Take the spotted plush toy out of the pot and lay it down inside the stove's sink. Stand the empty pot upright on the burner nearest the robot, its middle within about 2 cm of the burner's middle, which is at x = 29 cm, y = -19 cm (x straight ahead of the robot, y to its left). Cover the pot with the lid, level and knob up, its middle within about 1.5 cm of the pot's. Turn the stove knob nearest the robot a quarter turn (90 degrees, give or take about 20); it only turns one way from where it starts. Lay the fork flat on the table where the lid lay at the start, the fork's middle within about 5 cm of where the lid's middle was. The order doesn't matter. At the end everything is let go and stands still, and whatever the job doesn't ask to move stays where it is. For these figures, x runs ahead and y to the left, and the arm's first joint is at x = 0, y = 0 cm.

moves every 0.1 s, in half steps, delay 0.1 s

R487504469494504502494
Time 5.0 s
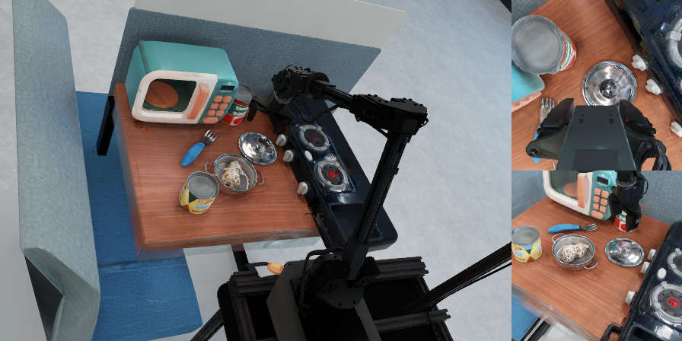C545 R577666431504598520402499521052

R473508441490506506494
R461510407482508507500
R444512384480506507500
R448526394480502504500
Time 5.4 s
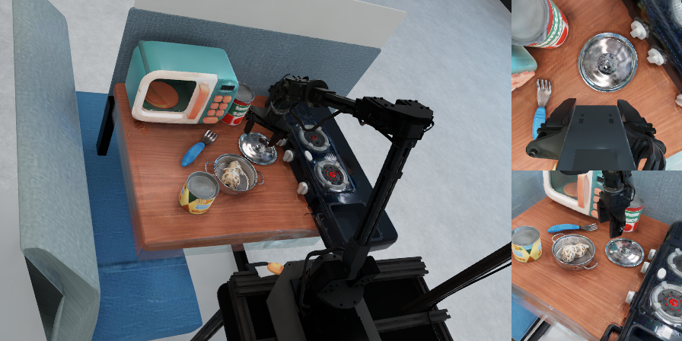C545 R573669415501600508405499531047

R456538413484500503500
R475540450490498501500
R485534476
R489522494
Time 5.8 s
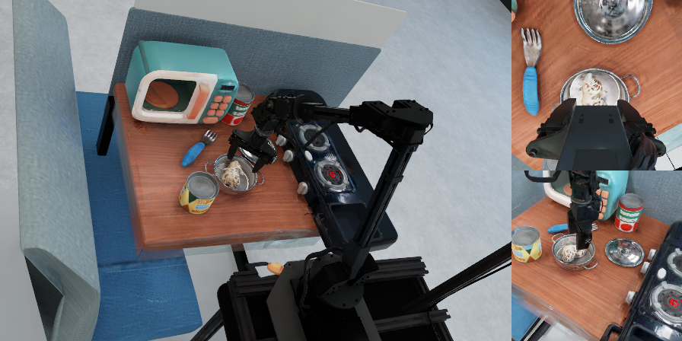C545 R567673405500600501405500532047

R493516492
R495510494
R495510494
R495510494
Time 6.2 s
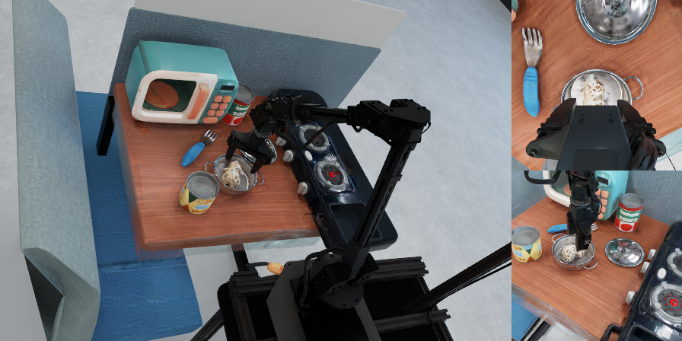C545 R567675405500600501405500531047

R496506495
R497504497
hold
hold
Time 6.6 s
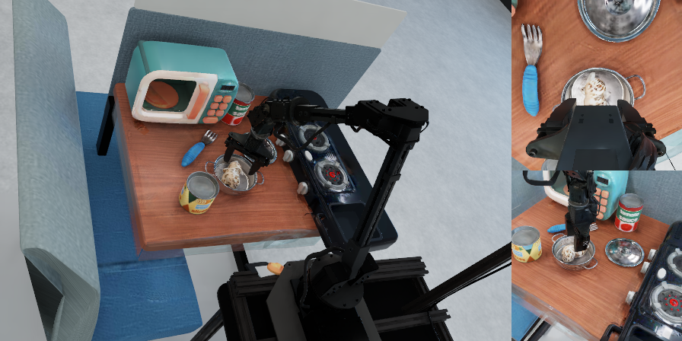C545 R567675404500600500405500531047

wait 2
R500514500
R502530499
R502540496
R502544496
R502534496
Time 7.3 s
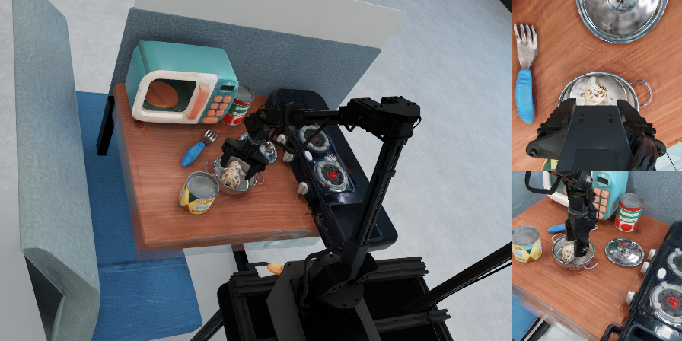C545 R567683404500600501405500531047

R502524496
R500512500500500500494
R500506500500500500494
R502502499500500500488
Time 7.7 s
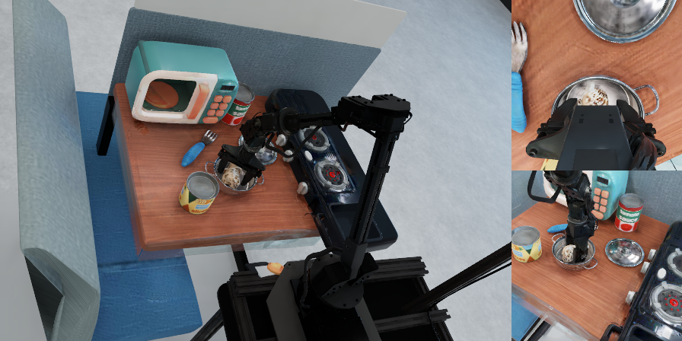C545 R567685404500600500405500531042

R502502499500500500488
R500502500500500500488
R500500500500500500488
R500500500500500500488
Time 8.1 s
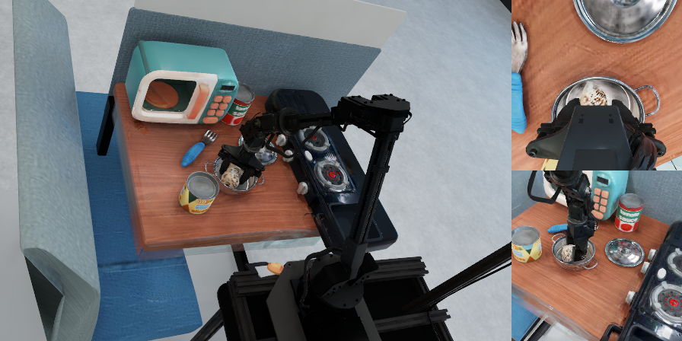C545 R567685404500600501405500531033

R500500500500500500488
R500500500500500500488
R500500500500500500494
R503468500500498497494
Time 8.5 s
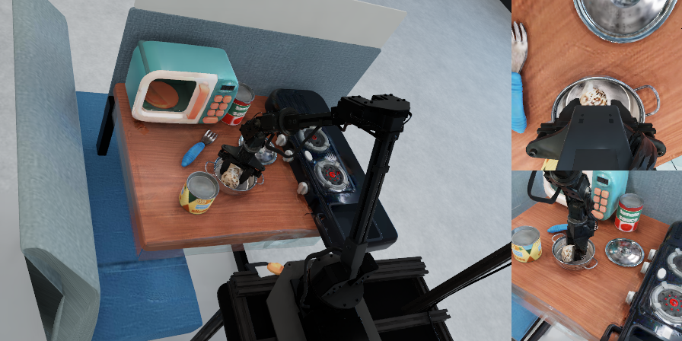C545 R567685404500600501405500531031

R503438500500498497494
R501436504503498500504
R498442510510498502500
R501466507506498500500
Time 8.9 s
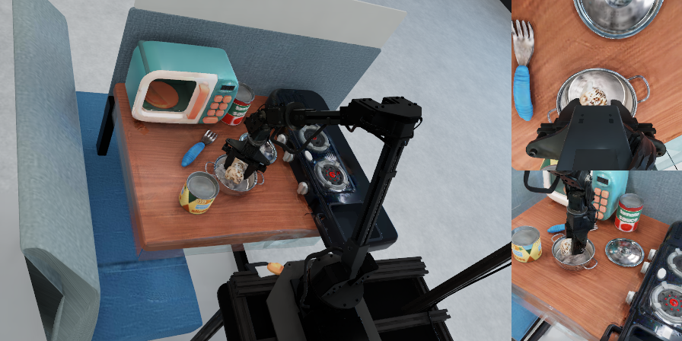C545 R567677403500600500405500532031

R501480504
R501490502
R501490504
R501490504
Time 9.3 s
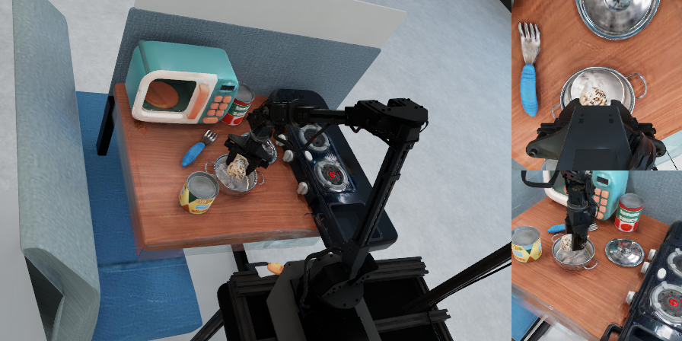C545 R567676403500600500405500532031

R503492503
R501494504
R500496503
hold
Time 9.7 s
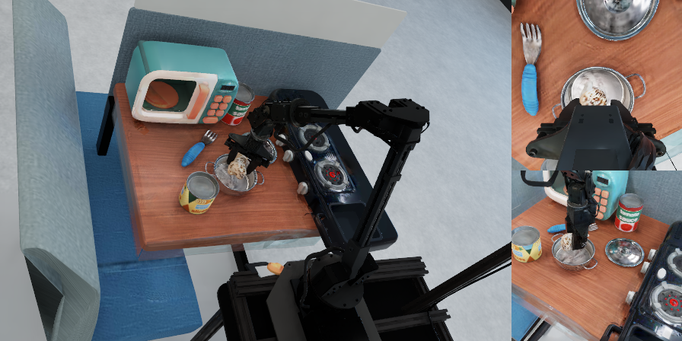C545 R567675403500600501405500531031

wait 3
R528490499503494500500
R556484497503488500500
R593482485501486502500
R623482480501486502500
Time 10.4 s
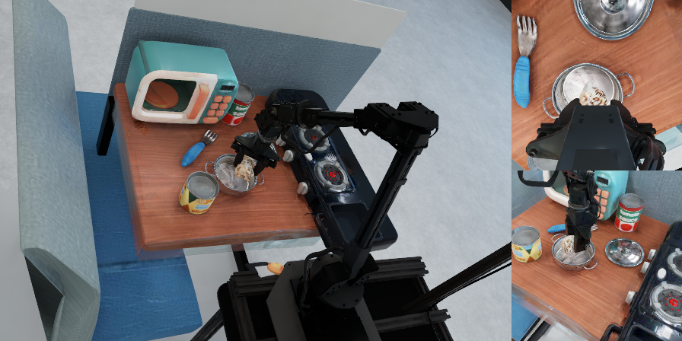C545 R575673401501600500402501518031

R638482478501486502500
R642482480503486503500
R639482474501488502500
R644482467500490500500
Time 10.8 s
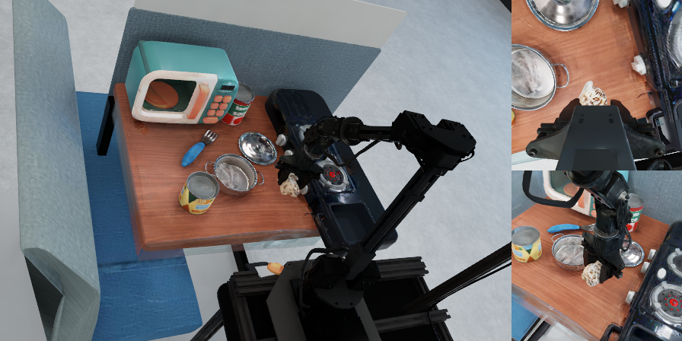C545 R600670396501600500400501496031

R646480473501490502500
R648478477504490502500
R641490473501494502500
R636502467498494501500
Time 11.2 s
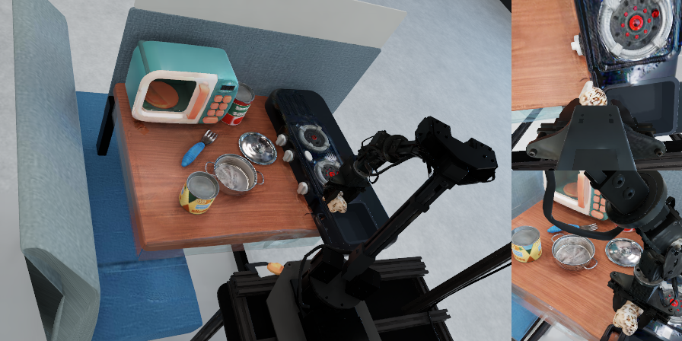C545 R628666391501600502403502475031

R595530475
R558558484500508503500
R525568492497504505500
R509566492495506507500
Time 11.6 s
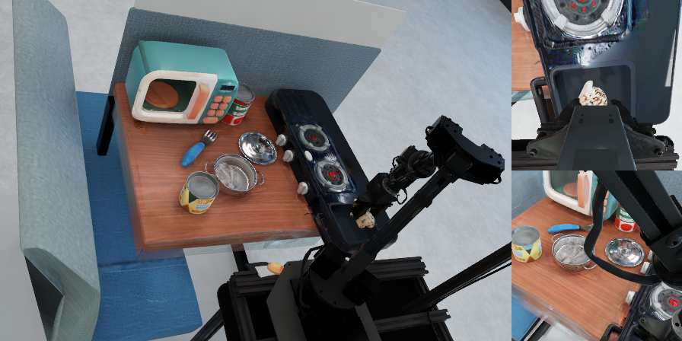C545 R638673388501600501403501474031

R499558490497504505500
R494550487500504503500
R495532488
R496518490498504504500
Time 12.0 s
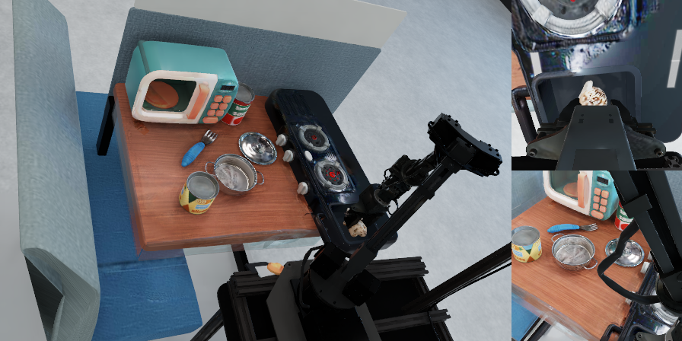C545 R638681388500600501403501474031

R498512494498504504517
R499510496500504503517
R502510496498504501511
R502508496
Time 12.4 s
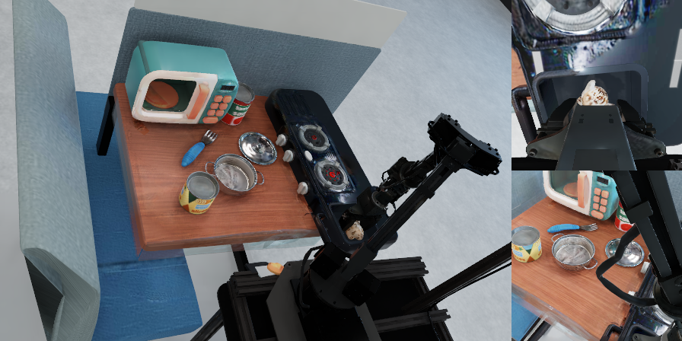C545 R638681388500600501403500474046

R499508496
R500504497
hold
hold
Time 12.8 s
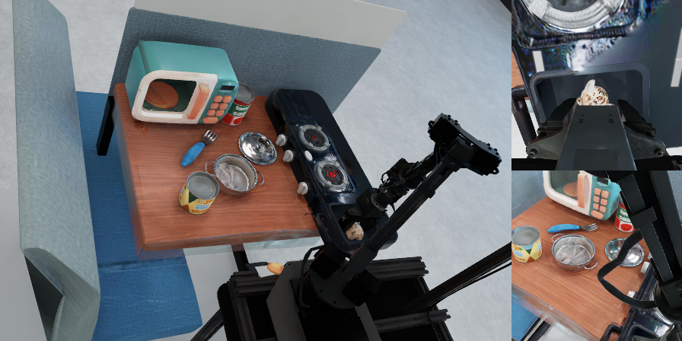C545 R638682387499600501403500475046

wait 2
R502466499502500499500
R503430500505500496500
R480400520502490496500
R455386539502480496500
R411434556498464501481
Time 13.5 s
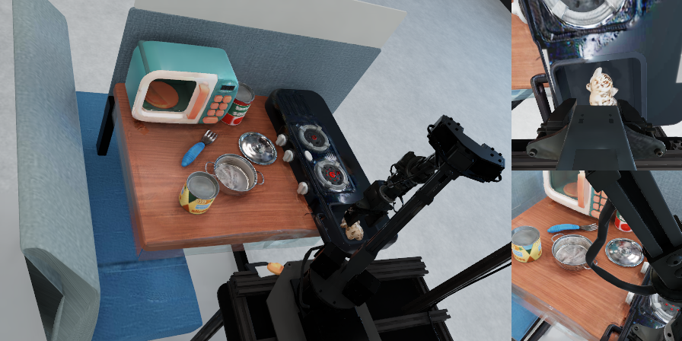C545 R634669387497600497403496474046

R376482565497454505481
R357508561492450509489
R353512559492448509500
R351514558492446509500
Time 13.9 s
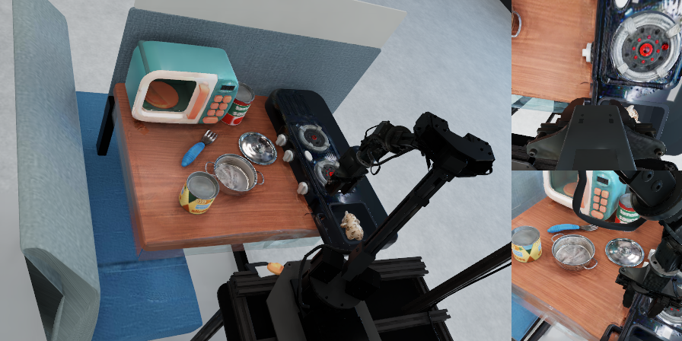C545 R613666399494600495414492449028

R352514555491446511500
R351514551491448511500
R354516548492448509500
R374528535492458509500
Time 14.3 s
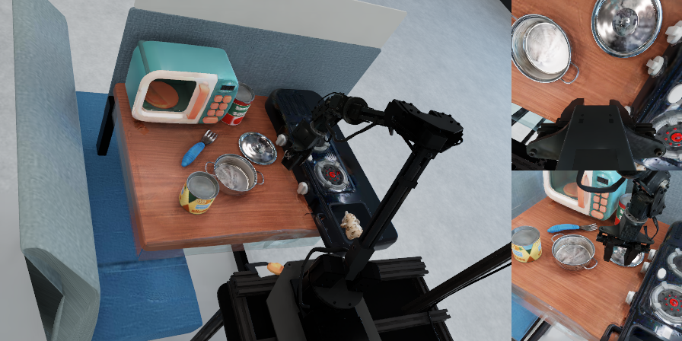C545 R588668411489599488434484427028

R393538524494464508500
R436538508495478504500
R465536499498488501500
R483518496500494500500
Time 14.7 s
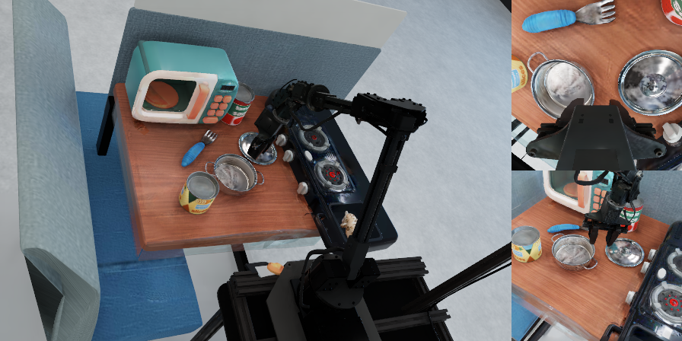C545 R575676414488598483445479419028

R489504499
R490498501
R492498499
R492498499
R490498501
R494498502
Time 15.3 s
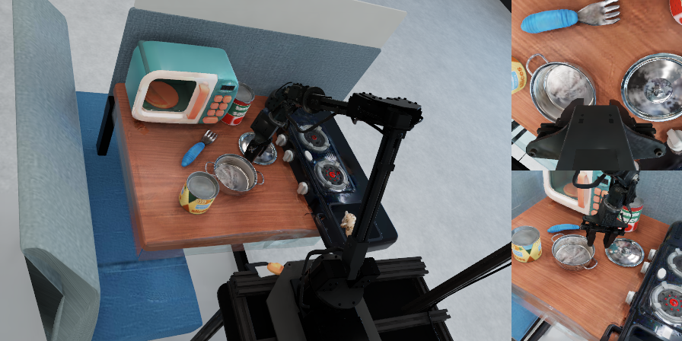C545 R574676413488598483446479418028

R494498502
hold
hold
hold
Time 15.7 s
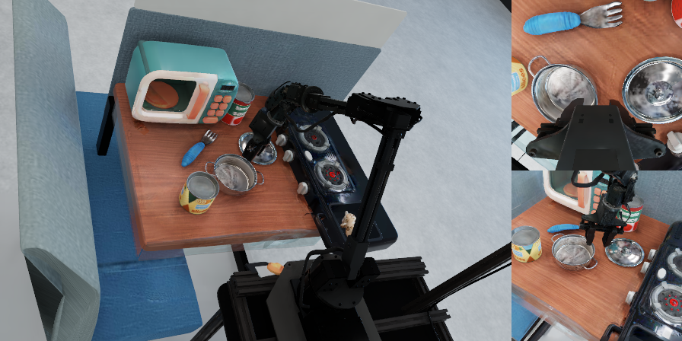C545 R573676414488598483447479418028

hold
R499520490
R498542483497500500500
R499546480
R499542480
R499524487497500500472
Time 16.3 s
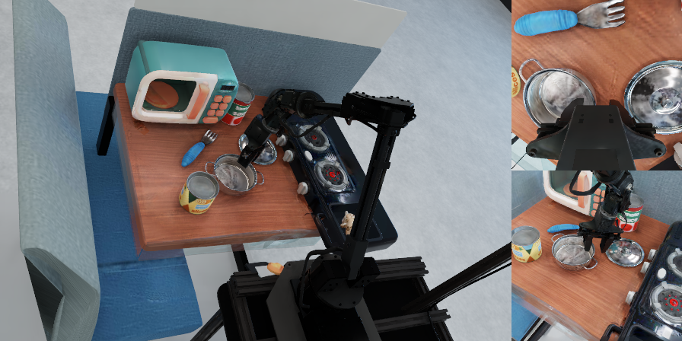C545 R573682413488598484447480418028

R501512492497500500472
R500504494497502500485
R502502496499502498492
R502504496499500498492
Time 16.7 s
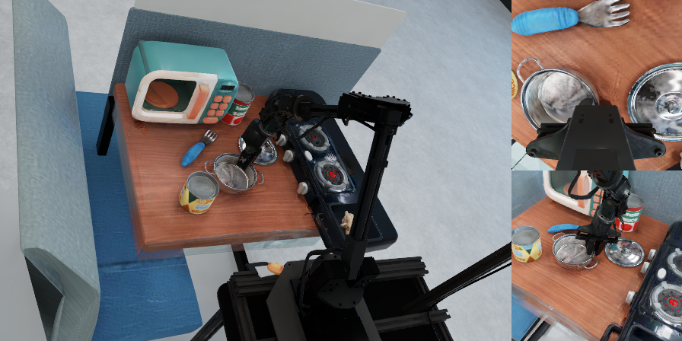C545 R572684412488598483447479418008

R503504495499500498492
R502502496
hold
R503502497
R503502497
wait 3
R502470499
R504438502503500497492
R503436503
R498436513508500501492
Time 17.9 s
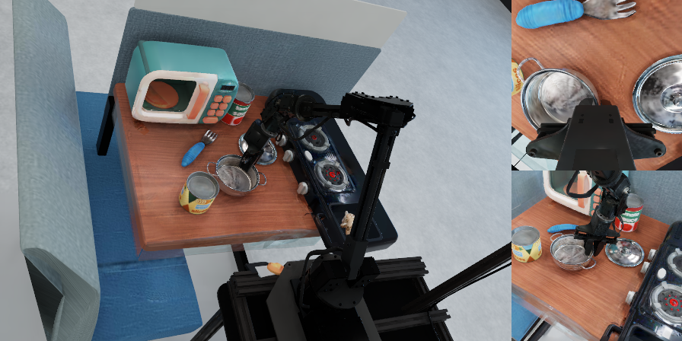C545 R573679411489598482447479418008

R498458510507500502492
R498476510
R499482508
R501484507
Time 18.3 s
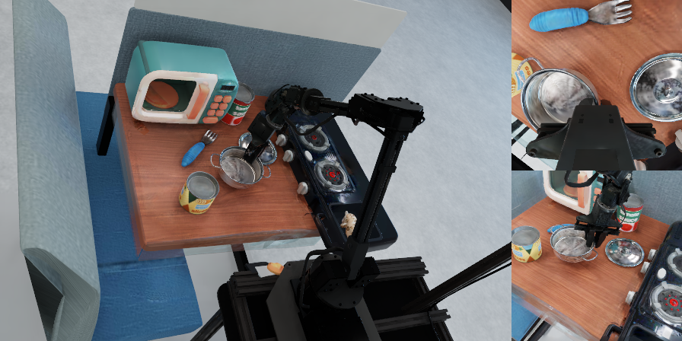C545 R573676411489598483447480418008

R500486506
R500486506
R500488506
R500492503
R500496503
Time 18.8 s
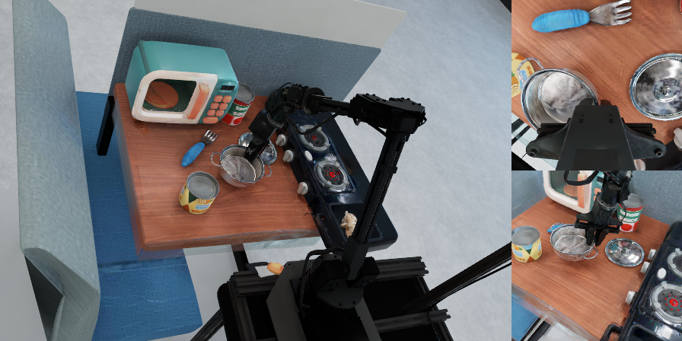C545 R573674411488598484447480418008

hold
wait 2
R530492511503488500492
R557486519506476500492
R590482530502462499492
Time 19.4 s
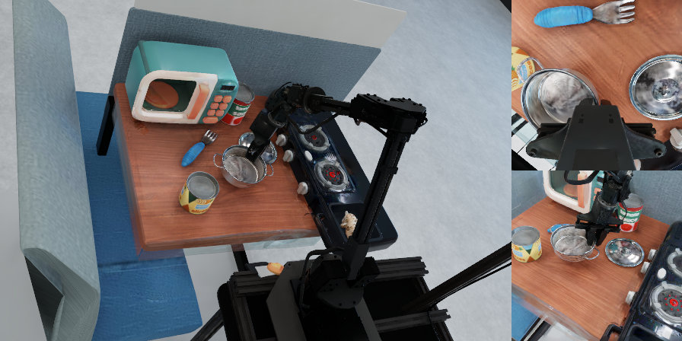C545 R578673412491598483461481410008

R616480539497452497492
R626474544499450498492
R628476540499452498492
R629474539497454500492
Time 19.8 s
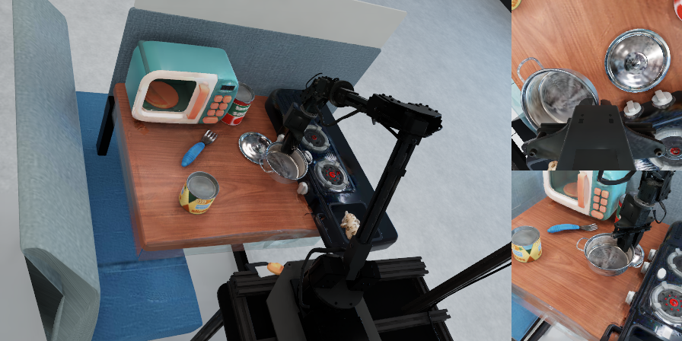C545 R597666420499599483496483402008

R629476536494452500492
R618492532494458500492
R607504526494462500492
R571534512494478500492
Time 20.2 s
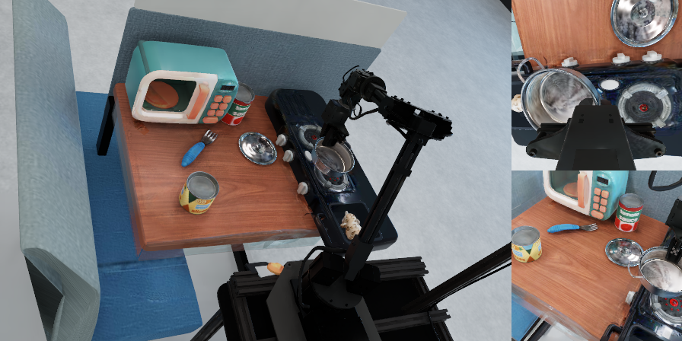C545 R619661427507598481533480408008

R540556503497494500492
R514556498497500503492
R502546496497500505492
R502530496
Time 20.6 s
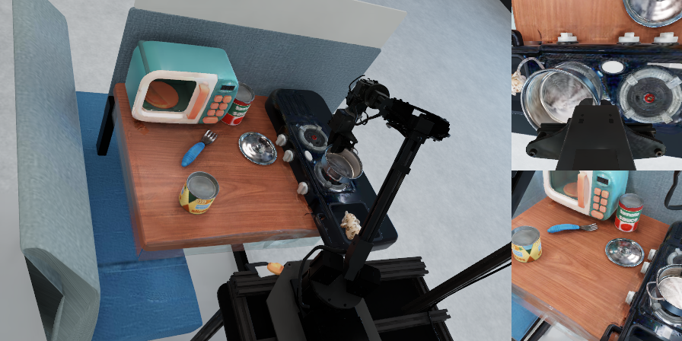C545 R622667428507598482535480408008

R505520493
R505516496498502501520
R505516496498502501520
R503514497498502501516
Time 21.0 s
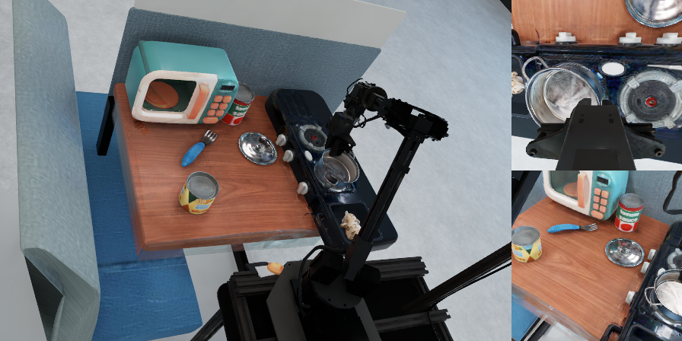C545 R622669428507598481536480409025

R503514497
R505514496
R505512496
R505514496
R505512496
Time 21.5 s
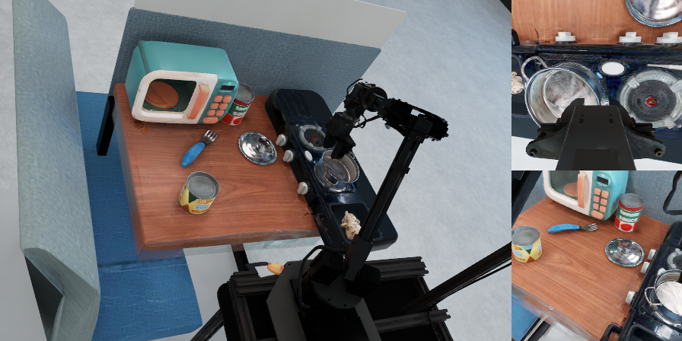C545 R622670427507598481535480409028

R500508497
R499504498
hold
hold
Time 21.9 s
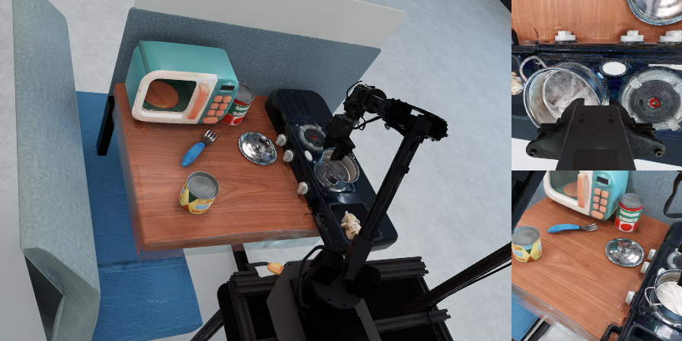C545 R622670427507598480535479409028

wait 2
R494462511503498500500
R487424519506498500500
R450428522511500504500
R415444524517500504500
R386490515517498504500
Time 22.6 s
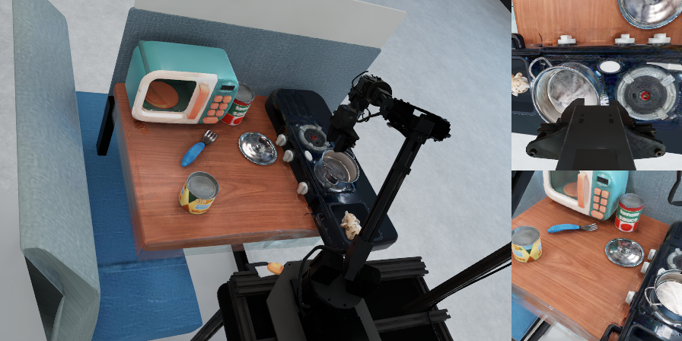C545 R618662429504599484532483407028

R362526509520492504500
R358552499515492505500
R359562493511490506500
R388560494508490506500
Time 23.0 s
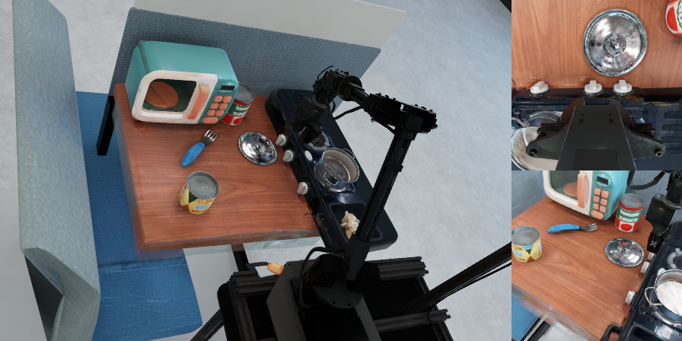C545 R594669432501600497532497405028

R410564491505492503500
R448552492
R472538492
R485520495
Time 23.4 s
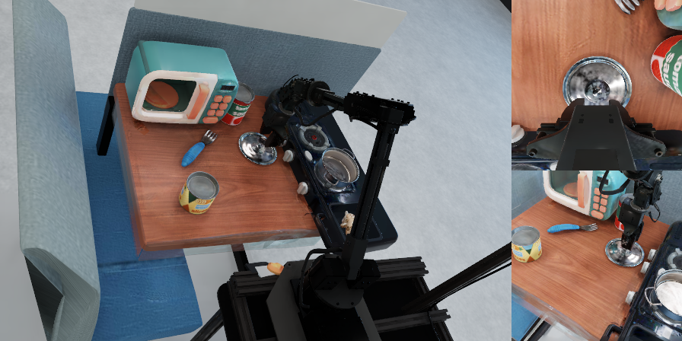C545 R584679431499600500535500406028

R492508497
R490500498
R490500498
R492502497
R490500498
R492500497
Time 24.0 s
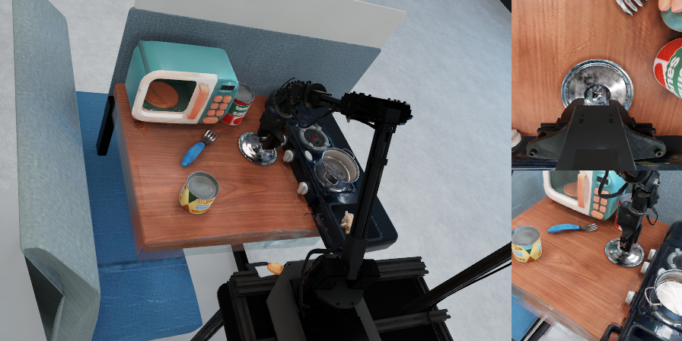C545 R583680431499600499535500406028

R496500498
hold
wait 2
R500514500
R497528500
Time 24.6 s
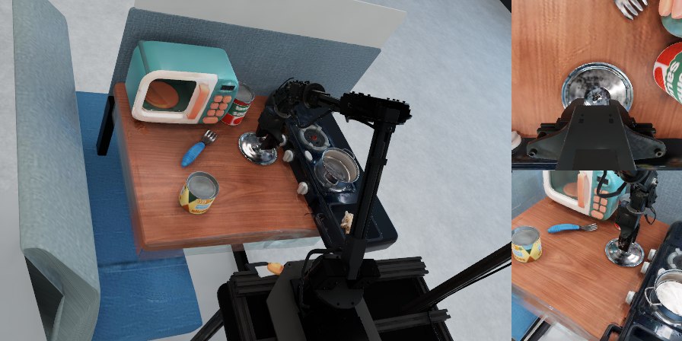C545 R583681431499600500535500406028

R499532498
R500528497
R502516499
R500508497
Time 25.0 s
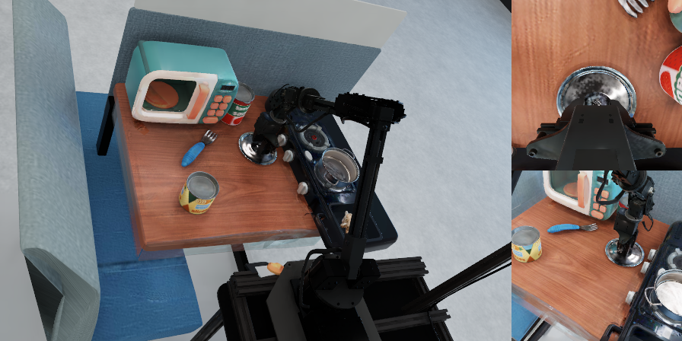C545 R583686431499600499535500406028

R500504500500500500472
R500504500500500500472
R499504498500500500485
R500502500500500500488
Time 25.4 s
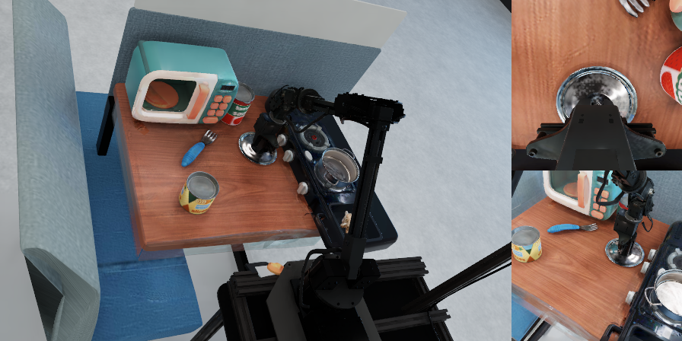C545 R583686431499600500535500406013

R502504499500500500488
R500502500500500500488
R501468502502498499490
R503434503503496497490
R502434506
R499434511507498499490
R499458508507498499490
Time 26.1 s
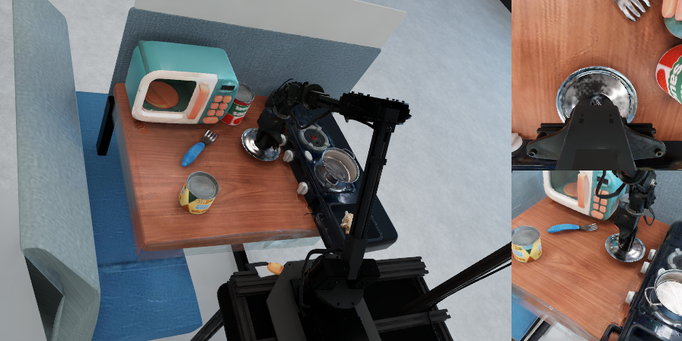C545 R582679430499600498535499406013

R502474506
R502482506
R502484506
R502484506
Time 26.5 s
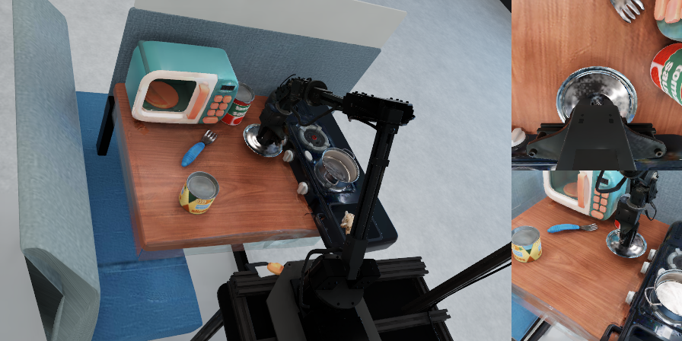C545 R582678431499600500535500406013

R502484506
R501488504
R501492502
R501496502
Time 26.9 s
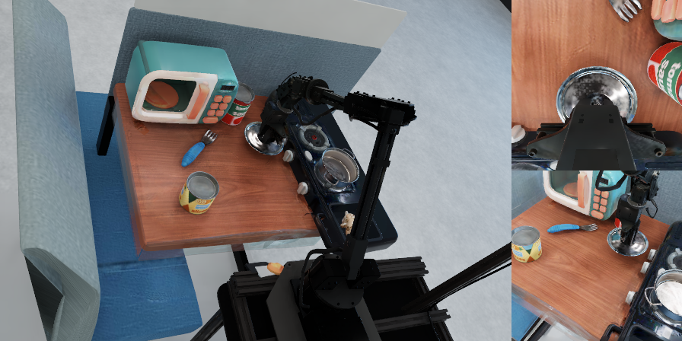C545 R583676431499600501536501407013

hold
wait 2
R510472499
R521444497
R559430488502506499490
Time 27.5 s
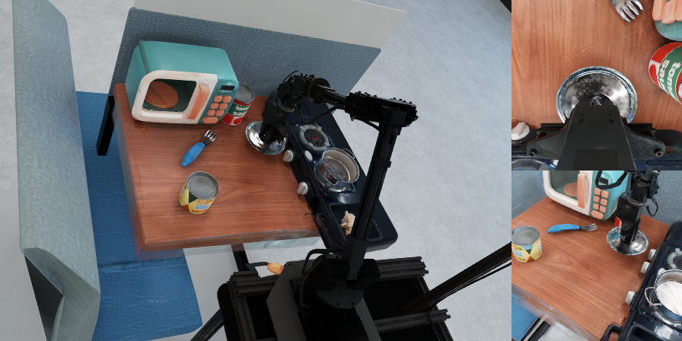C545 R583672430500600500536500407013

R595430478503508500490
R628446470502514499490
R644462464502520499490
R644468462500520500490
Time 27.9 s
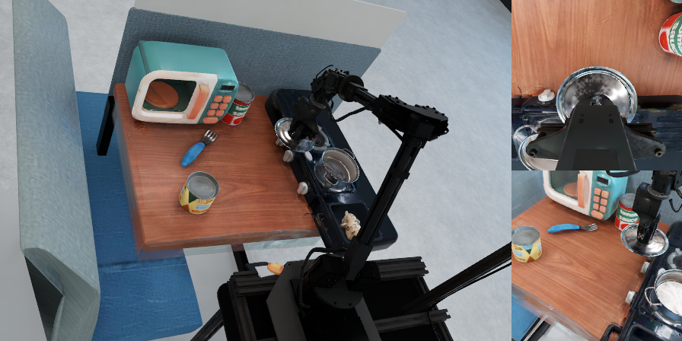C545 R601661425501600501533500406013

R642472461499518498490
R619500466499518498490
R598530470497516500490
R555538481498510504490
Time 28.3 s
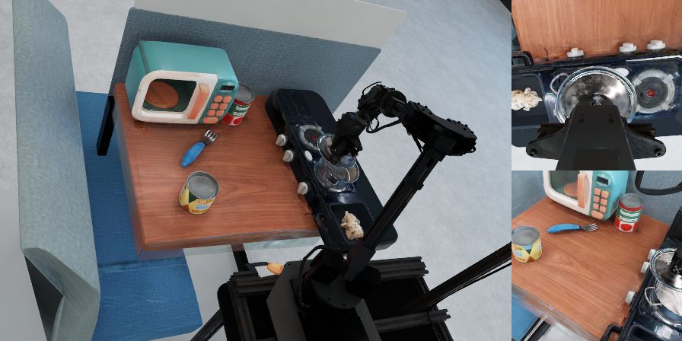C545 R622659418501600499526499403013

R525536492501508507490
R508530493498504507490
R502518496498504504490
R503510497
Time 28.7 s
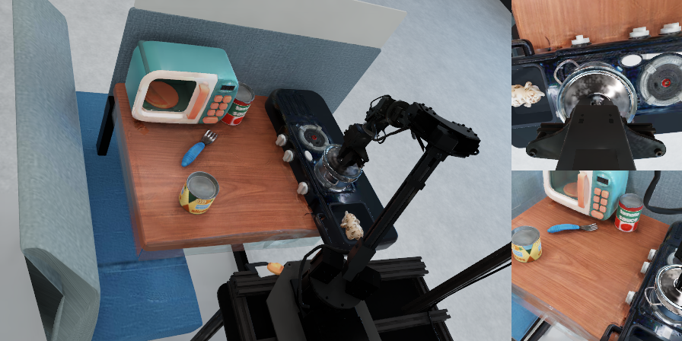C545 R625663418500600500524500403013

R503510497
R503510497
R504508499
R503508497
R502506499
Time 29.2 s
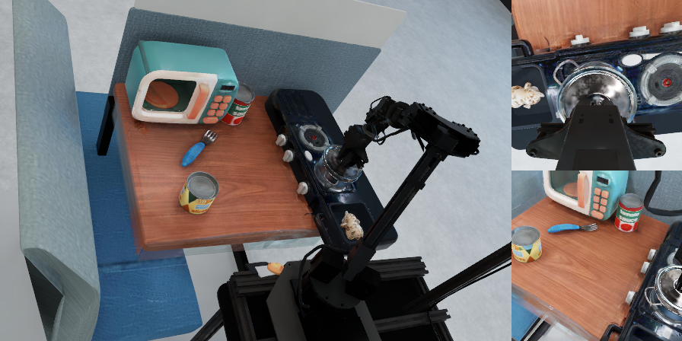C545 R626663417500600500523500403013

hold
hold
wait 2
R500508500
R503514500
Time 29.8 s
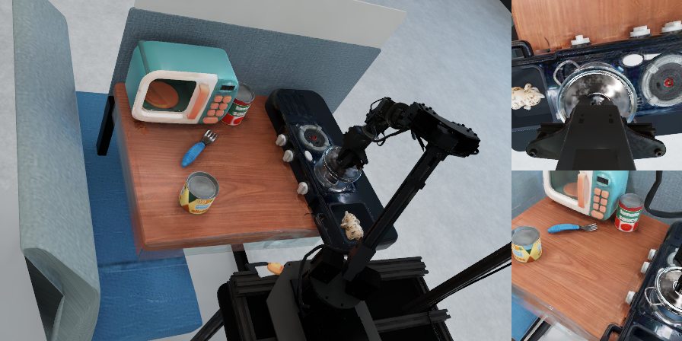C545 R626664418499600500523500403013

R502512499
R500508497
R500502500498500501518
R499504498498498501518
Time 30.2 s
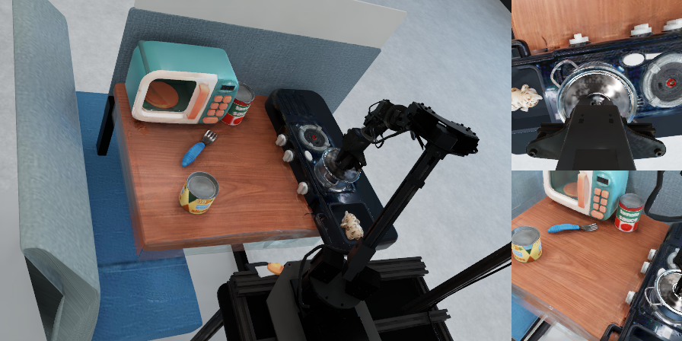C545 R626666418499600500522500402015

R500504500498498501514
hold
hold
hold
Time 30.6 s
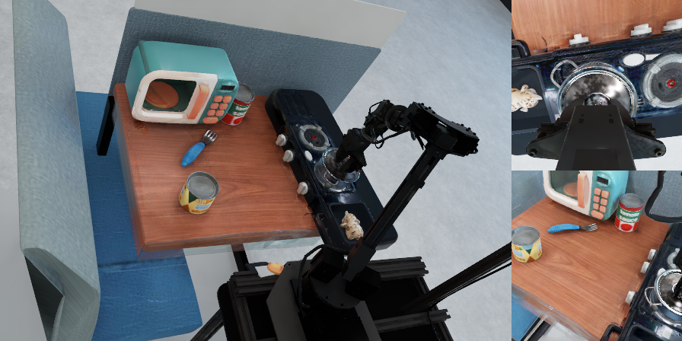C545 R626666417499600500522500403029

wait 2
R490470498496498495500
R479438500492494491500
R451432490476488484514
R426432482465482478514
R407458478453476480508
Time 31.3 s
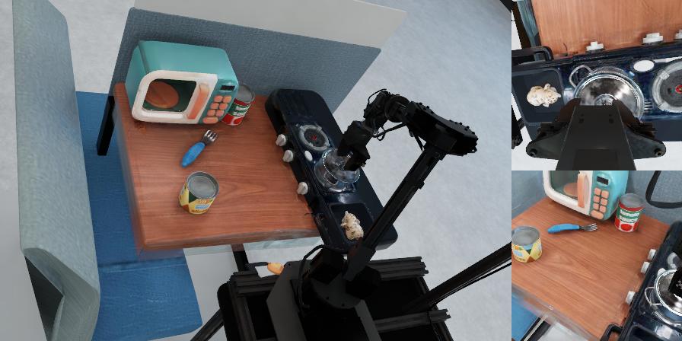C545 R620658412505597478524478406042

R401482475445476482500
R425544484461482486500
R453606488476486491500
R478612493490492495500
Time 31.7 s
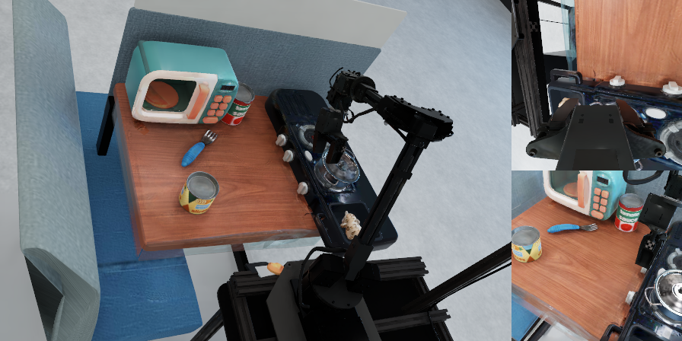C545 R606666409515588454531452418042

R492598491493496495500
R498564494
R498540494
R499518498
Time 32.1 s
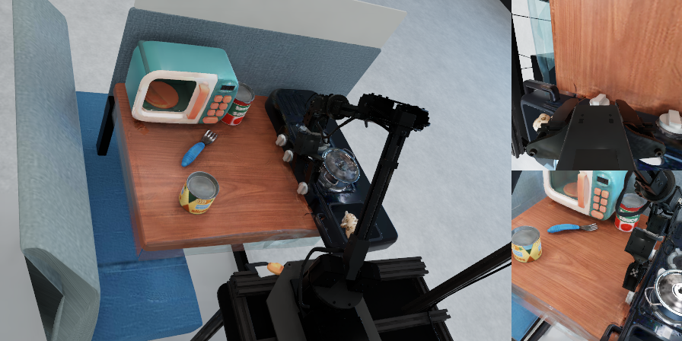C545 R606678409516586452530450419042

R498504501
hold
R497496503
R497496503
R497496503
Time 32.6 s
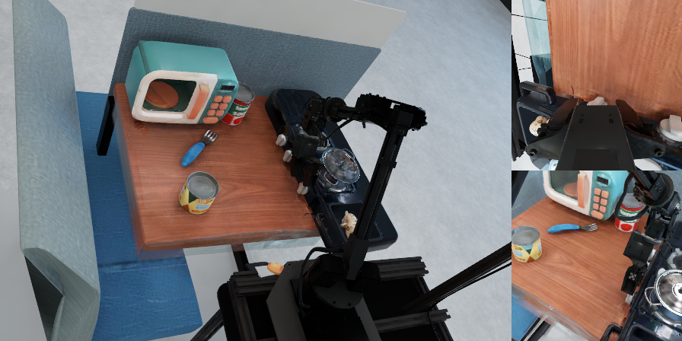C545 R606679408517586452530449420042

hold
hold
hold
hold
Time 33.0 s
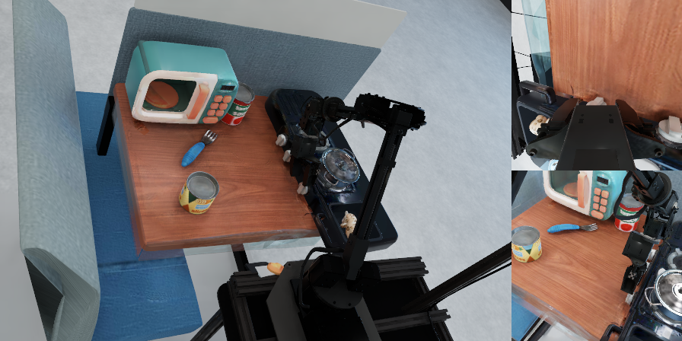C545 R606679408518586452531449420042

hold
R508510493
R512524484501502502500
R513526481
R511522485
R508514491497502500474
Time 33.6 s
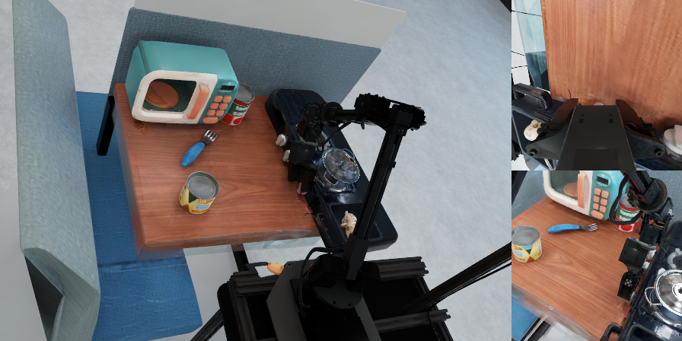C545 R606682407518587454532451419042

R508508493497502500474
R507504496497502500485
R507504499498502501490
R507504499500502500490
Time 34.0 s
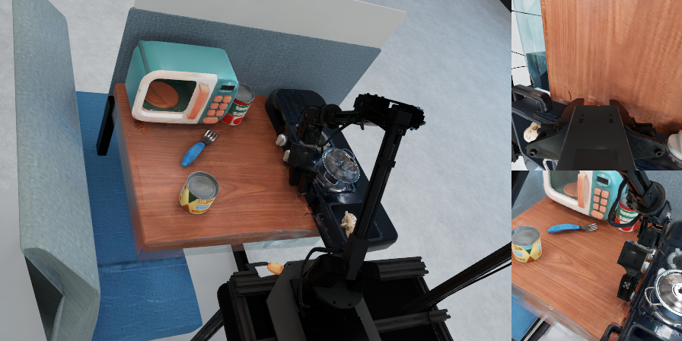C545 R606683406518587453532450420028

R506504498500502500490
R503500503512502508490
R500494506527500513490
R501494504550502520490
R504494505565502526490
R504494505565504526490
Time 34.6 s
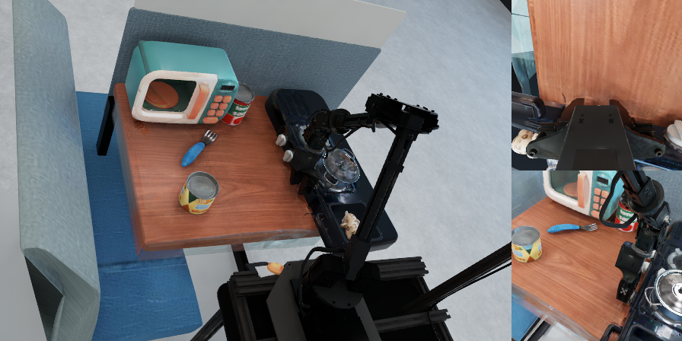C545 R606683406507598480536479409028

R504494505561504524490
R505494503550504518490
R508496503540504513490
R505496503526504509490
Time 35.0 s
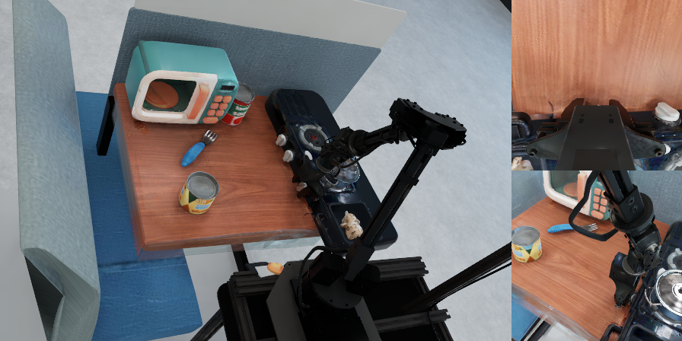C545 R606683406492598516536517408028

R504498502517504504490
R503498503510502502516
R504498505504502502516
R501498504501502502511
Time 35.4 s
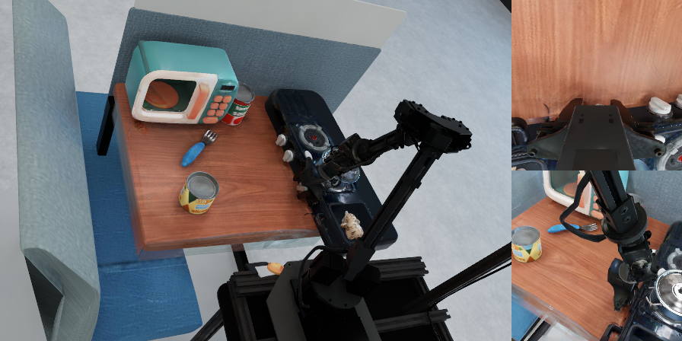C545 R607683406491597523536525410041

hold
hold
hold
R494502502486500496500
R491506502474498491500
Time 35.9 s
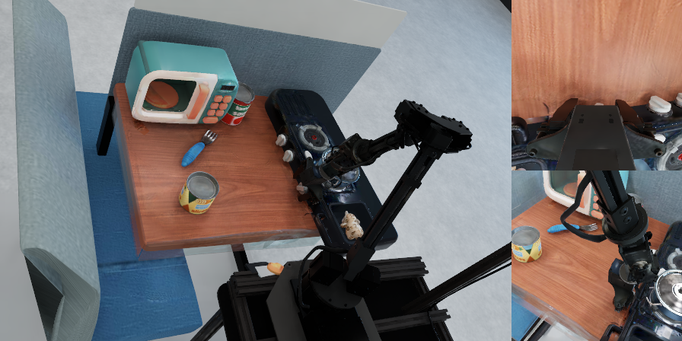C545 R607683406492598520533522408042

R491506505454492481500
R493504504441494475500
R491502508441494475500
R492504507445494476500
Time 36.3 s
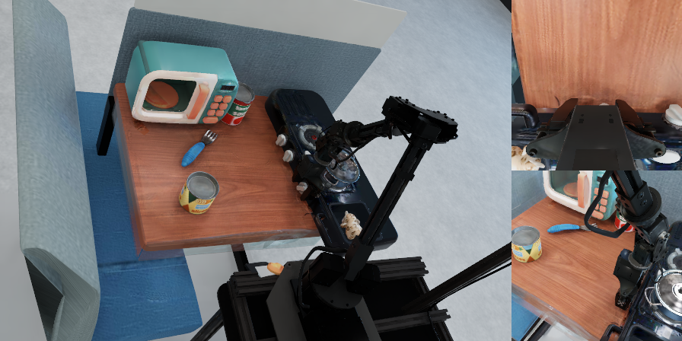C545 R607683406505598482534481408042

R494506505453494480500
R493506504461494483500
R494504502474496488500
R496504501485496492500
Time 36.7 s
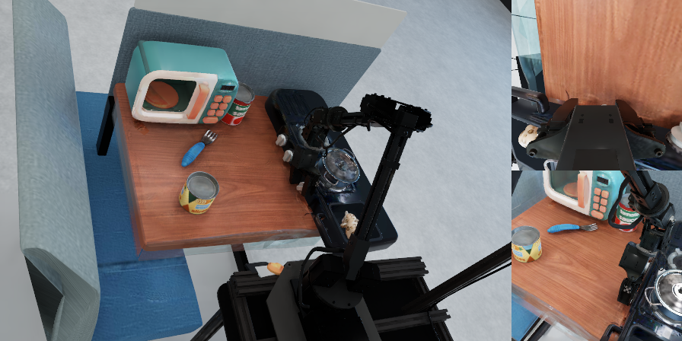C545 R607683406515588456531453417042

R497502500493496495474
R497500503499496496475
R495498504500496497486
R495500504500496497488
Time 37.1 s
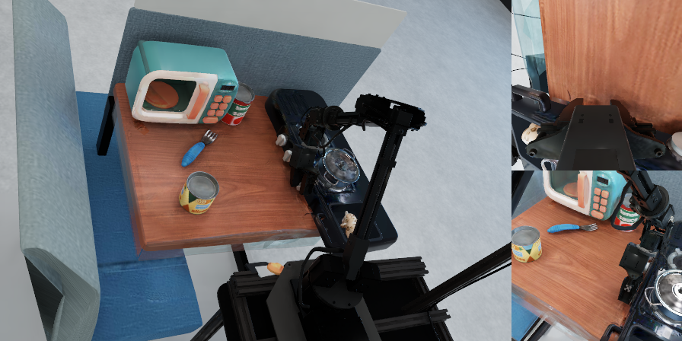C545 R607684406516587453531450419030

R497500503500498497488
R497498503502498499488
R497496503515498505490
R500494503527500513490
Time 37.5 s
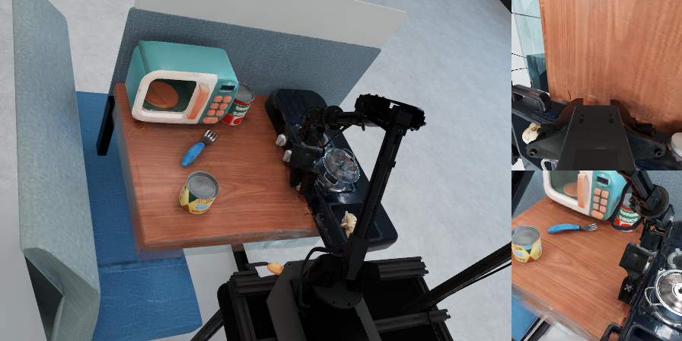C545 R607684406516588456532453417030

R501494502550502520490
R501494502565504526490
R504492502566504527490
R506490500561504524490
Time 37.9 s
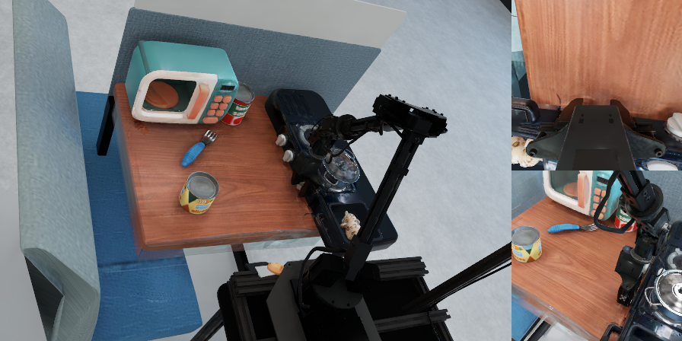C545 R607684406503600491536490407030

R506490500548504519490
R508492501540504515490
R506494498528504510490
R506494498518506505490
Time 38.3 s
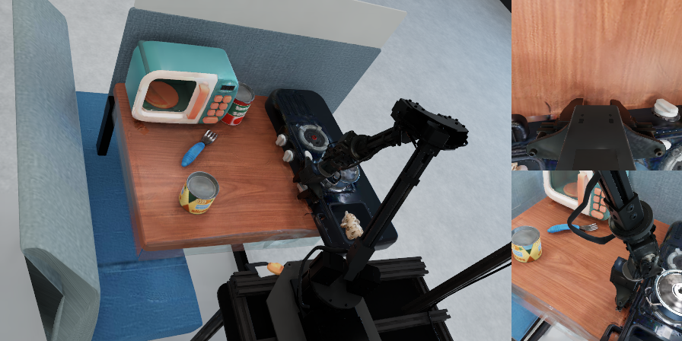C545 R607684406491598519536521409030

R504496499507504502514
R504496499503504500514
R503498497501502502510
R503496497
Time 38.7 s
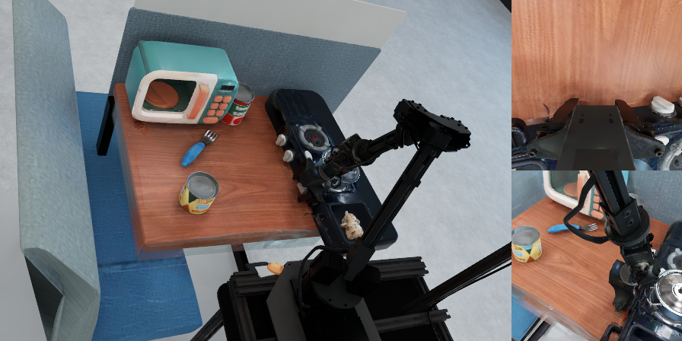C545 R607684406490597522535524410042

R503496500
hold
R503496500
hold
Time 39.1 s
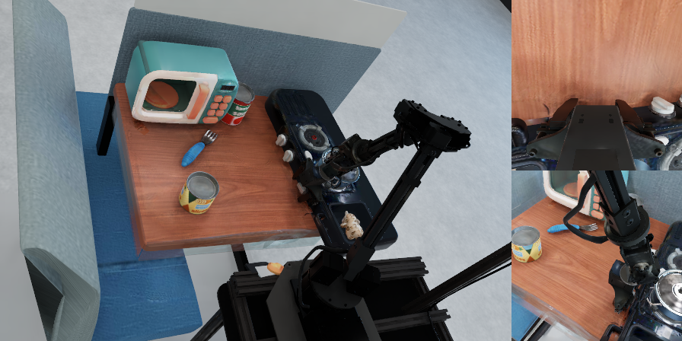C545 R607683406490597522535525409042

hold
hold
hold
R499470493
R500442484499498498500
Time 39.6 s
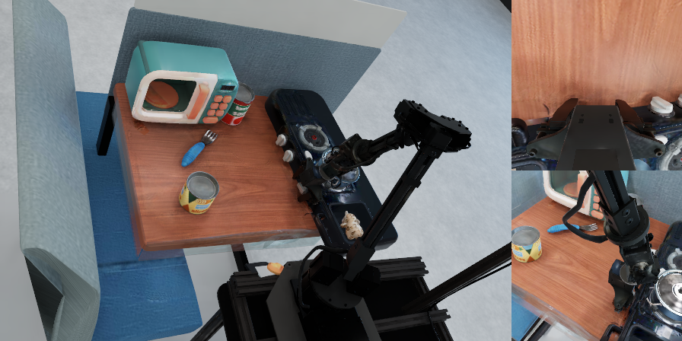C545 R607680405490597523535525410042

R445442500496478493500
R392458522497462487500
R352486525491448487500
R341500522487444488500
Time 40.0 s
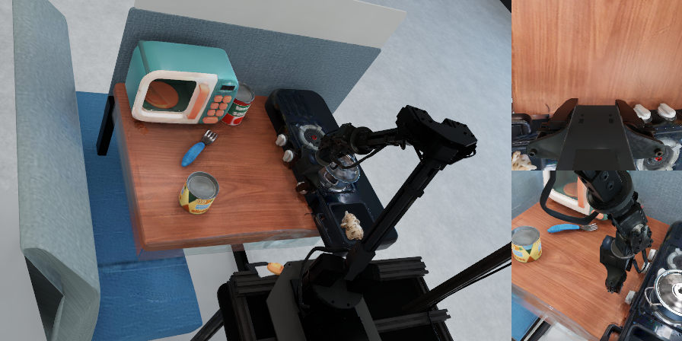C545 R594673408493598518549519415042

R340506515485444489500
R343510512484446488500
R346510512485446486500
R349510512487446488500
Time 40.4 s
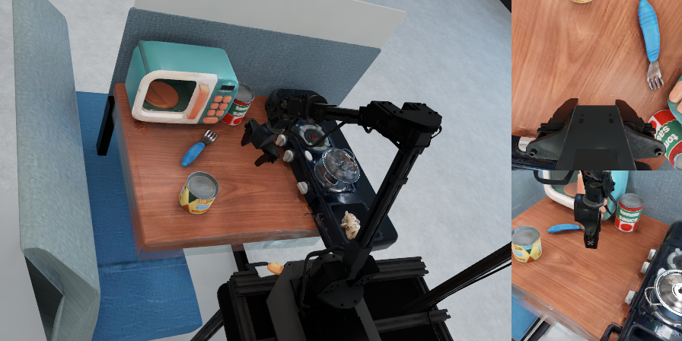C545 R566671413496600508575508434042

R373524507486454491500
R396538503489464491500
R441546499493478492500
R472548495496488495500
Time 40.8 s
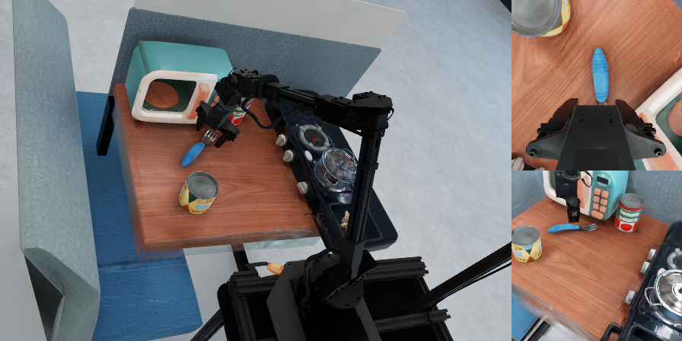C545 R546674415498600501587503451042

R493534495497494497500
R499516498
R498508501
R500508500
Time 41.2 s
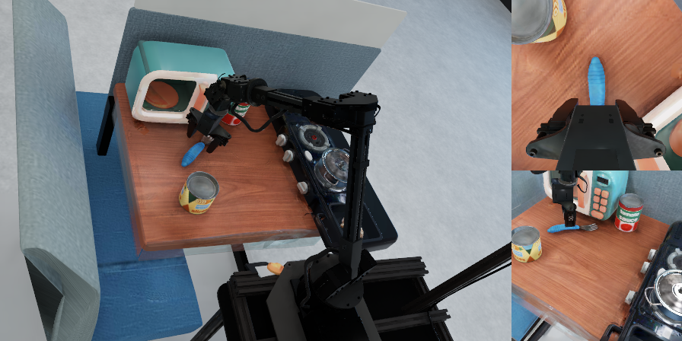C545 R545678415499600499588500453042

R497506500
R497508500
R500506500
hold
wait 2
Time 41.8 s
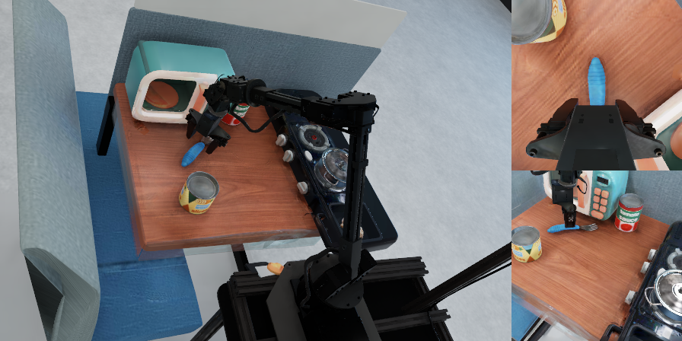C545 R545678414500600499588500453042

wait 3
R499518498500498500500
R497538497499496498500
R500542497
R502536496499502498500
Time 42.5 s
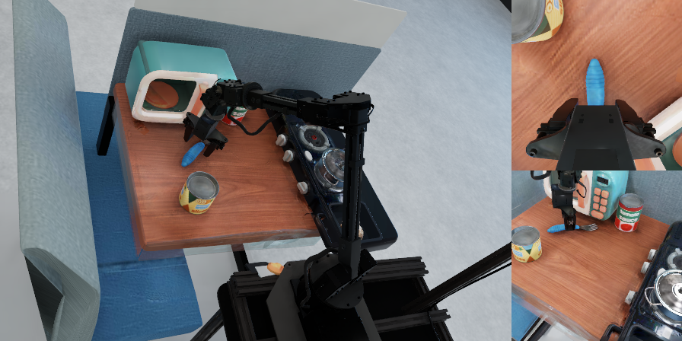C545 R545684415500600499589500455042

R502520499500504500460
R502508499500502500460
R500504497499500498472
R500502497499502498480
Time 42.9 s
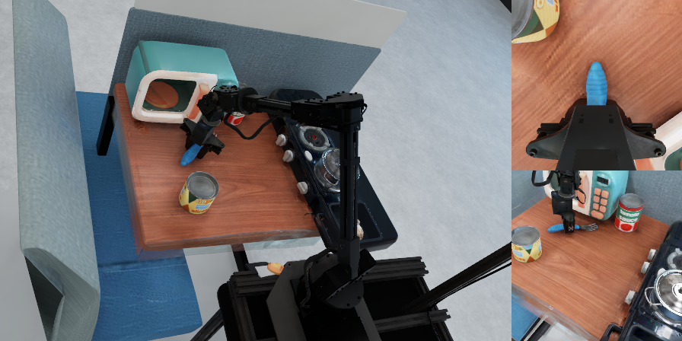C545 R545686415500600500589500455021

R502502499499502498480
R502502499500500500480
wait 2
R498472501
R498442501
R500438503503500500490
R494442508507500505490
R495462507505500503490
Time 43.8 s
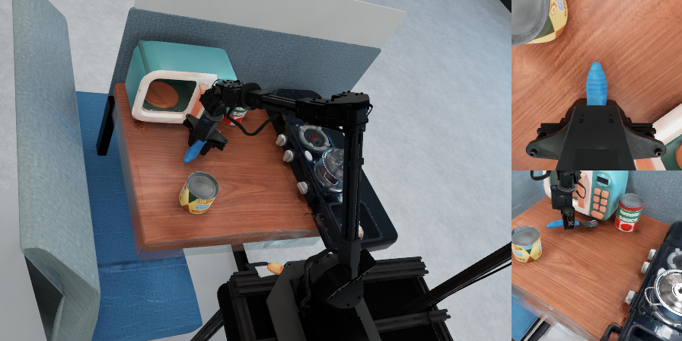C545 R545680414501600499589499455021

R497478505
R497486503
R497486503
R497486503
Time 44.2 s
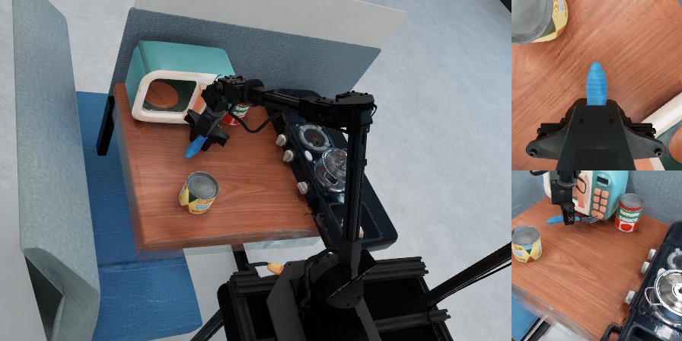C545 R545679414501600499589499455021

R497486503
R498490501
R498494501
hold
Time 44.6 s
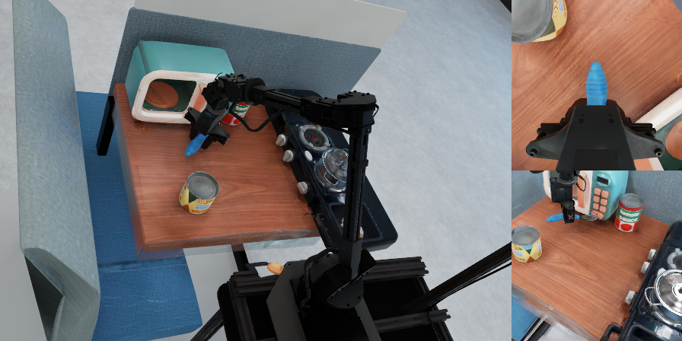C545 R545677415500600500589500455021

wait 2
R538500507500496500490
R573502513501492502490
R610500523500492503490
R640500539498496504490
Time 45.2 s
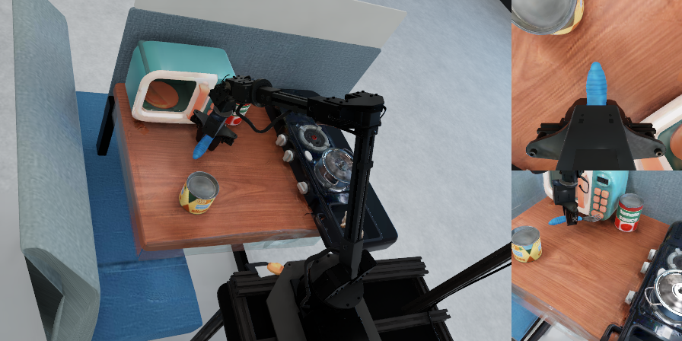C545 R556677416500600500594500466021

R648502554497498503490
R646508561494498500490
R611530552496500501490
R579550542500504503490
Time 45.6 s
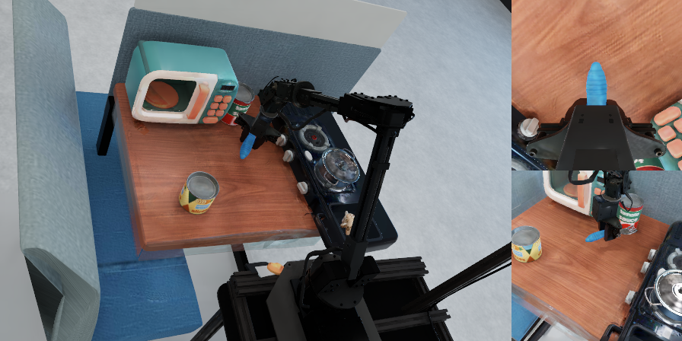C545 R577676426500600501596500472021

R543562516496506501490
R518554503496504501490
R509536498
R506522498
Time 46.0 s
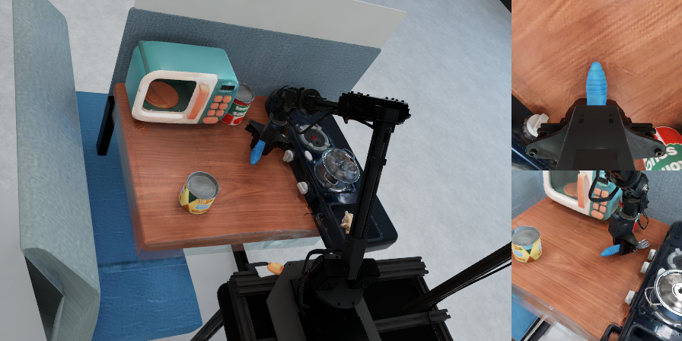C545 R581684428500600499596499472021

R504514499498504501518
R506514500500504503518
R506514500500502503514
R506512498
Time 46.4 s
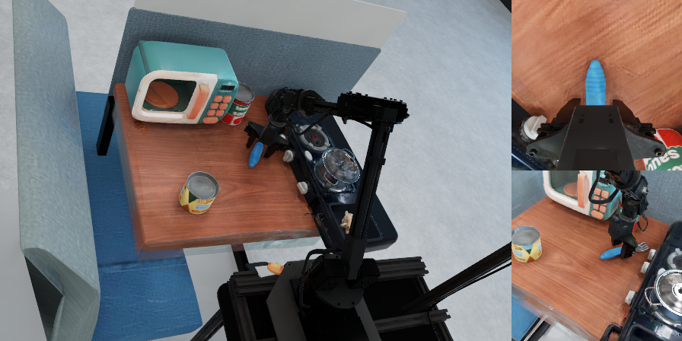C545 R581685428500600500596500472037

R507512496
R507512496
R507512496
R506510498
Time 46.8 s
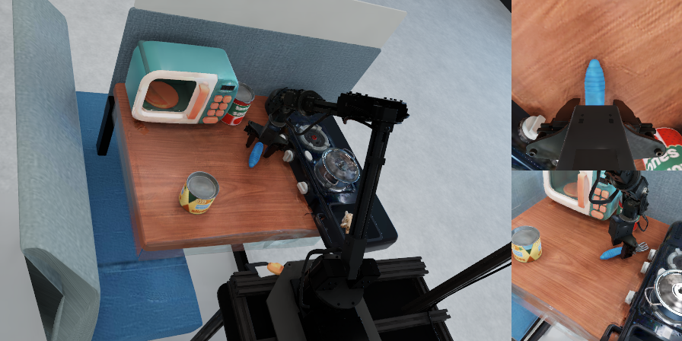C545 R582685428499600500596501471037

R503508497
hold
hold
R498472501
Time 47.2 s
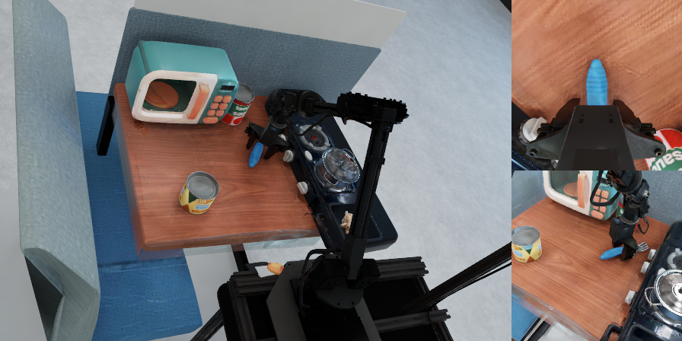C545 R582685428499600499596500471037

R498446501
R498432501
R497420505
R500436506
R498454507
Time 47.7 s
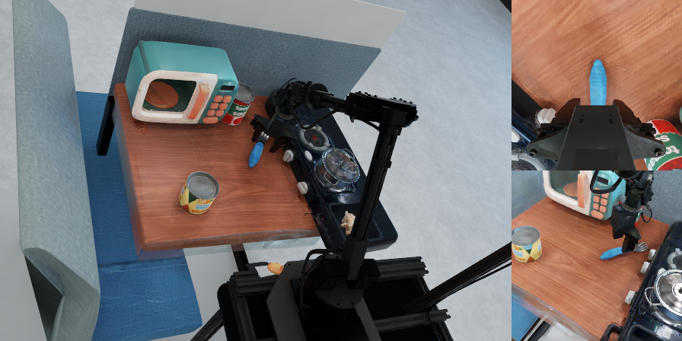C545 R582675427499600498596500471037

R500472506
R501484504
R500488503
R500488503
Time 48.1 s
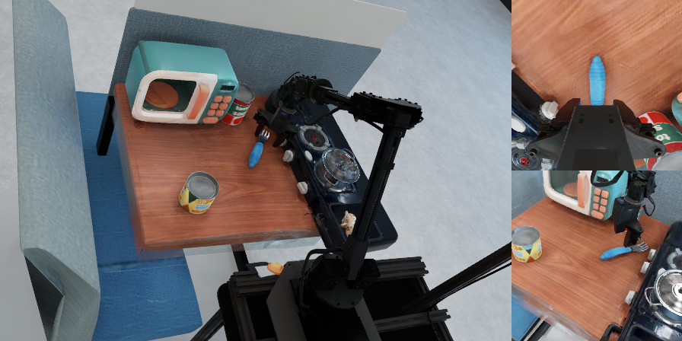C545 R582674427499600499596501471037

R500488503
R500488503
R500490503
R500494503
hold
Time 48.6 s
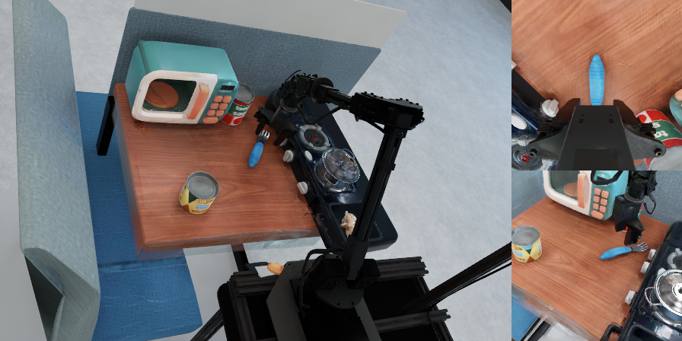C545 R582672428499600499596501471037

hold
hold
hold
hold
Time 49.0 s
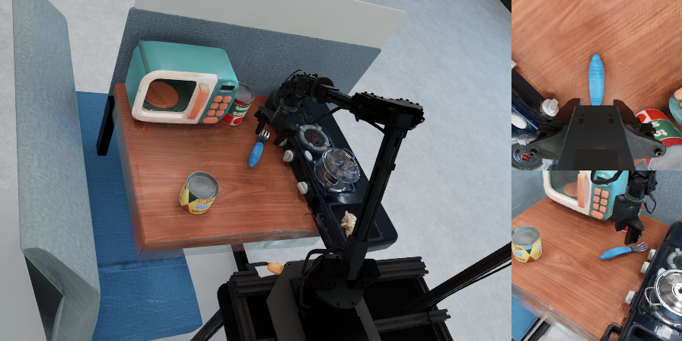C545 R582672428499600499596501471037

hold
hold
hold
hold
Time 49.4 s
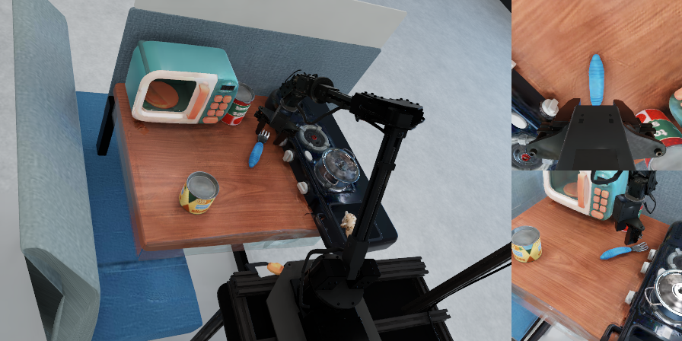C545 R582672428499600499596501471037

hold
hold
hold
hold
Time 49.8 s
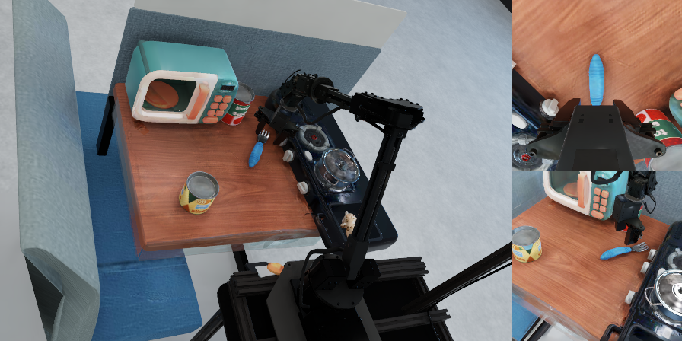C545 R582672428499600499596501471037

done
